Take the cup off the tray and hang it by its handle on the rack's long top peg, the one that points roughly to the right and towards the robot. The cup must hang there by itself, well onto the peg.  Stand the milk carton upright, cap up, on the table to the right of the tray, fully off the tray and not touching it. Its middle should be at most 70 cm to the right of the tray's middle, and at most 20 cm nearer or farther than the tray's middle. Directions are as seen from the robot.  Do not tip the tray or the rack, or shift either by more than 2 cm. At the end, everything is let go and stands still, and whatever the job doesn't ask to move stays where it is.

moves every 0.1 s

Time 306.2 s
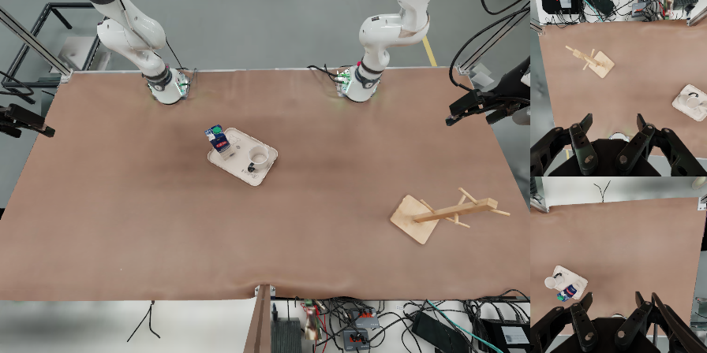C570 R351616319502600505400502500085e360570432 L620612322504600503400504500085e624569435

R512507506500503500500
R524513512500506500500
R531516516499508500500
R538518522499509500500
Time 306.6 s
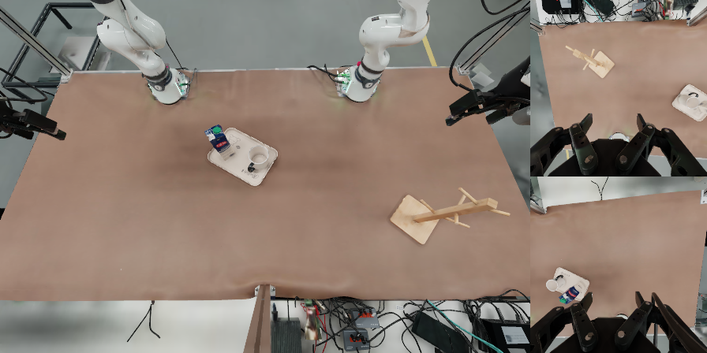C570 R357620320503600506400502505085e361570434 L620612322504600503400504500085e624569435

R540517527498511500500
R540517530498512501500
R531513527497510501500
R530514527497510501500
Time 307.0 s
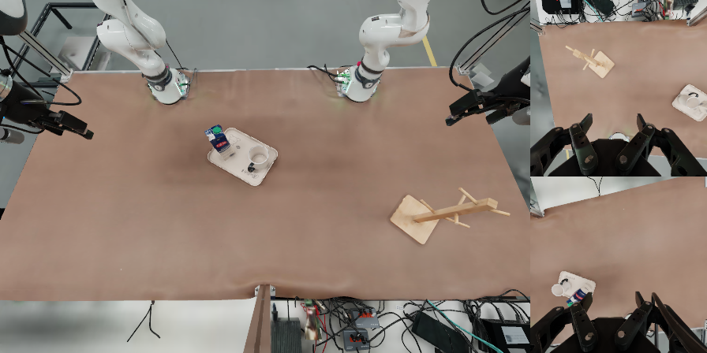C570 R369626325503600505401502516085e363568440 L620612322504600503400504500085e624569435

R531515527497512501500
R534518528498513501500
R529515524498511500500
R530515524498511500500
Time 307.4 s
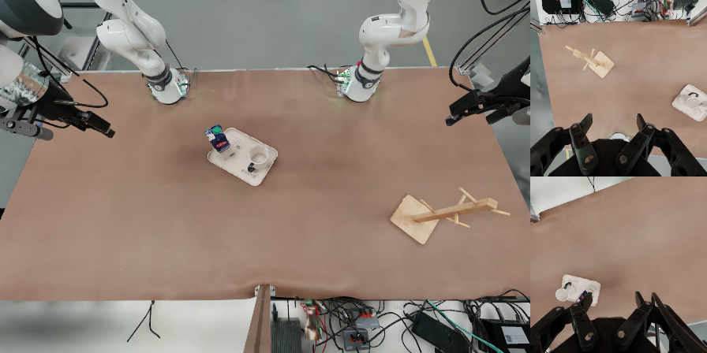C570 R378632331502600505404501527085e364567446 L620612322504600503400504500085e624569435

R531515524497513500500
R536517526497515500500
R531513524497512500500
R532513525497512499500
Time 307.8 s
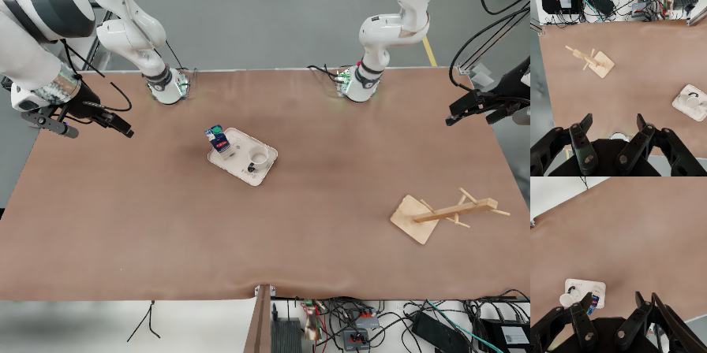C570 R388637335501600504408499539085e365567451 L620612322504600503400504500085e624569435

R533514525497513499500
R536516526498515499500
R532513523498512498500
R533514524498513498500
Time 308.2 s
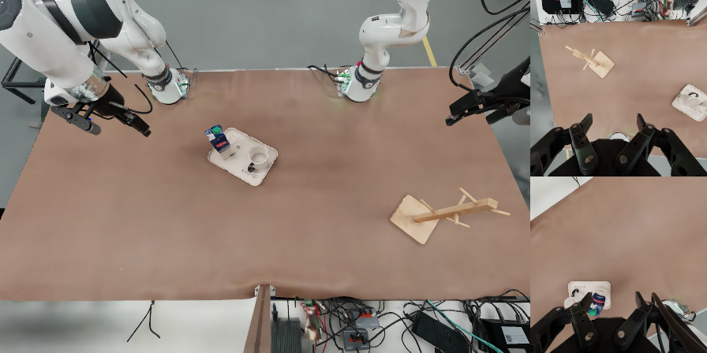C570 R398643340500600503414498550085e366567454 L620612322504600503400504500085e624569435

R534514524498514498500
R537516526498515498500
R531513523498512498500
R532514523498512498500
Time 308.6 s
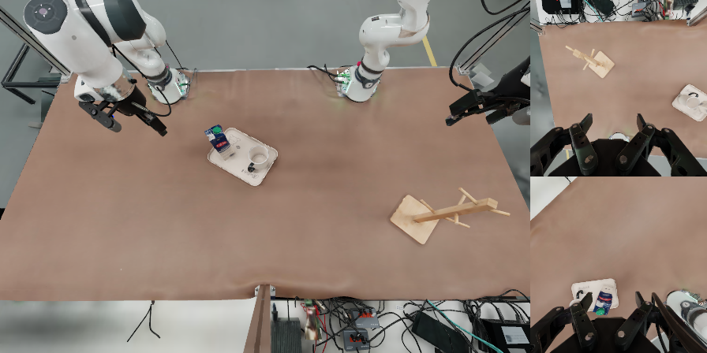C570 R408649345499600502421498561085e367567456 L620612322504600503400504500085e624569435

R533515523498513498500
R536517525498515498500
R530514522498512498500
R530516522498512498500
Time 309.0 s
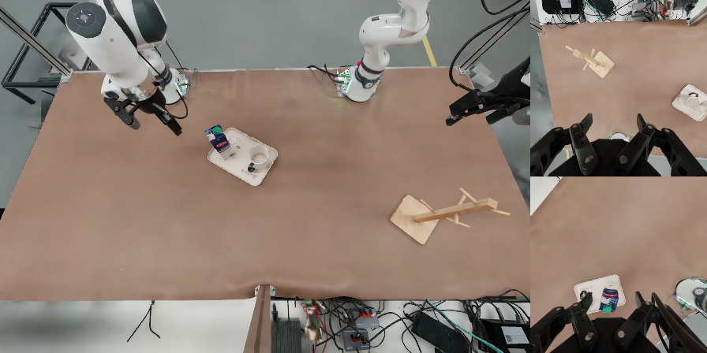C570 R418655350499600502429498570085e368567457 L620612322504600503400504500085e624569435

R530517522498512498500
R533520523499513498500
R528517520499511498500
R529520519499510498500
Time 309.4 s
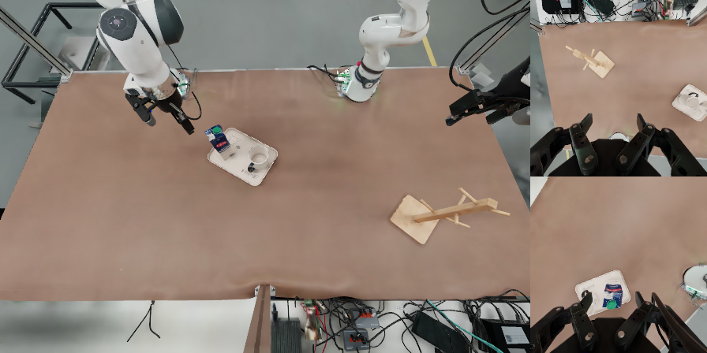C570 R426661356498600500437499578085e369567458 L620612322504600503400504500085e624569435

R530523518499510498500
R532526518500511498500
R530524516501509498500
R526523512501506498500
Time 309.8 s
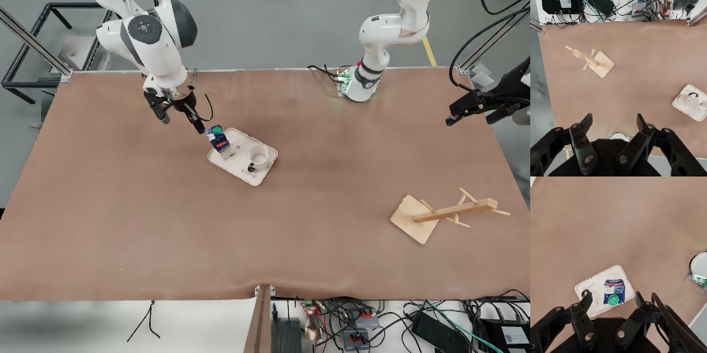C570 R434668360498600500444499583085e371567457 L620612322504600503400504500085e624569435

R521519508501504498500
R517517506501503498500
R515514505
R513512505
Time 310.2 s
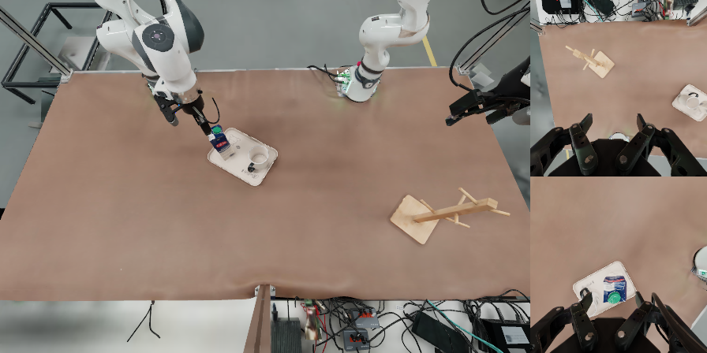C570 R438673362498600501446499584085e372567454 L620612322504600503400504500085e624569435

R512510505
R511509505
R510508504
R510508504
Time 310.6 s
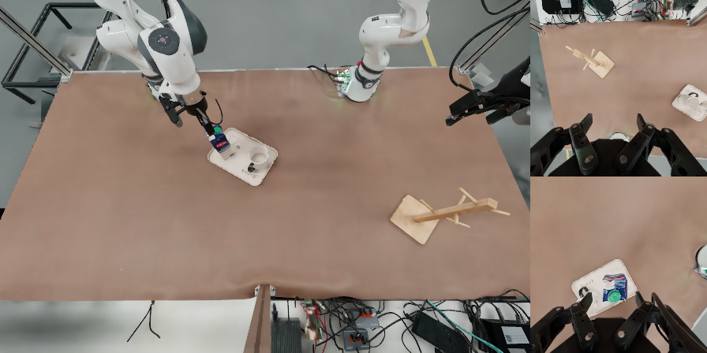C570 R440676363499600501446499584085e372567453 L620612322504600503400504500085e624569435

R509507503
R507505502
R506503501
R505501501
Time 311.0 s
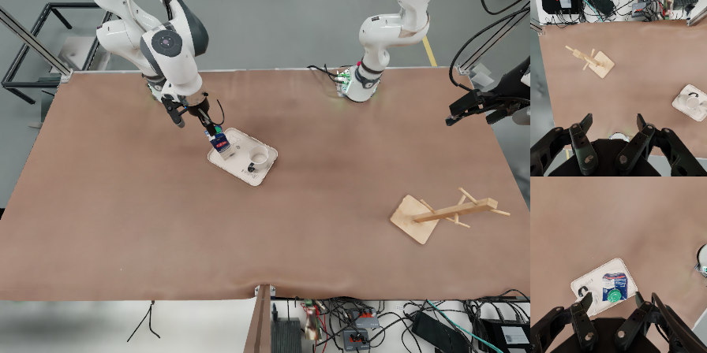C570 R441677364499600501446499584085e373567452 L620612322504600503400504500085e624569435

R504500501
R504500501
R502501501
hold
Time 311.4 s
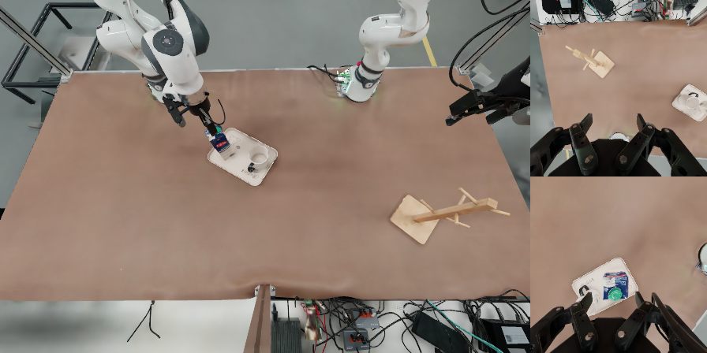C570 R442677364500600501447499585085e373567452 L620612322504600503400504500085e624569435

hold
hold
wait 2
R504508501
R507517503
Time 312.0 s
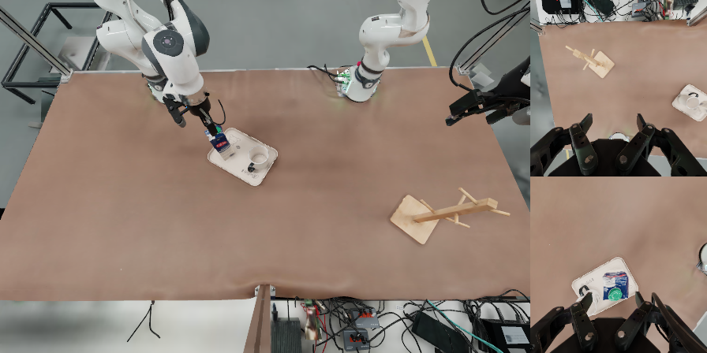C570 R442678364500600500447500585085e373567452 L620612322504600503400504500085e624569435

R508527503
R507533503
R504526501
R500523499
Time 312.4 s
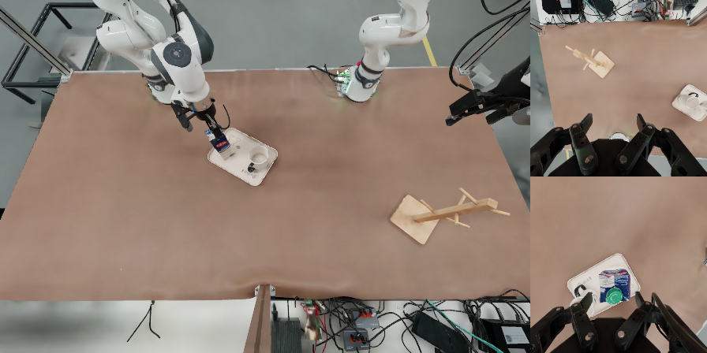C570 R445686366501600502447499585085e374568448 L620612322504600503400504500085e624569435

R498520497
R497518497
R497514497
R497513497
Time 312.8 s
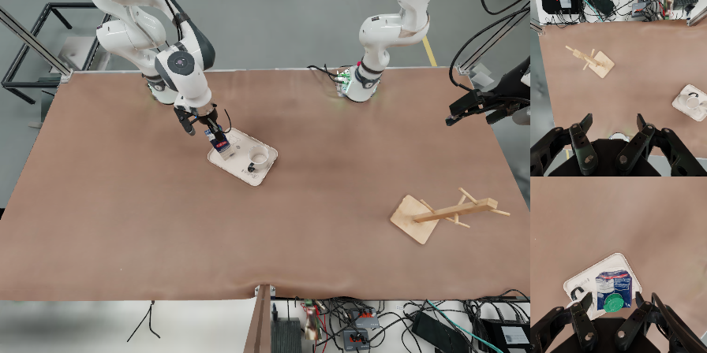C570 R445692365501600502448499585085e375568444 L620612322504600503400504500085e624569435

R497510497
R497510497
R497510498
R498508498
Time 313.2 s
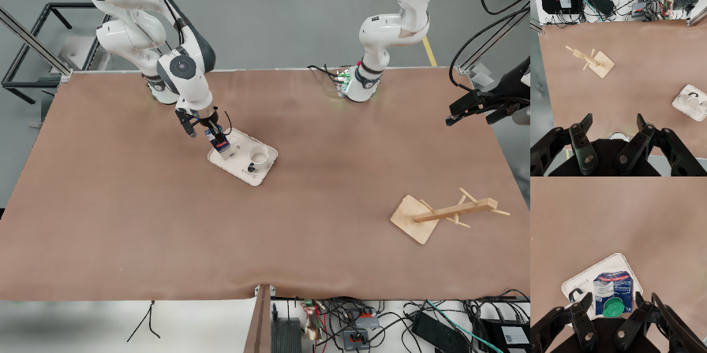C570 R445695365501600502448499585085e376569442 L620612322504600503400504500085e624569435

R498508498
R498508497
R497505497
R497503497
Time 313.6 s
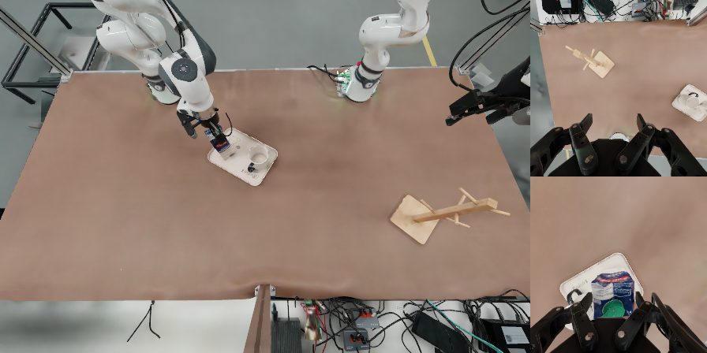C570 R445697365501600502448499585085e376569441 L620612322504600503400504500085e624569435

R497501497498499502460
R497500497498499502460
R497500497498499502460
R497501498498499501460
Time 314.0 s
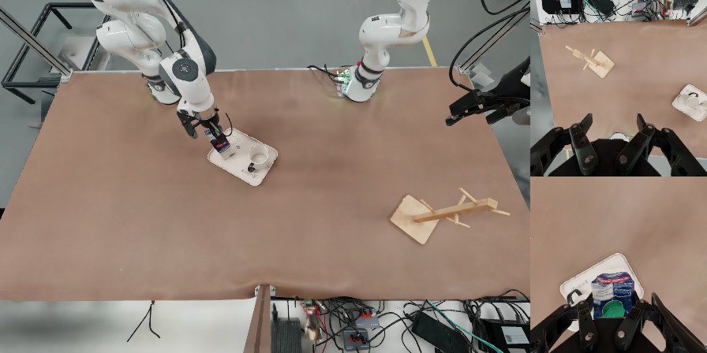C570 R445697365501600501448499585072e376569441 L620612322504600503400504500085e624569435

R497501498499499501460
R497501498499499501460
R497501498
R497501498
R497501498
R497501498
R497501498
R497501498
R497501498
R497501498
R497501498
R497501498
R497501498
R497501498
R497485498
R496470498
R482456499
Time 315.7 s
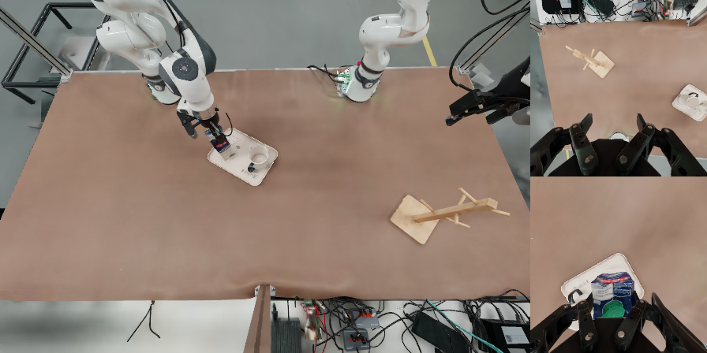C570 R445695365500600501448499585072e376569442 L620612322504600503400504500085e624569435

R467444500
R453452502
R446464504
R444479507
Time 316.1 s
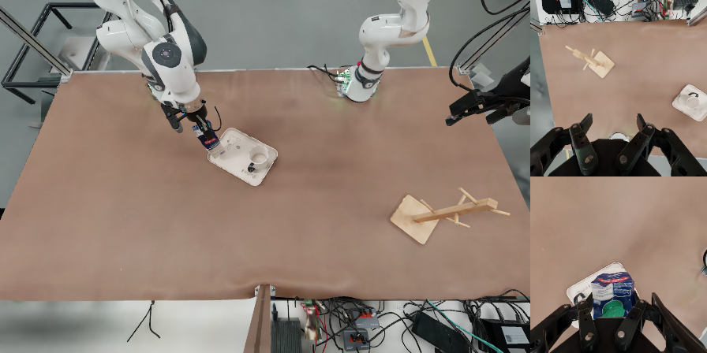C570 R434684363498600500447500585072e372567452 L620612322504600503400504500085e624569435

R444489509
R445493510
R447492510
R448492509
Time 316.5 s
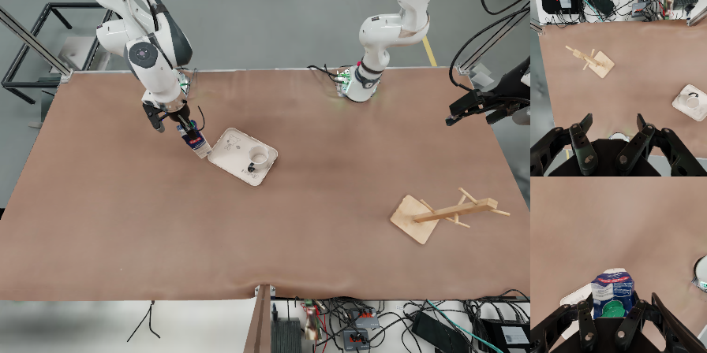C570 R419684363497600500448498585072e369567459 L620612322504600503400504500085e624569435

R448491509
R449491509
R455502509500499497490
R462511509500499497490
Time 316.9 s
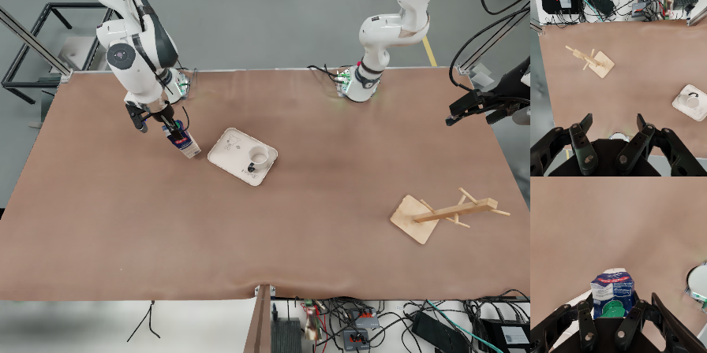C570 R405686364497600501448498585072e367567464 L620612322504600503400504500085e624569435

R470517508500499497490
R479514507499499497490
R487512505499499497490
R493510503499499497490
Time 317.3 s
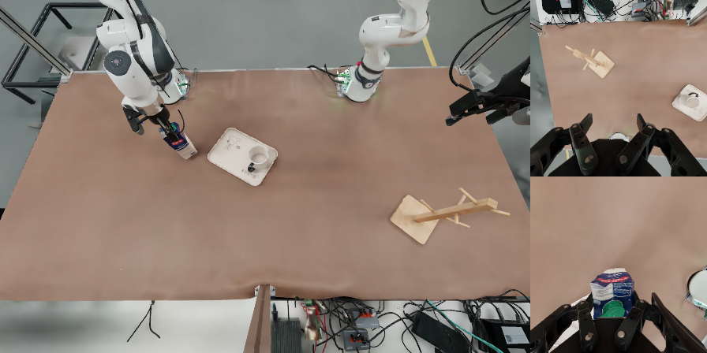C570 R399692366497600500448498585072e366567465 L620612322504600503400504500085e624569435

R496510502500499497490
R497510501500499497490
R498509500501499497490
R499509499501499497490
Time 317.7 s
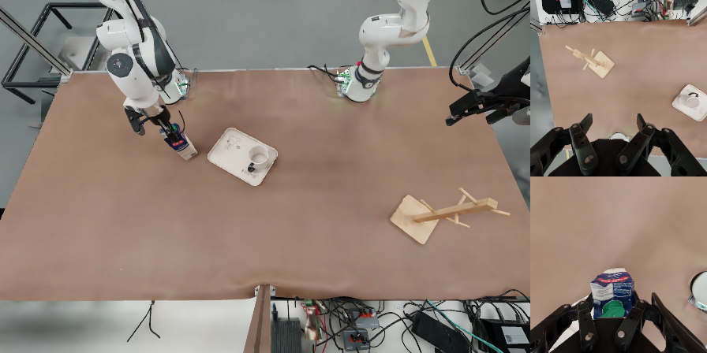C570 R398695367498600499448499586072e367567464 L620612322504600503400504500085e624569435

R500509498501498498490
R500509498
R500509498
R499506499
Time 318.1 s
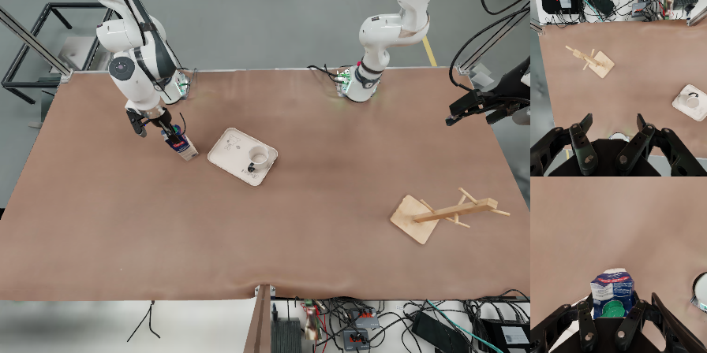C570 R398697366498600500448499586072e367567462 L620612322504600503400504500085e624569435

R499505499
R499505499
R499505499
R499505499
R499505499
R500505500
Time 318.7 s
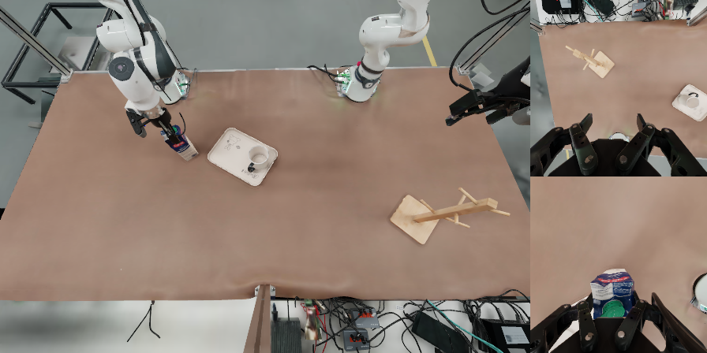C570 R398697366498600499447500585072e367567462 L620612322504600503400504500085e624569435

R500505500
R501504500
R501504501
R501503501501500498514 L487507503500501500500
R501501501501500498513 L474514506500502500500
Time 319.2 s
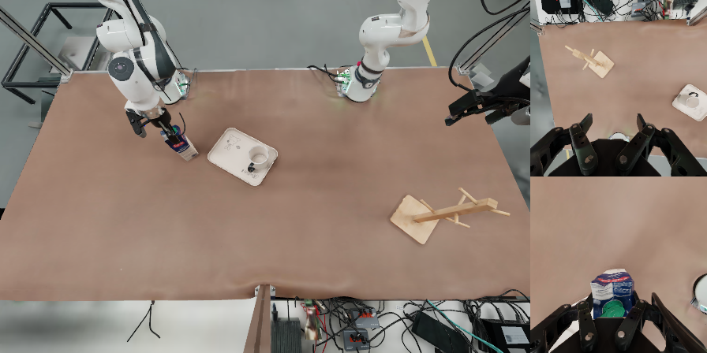C570 R398697366498600499447500585074e367567462 L619613322504600503400504501085e624569435

R501500501501500498513 L468517507
R501500501501500498508 L462520510499503500500
R501498500 L460520513499503501500
R501497500 L459520517498503501500
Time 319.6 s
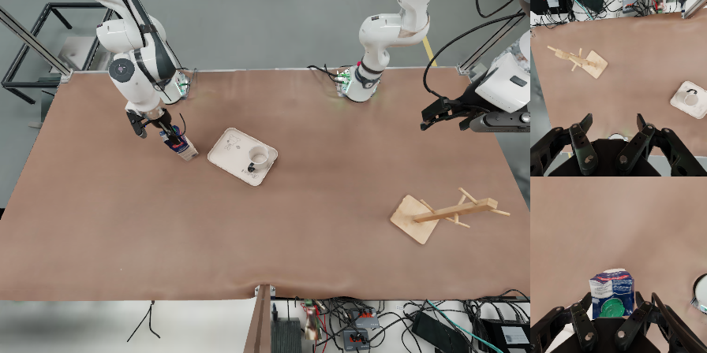C570 R398698366499600500447499585084e367567461 L607619322504600504400504505085e623569436

R501496500 L469514516
R501487499 L469514518498502501500
R500477499 L467515518498502501500
R500468500 L461518518498503502500
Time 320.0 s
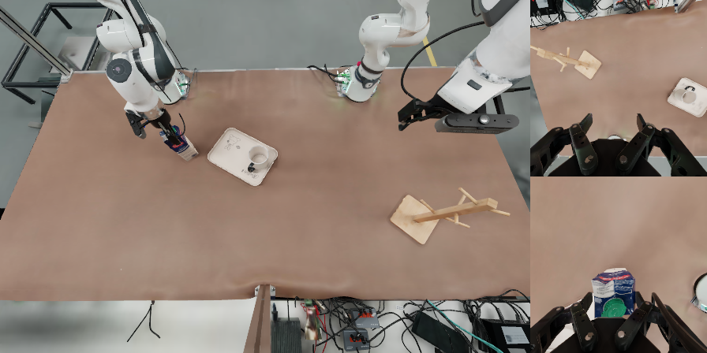C570 R398697365500600500447500585084e367567462 L597625325505600503401504509085e621568438

R500469502 L468515516
R499460503 L467515516499502502500
R498453505 L467516516499502501500
R497446505 L462518517499503502500
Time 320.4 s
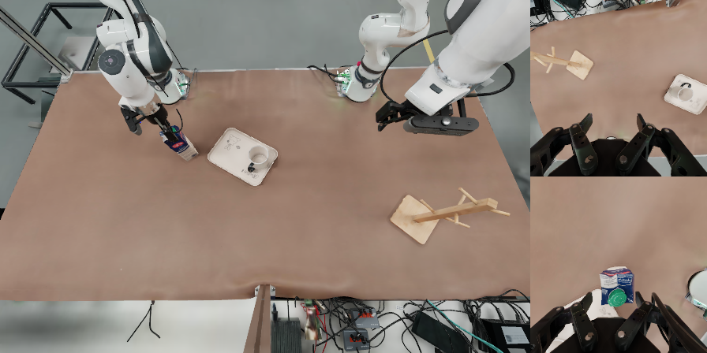C570 R399688365500600501447499585084e366567466 L587630328504600503401504513085e620568440

R497454505 L469514515
R496458504 L468514516498502502500
R495462505 L467515515498502501500
R495462505 L462517516498503502500
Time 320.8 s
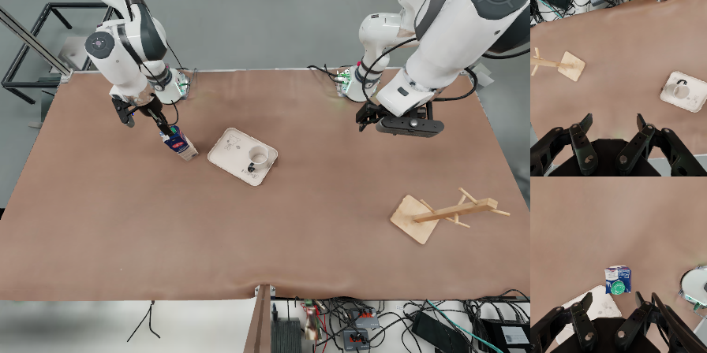C570 R399678365500600500447500585084e366568472 L577636331504600502402503518085e619568440

R495468504 L470513515
R495476504 L469514515499502502492
R495484504 L467516514499503502492
R495489505 L462518514499503502492
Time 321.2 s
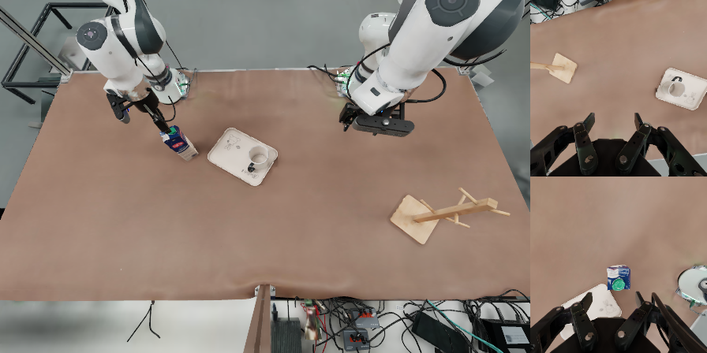C570 R399673365500600500447500585084e365569474 L567640334503600501403503522078e617568441

R495491505 L468515512
R495491505 L466517511500502501492
R495491505 L464518509500503502493
R496491504 L460521509500504502493
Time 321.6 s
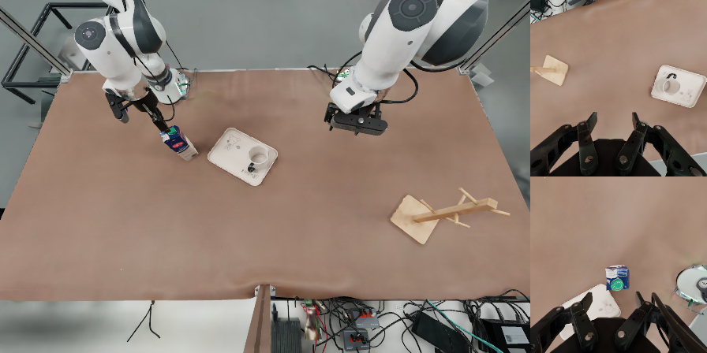C570 R398672365500600500447500585084e365569475 L557645338503600501404503526070e616568440

R498492503 L467518507500503501500
R500495502 L466519507500503501492
R501498502 L465519507499503501492
R502501501 L461521507499504501493
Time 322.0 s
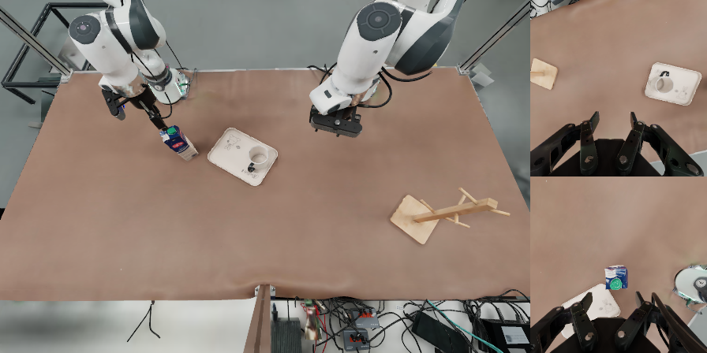C570 R398670366500600500447500585084e365569477 L546651341502600501405501531062e614569438

R502502501 L469517506
R502503500 L469518506499503500493
R502503500 L468519505499503500493
R502503500 L464521505498504499493
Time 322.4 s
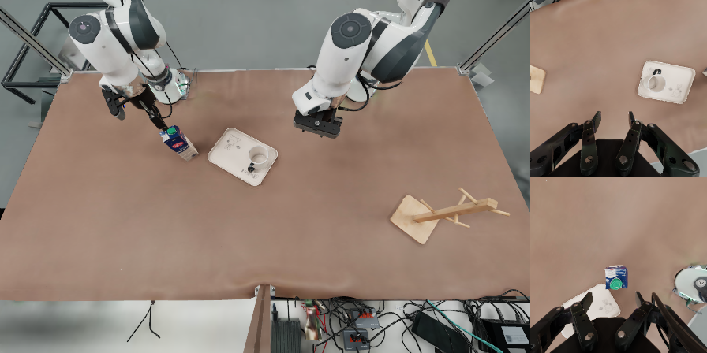C570 R398670366500600500447500585084e365569477 L536657344500600502406500535055e612570435

R501503500 L471517503498503499500
R501503500 L468518503498503499494
R500503500 L466518502498503500494
R500502499 L462520502498504500494
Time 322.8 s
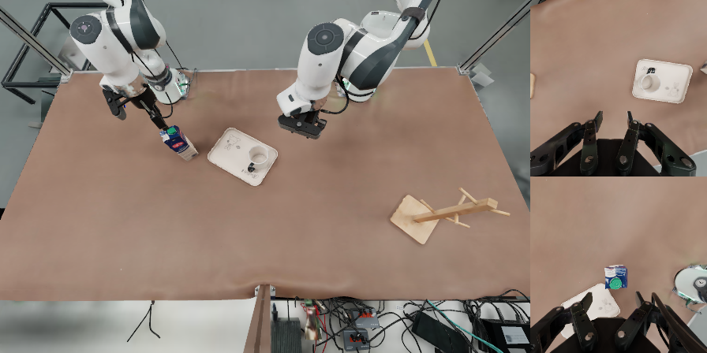C570 R398671366500600500447500585084e365569477 L527663347500600501408500539049e609572431

R500502499 L468515500499503500500
R500501498 L466517500499503499500
R501501498 L464519499499503499500
R501501498 L460522500498504500500
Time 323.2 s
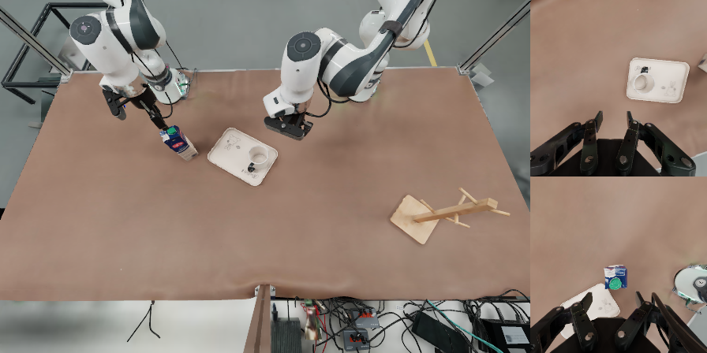C570 R398671367500600500447500585084e364569477 L518669350501600501410500543049e605574427

R501501498 L466517499499503500500
R501501498 L466519500499503500500
R501501498 L465520499499503500500
L461523500498503500500
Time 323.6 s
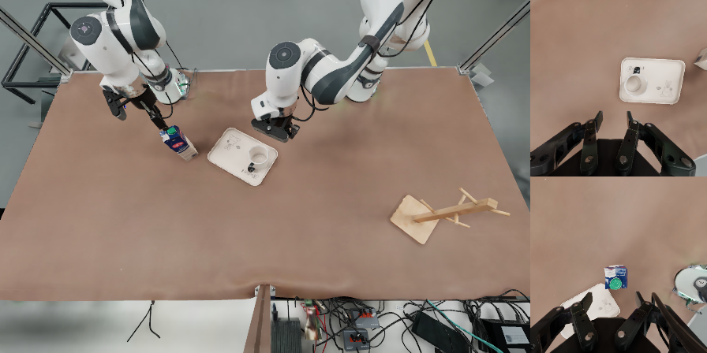C570 R398671366500600500447500585084e364569477 L508676352500600501412500547049e601578422

L467518499
L465521500499502500500
L464523499499503501500
L461526500499503501500
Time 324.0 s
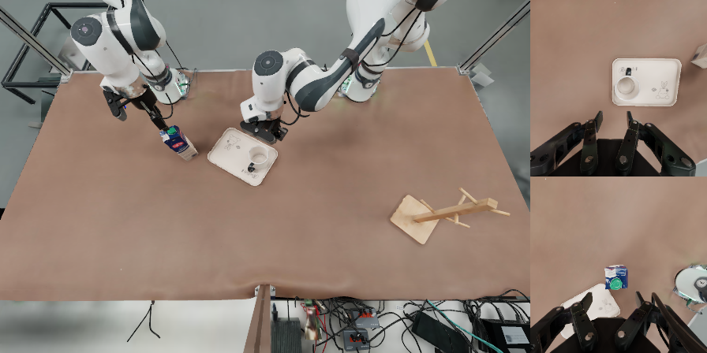C570 R398671366500600500447500585084e364569476 L499683355500600501414499551049e596582417

L468521499
L467523499
L467524499498501500500
L467525498
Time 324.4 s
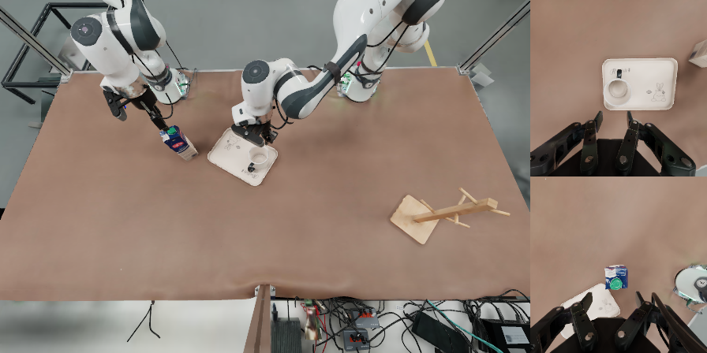C570 R398671366500600500447500585084e364569476 L491691357500600502415499553049e591587413

L469523498498501500500
L473521497
L478517495
L482514493
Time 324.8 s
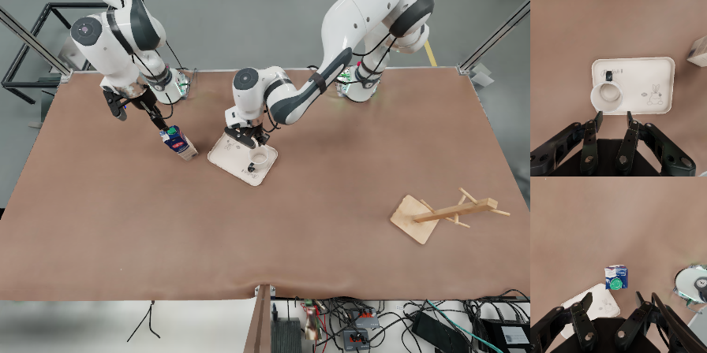C570 R398671366500600500447500585084e364569476 L484698359500600502416498554049e586592410

L485511493
L487508493
L488506493
L489506493
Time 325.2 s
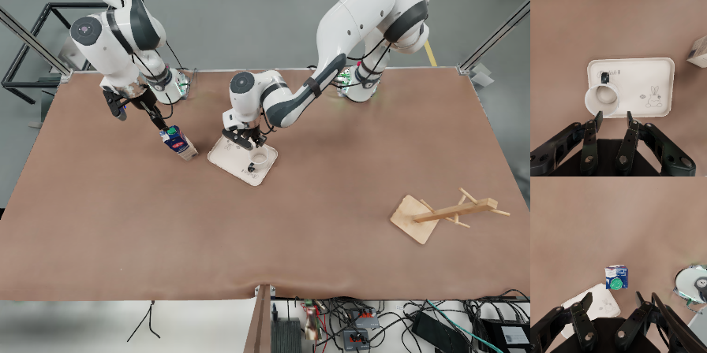C570 R398671366500600500447500585084e364569476 L482701359499600502416498554049e583595409

L489506493
L489507493
L491505493
L492503493
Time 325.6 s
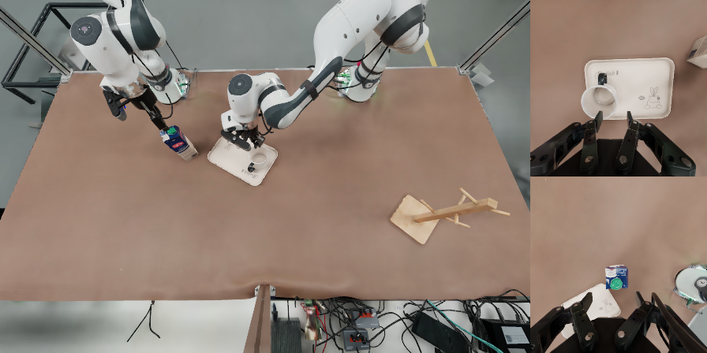C570 R398671366500600500447500585084e364569476 L480703360499600502416498554049e582596408

L494501493
L495499492
L496499492
L496499492
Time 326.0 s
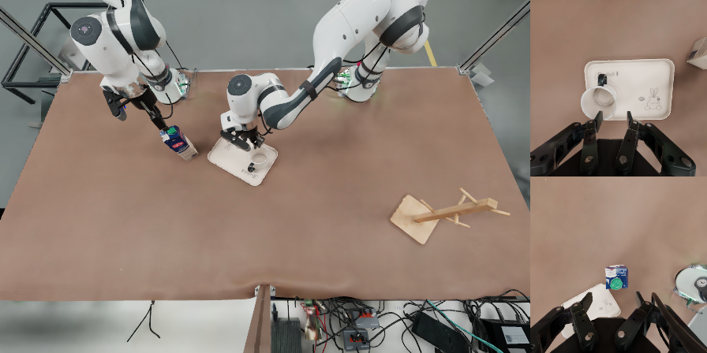C570 R398671366500600500447500585084e364569476 L480704359500600501416499554049e582597408

L496499494
L497500497
L498500499
hold
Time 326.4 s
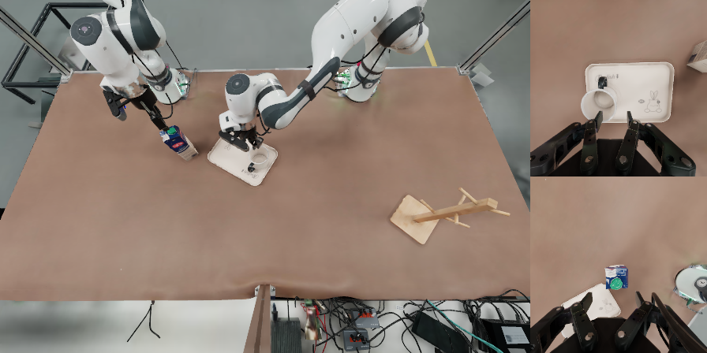C570 R398671366500600500447500585084e364569476 L478703358499600500415500553049e581598408

hold
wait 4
L501510500500502500500
L501521500500503500500
L500530500501504500500
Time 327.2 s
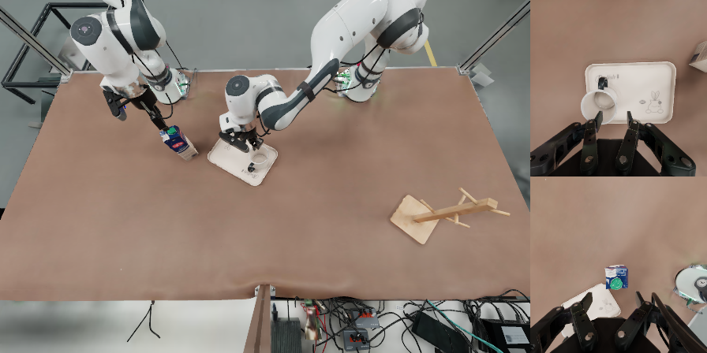C570 R398671366500600500447500585084e364569476 L479706358500600500416500554049e580599408

L499533500501505501500
L499531501501505501500
L499522501500505501500
L499515500500504501500
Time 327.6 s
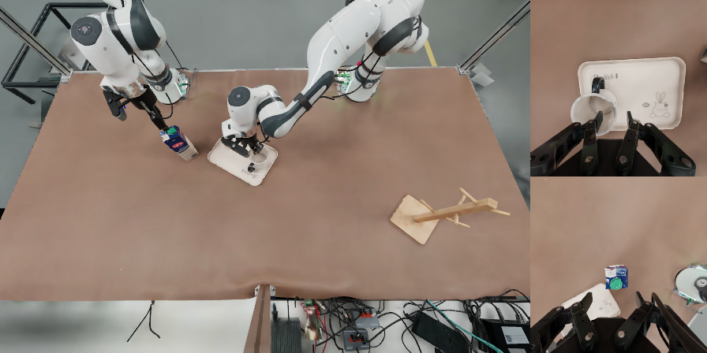C570 R398671366500600500447500585084e364569476 L479715358500600501417500555049e579602406

L500510500499503501500
L500509500499503501500
L500509500
L500509501
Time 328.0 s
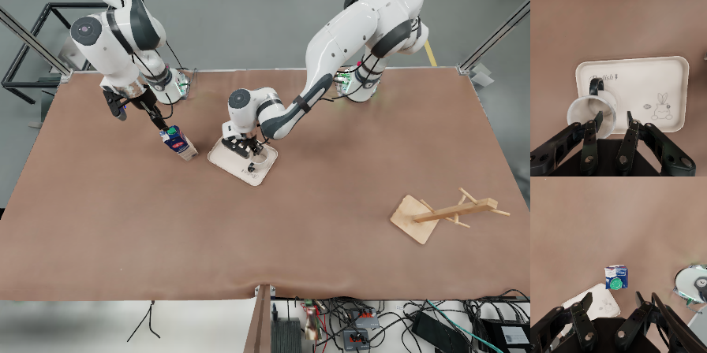C570 R398671366500600500447500585084e364569476 L478717357500600500417500556049e578604405

L500510501
L501510501
L501508501
L501505501
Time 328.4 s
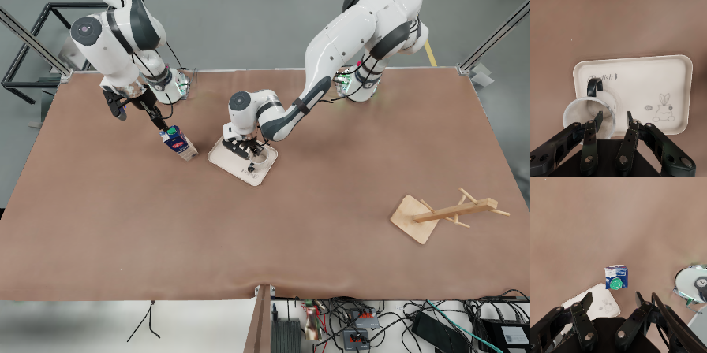C570 R398671366500600500447500585084e364569476 L478720357500600500417500556049e577605405

L500503501
L500501501500502501460
L501501502500502500460
L502501502500501500460
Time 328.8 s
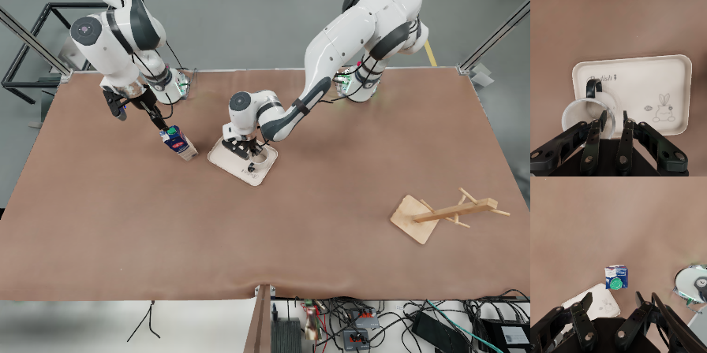C570 R398671366500600500447500585084e364569476 L478720357500600500418500557026e577605405

L502501502500501500467
L502501502500501500482
L502500501500500500492
L500499502501500500494
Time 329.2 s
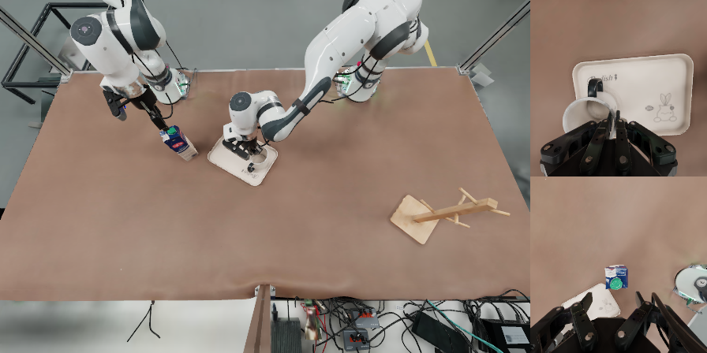C570 R398671366500600500447500585084e364569476 L479720357500600500418500558006e577605405

L500500503501500500494
L500500503501500500494
L500500503
L500500503
L500500503
L500500503
L500500503
L500500503
L500500503
L500500503
L500500503
L500500503
L500500503
L500500503
L504483502
L509467500
L517445498
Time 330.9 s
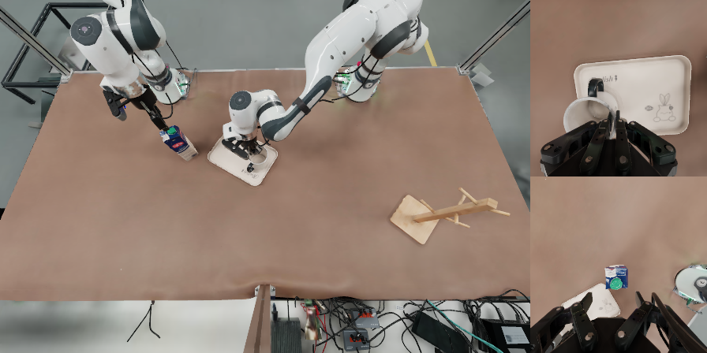C570 R398671366500600500447500585084e364569476 L479718356499600499419500558006e578603405

L525428498
L539420498
L535439502
L543444502
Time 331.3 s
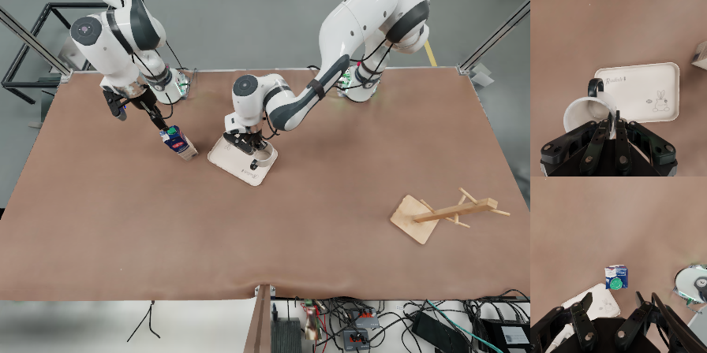C570 R398671366500600500447500585084e364569476 L485699352499600498419501558006e585594409

L544459504
L547465503503500500494
L548468501
L538475504
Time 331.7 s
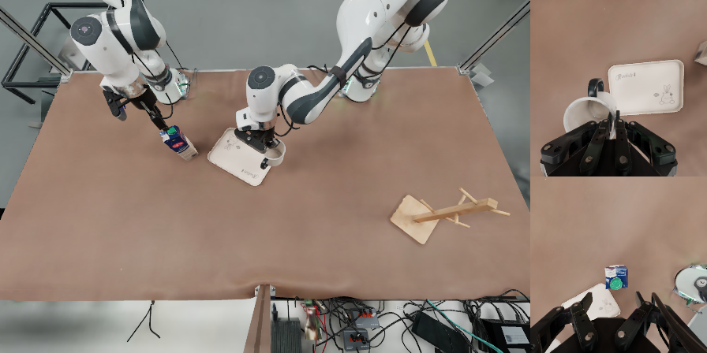C570 R398671366500600500447500585084e364569476 L497690349500600498419501559006e593586413

L538476504
L539477504
L543475502
L536478503
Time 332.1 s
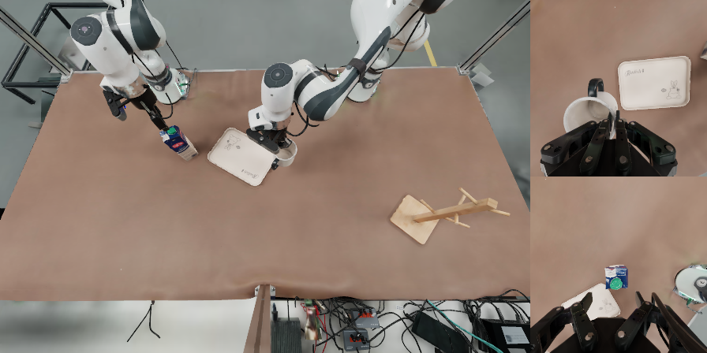C570 R398671366500600500447500585084e364569476 L508686346500600498419501559006e599581416

L538477502
L539477502
L543476501502501501494
L536479502
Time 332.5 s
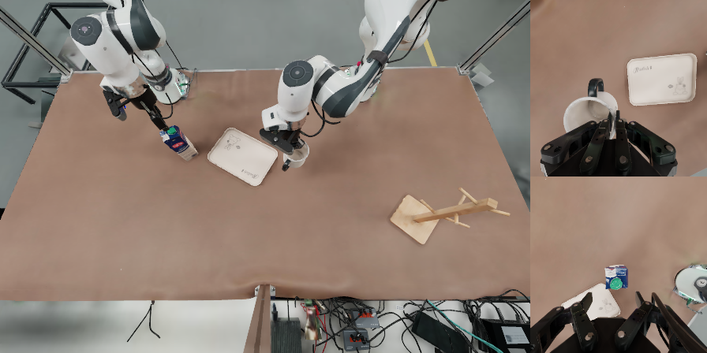C570 R398671366500600500447500585084e364569476 L518681343500600499419500559006e604577420

L538478502
L540478502
L544477501
L537480502
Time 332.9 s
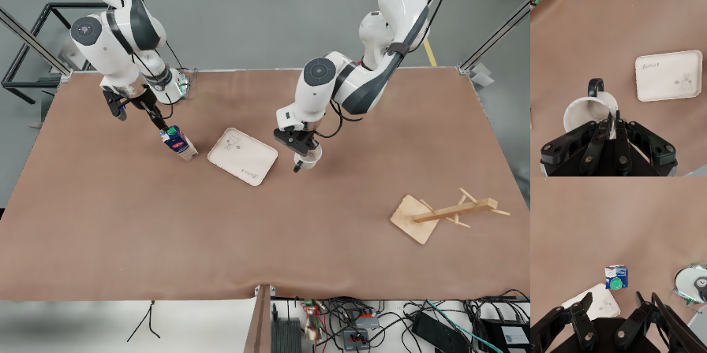C570 R398671366500600500447500585084e364569476 L529677340499600499420500560006e608574424

L538480501
L539480501
L543479500
L536482502
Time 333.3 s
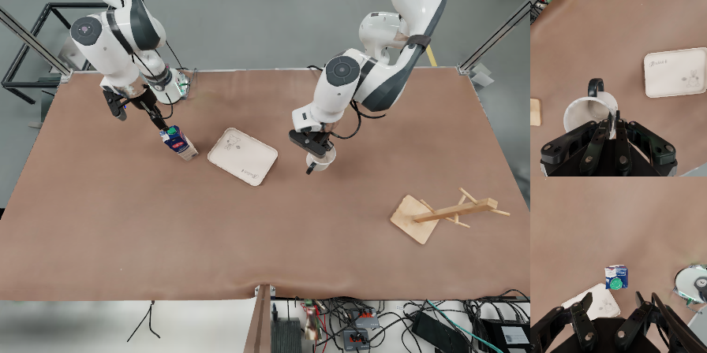C570 R398671366500600500447500585084e364569476 L540674336500600499420501560006e611572428

L537482501498498503494
L538482501494497506494
L537482501492497508494
L542482500487496511494
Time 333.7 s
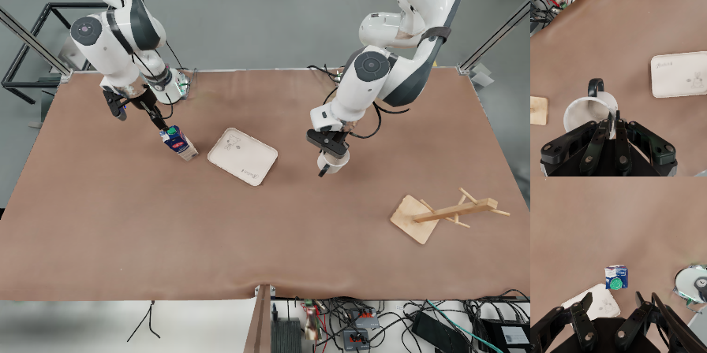C570 R398671366500600500447500585084e364569476 L550671333494600493419499558006e615570435

L546482499484495513494
L536485503487495510494
L538486504486494511494
L536485502484494513494
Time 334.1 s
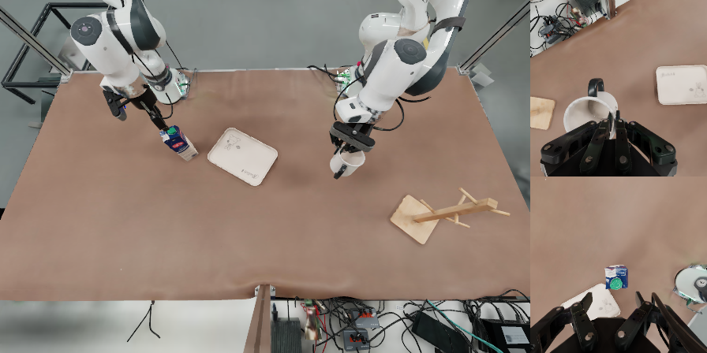C570 R398671366500600500447500585084e364569476 L562668329483596478416497554006e618567447

L539485499482494515494
L544486498481493516494
L543486499481493517494
L539486500481494517494
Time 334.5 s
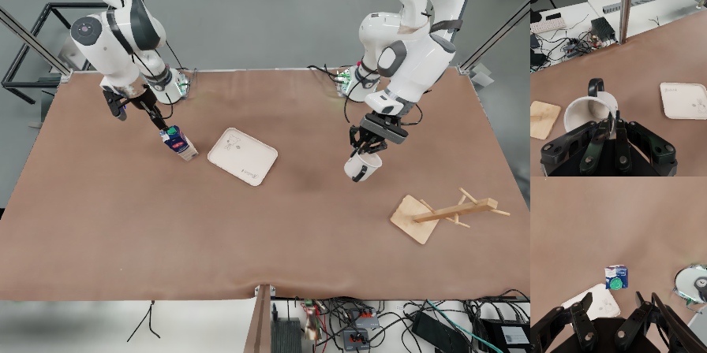C570 R398671366500600500447500585084e364569476 L575666325469586459413493550006e623566455

L536486500482495518494
L533486499482495518494
L527484498484496517494
L517485500487498514494
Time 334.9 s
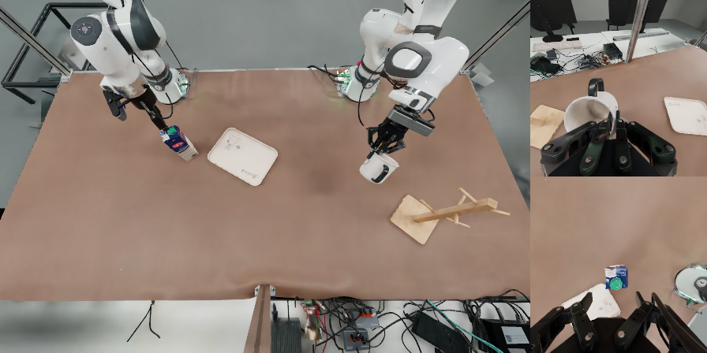C570 R398671366500600500447500585084e364569476 L588666323460571443412487546006e632567457

L514483498488499514494
L508481497490499513494
L514476491486498516494
L520472486483498519494
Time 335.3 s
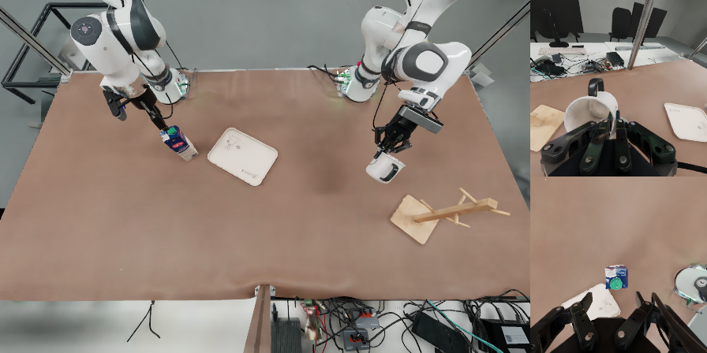C570 R398671366500600500447500585084e364569476 L595667324454562436412481545006e639568456

L526469482480498522495
L534467479478498524495
L540466478477497524494
L542470480477497523494
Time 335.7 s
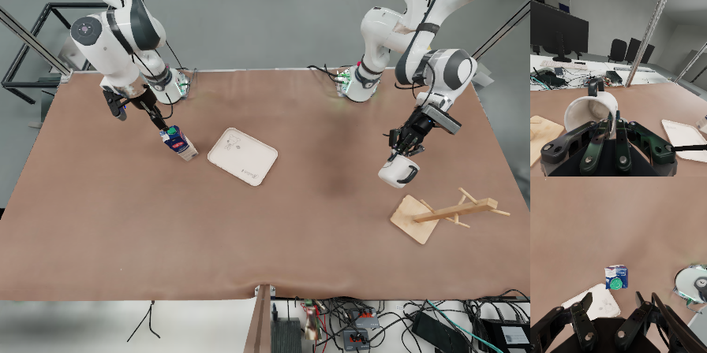C570 R398671366500600500447500585084e364569476 L606663319444538426417471547006e642568457

L529476486483498516495
L528481484485498514494
L526484481487499513494
L527485479487499513494
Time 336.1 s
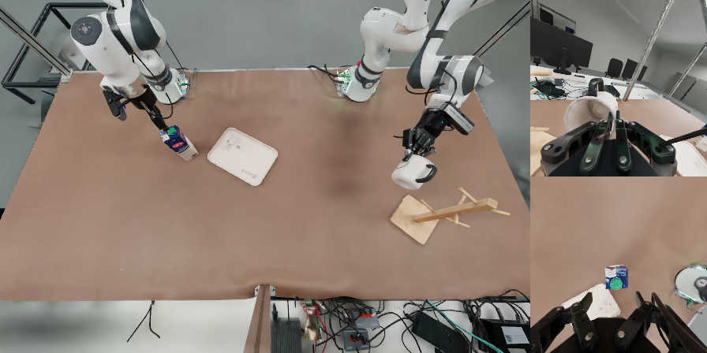C570 R398671366500600500447500585084e364569476 L614660317440519422422464551006e643568455

L523489481490498509494
L522490481493498505494
L519488479494499503494
L518484479494499502494
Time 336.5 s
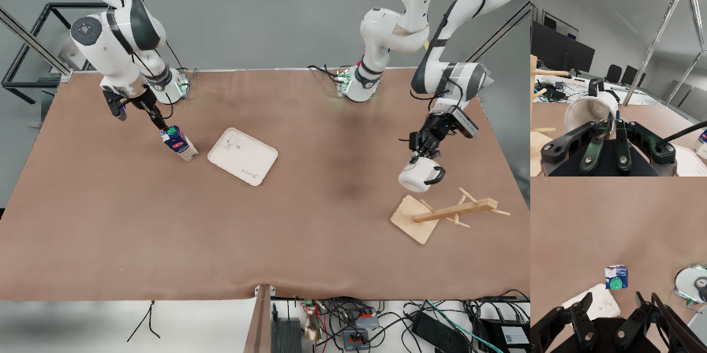C570 R398671366500600500447500585084e364569476 L620661315440512421423462552006e641568449

L517484480495499502494
L515485482496500502494
L513485484496500502494
L512486485497500502494
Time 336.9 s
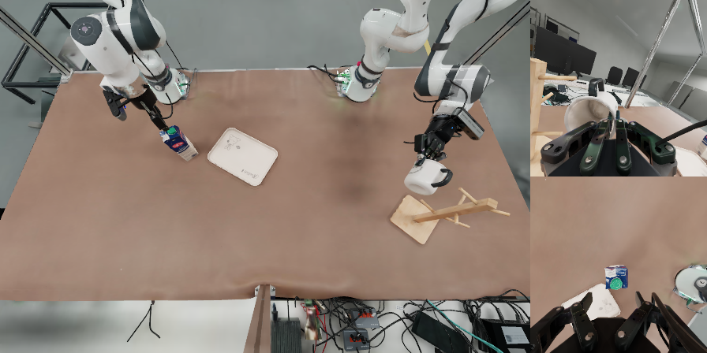C570 R398671366500600500447500585084e364569476 L624661313441511420423463551006e639568446

L512486486497501502494
L511486486497501502494
L508486487497501502494
L505487489498501502494
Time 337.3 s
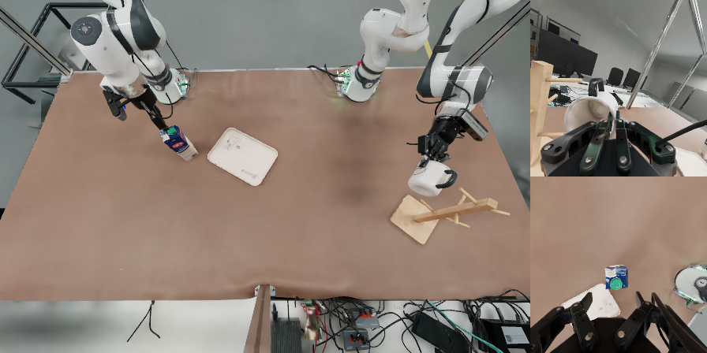C570 R398671366500600500447500585084e364569476 L626661312442510419422463551006e638568444

L503487490498502502494
L502486490498502502494
L502485490497502502494
L502486491497502502494
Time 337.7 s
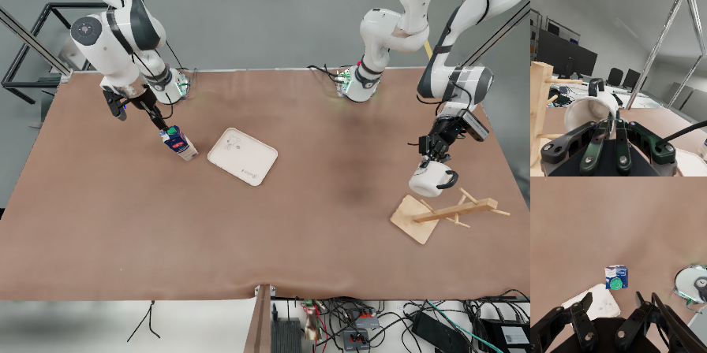C570 R398671366500600500447500585084e364569476 L627660311441509419423463552006e638568443

L502489492
L501494495
L500498497
hold
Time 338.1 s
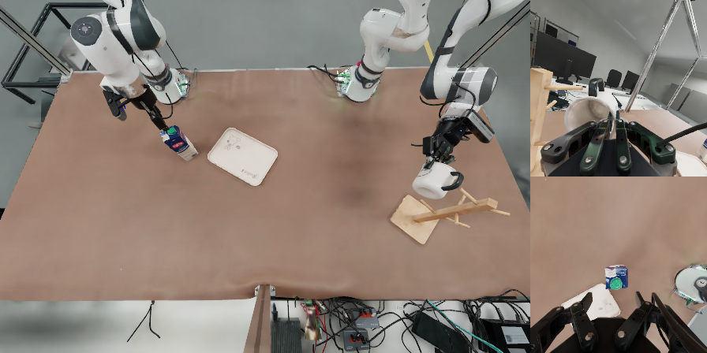C570 R398671366500600500447500585084e364569476 L627658309440507420424463553006e637568442

hold
hold
hold
hold
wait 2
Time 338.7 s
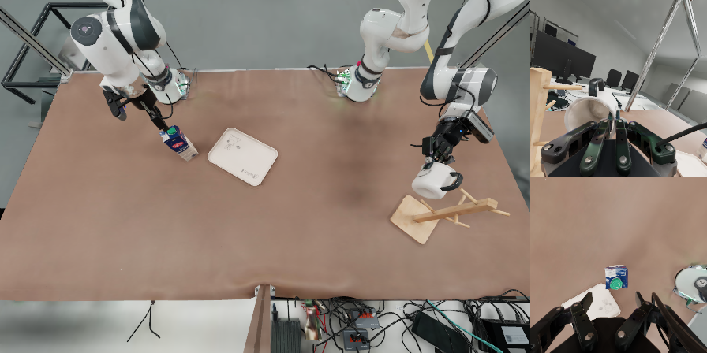C570 R398671366500600500447500585084e364569476 L627658309440507420424463553006e637568442

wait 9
L505502498501497500495
L510505494502495500495
L515508491502495500495
L518508487501495500495
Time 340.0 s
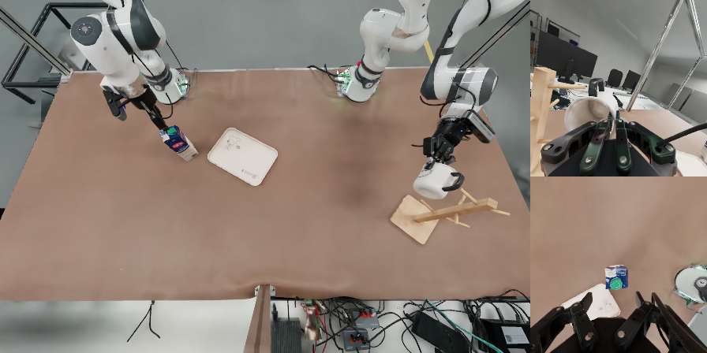C570 R398671366500600500447500585084e364569476 L629658309442508419423462552006e637568441

L520510484501496500495
L522511481501497500495
L523513479
L524514478
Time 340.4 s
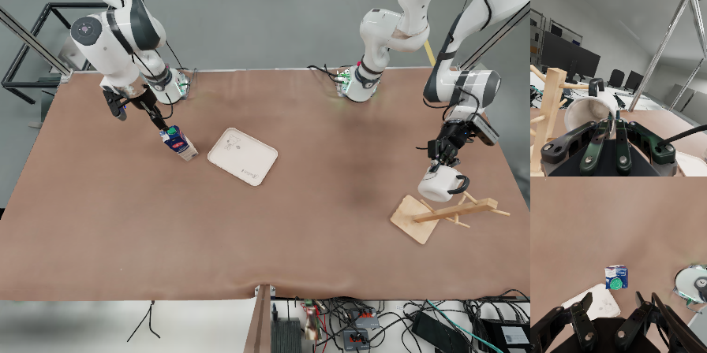C570 R398671366500600500447500585084e364569476 L633660307443509419423462550006e635569437

L519512482
L518511483
L516509484
L516506484
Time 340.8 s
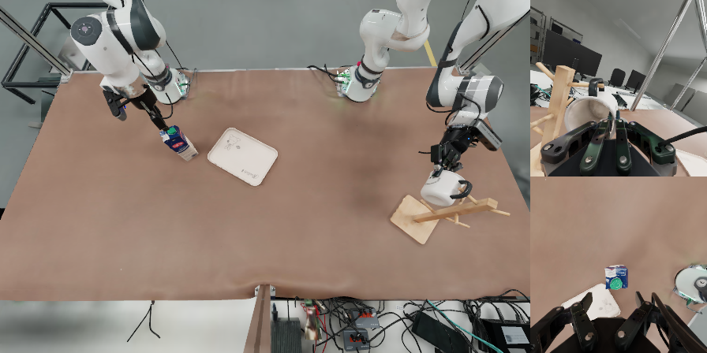C570 R398671366500600500447500585084e364569476 L637663304443510419423462550006e632571430

L514505486
L513505487
L513506488
L513507488
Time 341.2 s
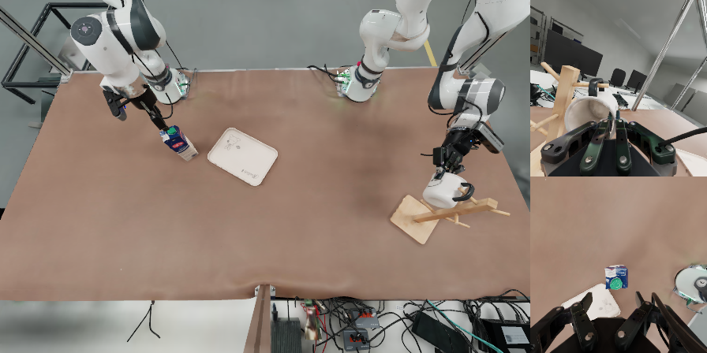C570 R398671366500600500447500585084e364569476 L639664302443510419422462550006e631572427

L514507488
L512507488
L510505489
L508504490
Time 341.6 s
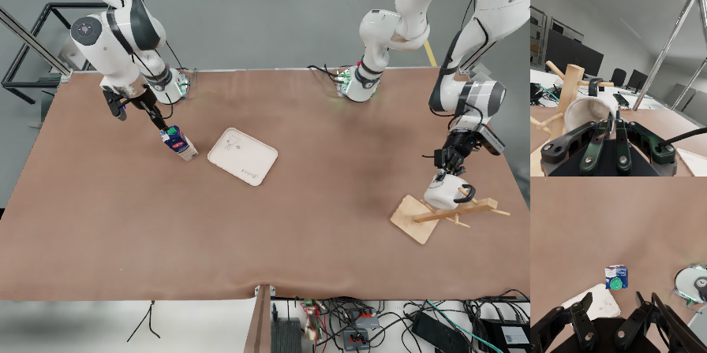C570 R398671366500600500447500585084e364569476 L641666301443510419422462550006e630573424

L507502491
L506501491
L506500492
L506500492
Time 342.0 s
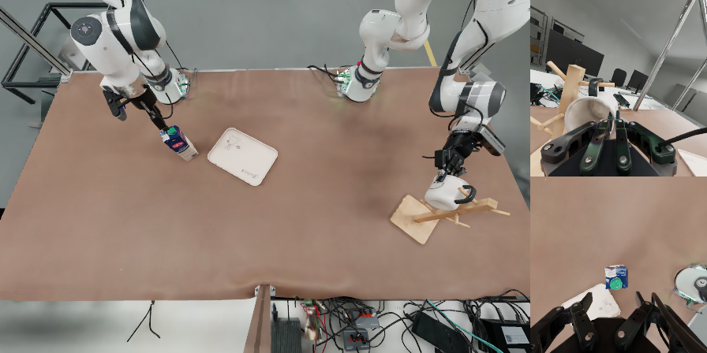C570 R398671366500600500447500585084e364569476 L641665301443509418422462550006e630573423

L505501493
L503502495
L502502497
hold
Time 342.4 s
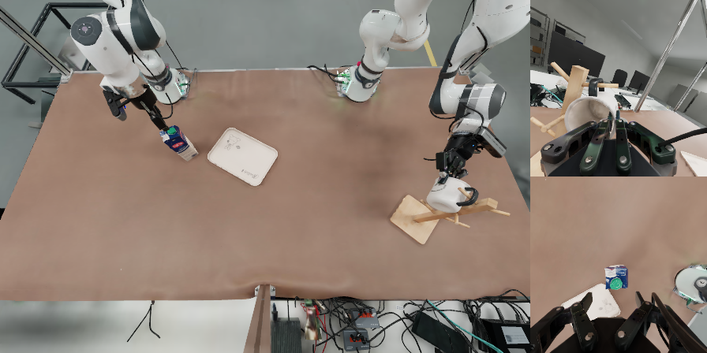C570 R398671366500600500447500585084e364569476 L642666299444509418422462549006e629574421

hold
L499498501
L498498501
L498498501
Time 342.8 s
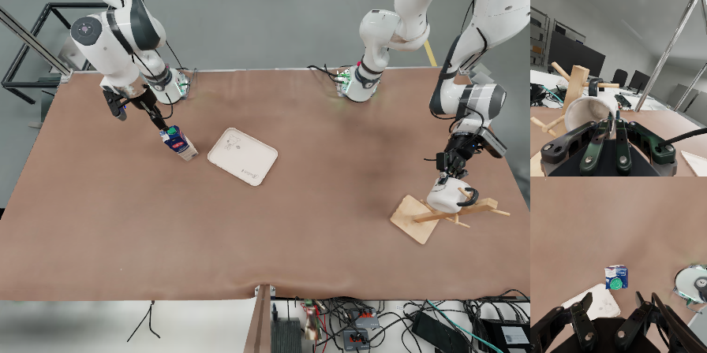C570 R398671366500600500447500585084e364569476 L643666299444509418422462549006e628574420

L498499501
L499499501
L500499502
L500499502
L500499502
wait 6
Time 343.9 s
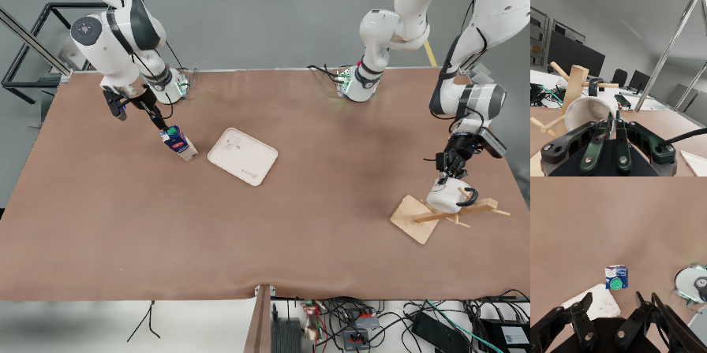C570 R398671366500600500447500585084e364569476 L642666299444509418422462549006e628574420

L500499502499500500537
L500499501499500500537
L500498501499500500537
L500499501499500500525
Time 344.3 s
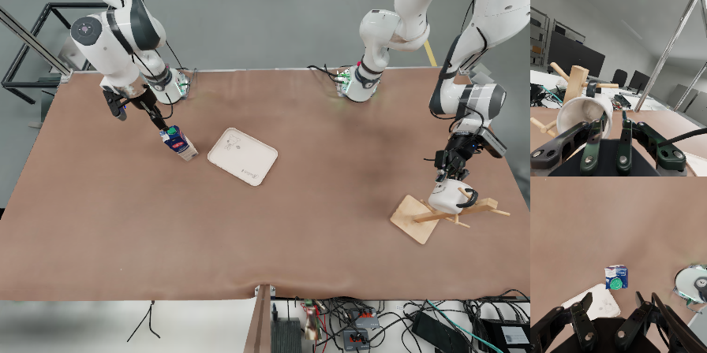C570 R398671366500600500447500585084e364569476 L642666299444509418422462549036e628574421

L500500501500500500513
L500501502
L500502501
hold
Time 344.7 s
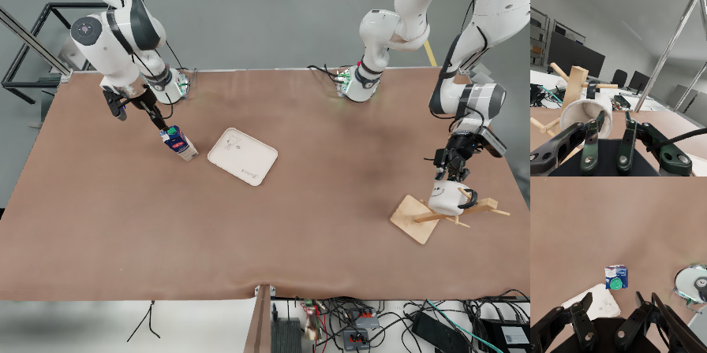C570 R398671366500600500447500585084e364569476 L642666299444509418422462549042e629574421

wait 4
L505500508
L510499516
L517496527
L520493536
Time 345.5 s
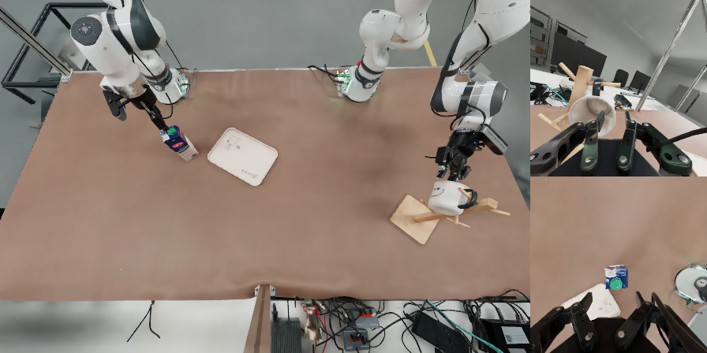C570 R398671366500600500447500585084e364569476 L646666302445510417421462548042e630573423

L515491531
L512488530
L508488528
L508490526
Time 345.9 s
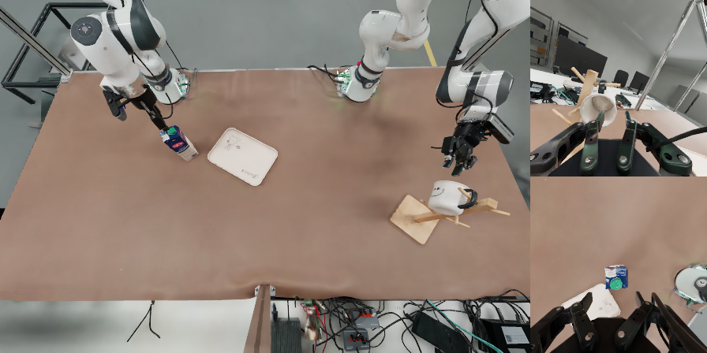C570 R398671366500600500447500585084e364569476 L651664310445509417421461548042e634571429

L508491523
L505494516
L504495514
L503496512
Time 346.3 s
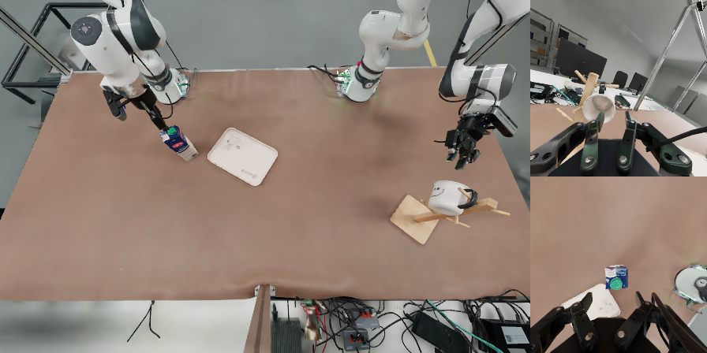C570 R398671366500600500447500585084e364569476 L654662315445508417421461548042e637570434

L504497512
L505496512
L505496512
L505495512
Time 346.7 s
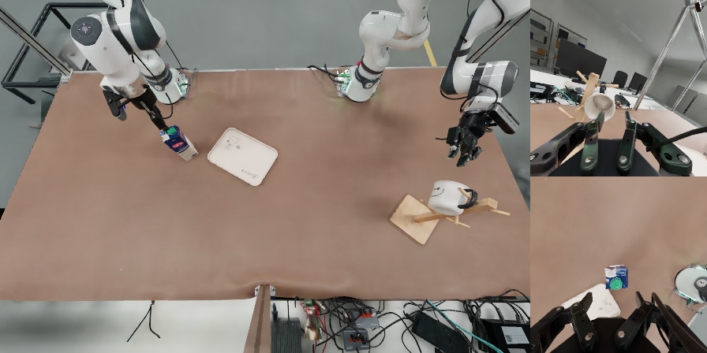C570 R398671366500600500447500585084e364569476 L655661317445508417421462548042e638569437

L504495511
L502496508
L501497506
L500499504
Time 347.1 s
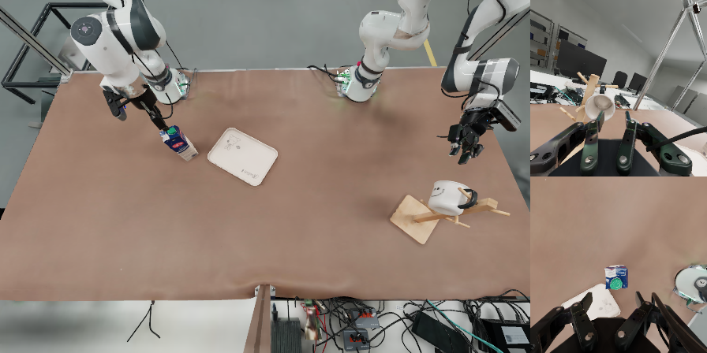C570 R398671366500600500447500585084e364569476 L656660319445508417421462548042e639569439

L500500504
L500500504
L501499503
L501498501
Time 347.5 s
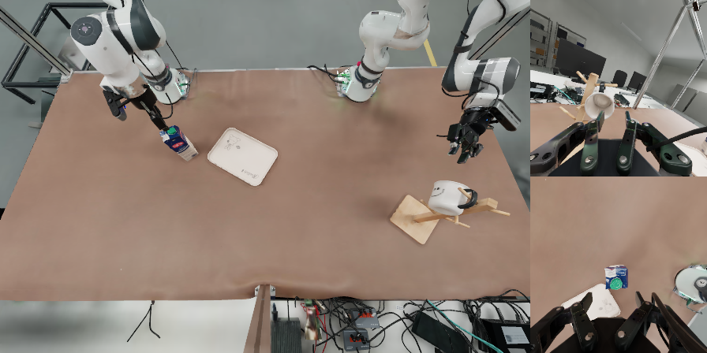C570 R398671366500600500447500585084e364569476 L656661320444509418421462549042e639569440

L501498500
hold
hold
hold
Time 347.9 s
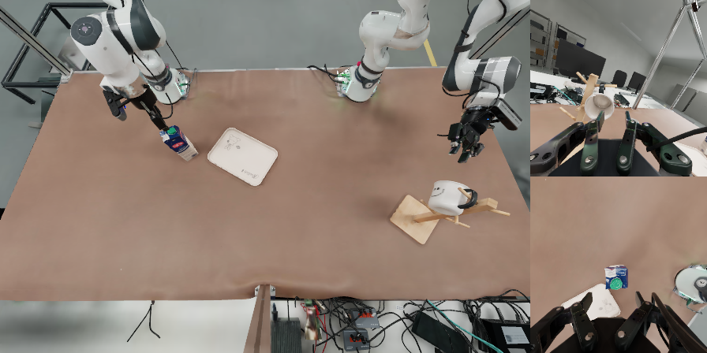C570 R398671366500600500447500585084e364569476 L656660320444509418421462549042e640569440

hold
hold
hold
hold
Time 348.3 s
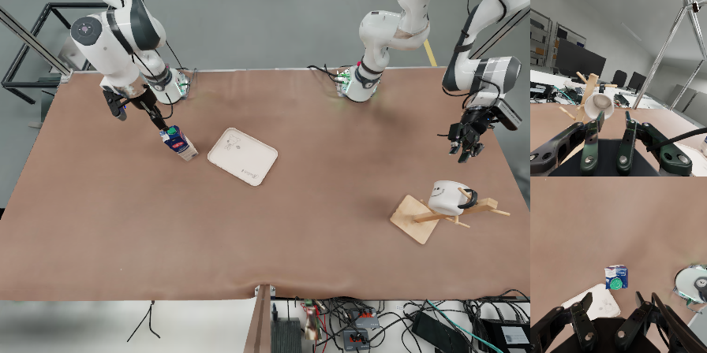C570 R398671366500600500447500585084e364569476 L656660320444509418422462549042e640569440

hold
hold
hold
hold
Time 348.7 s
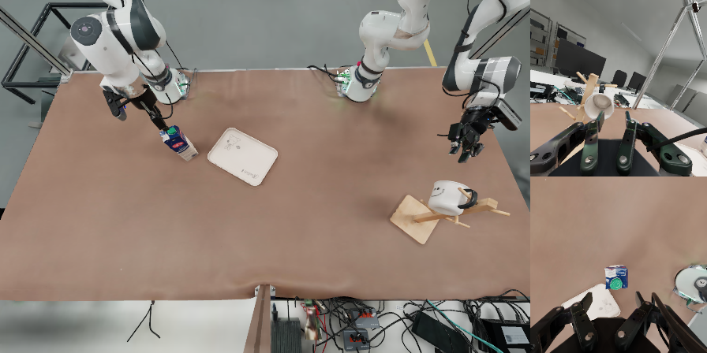C570 R398671366500600500447500585084e364569476 L656660320444509418422462549042e640569440

hold
hold
hold
hold
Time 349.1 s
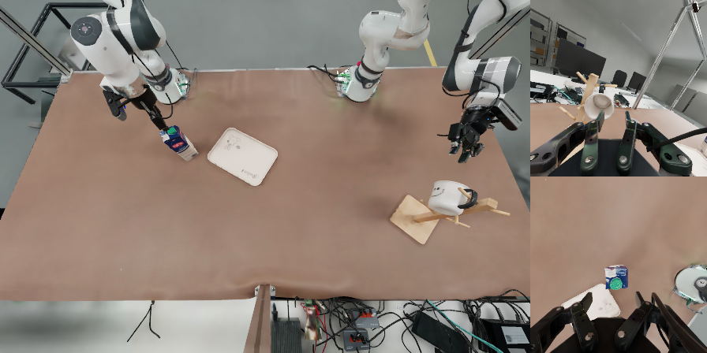C570 R398671366500600500447500585084e364569476 L656660320444509418422462549042e640569440

done
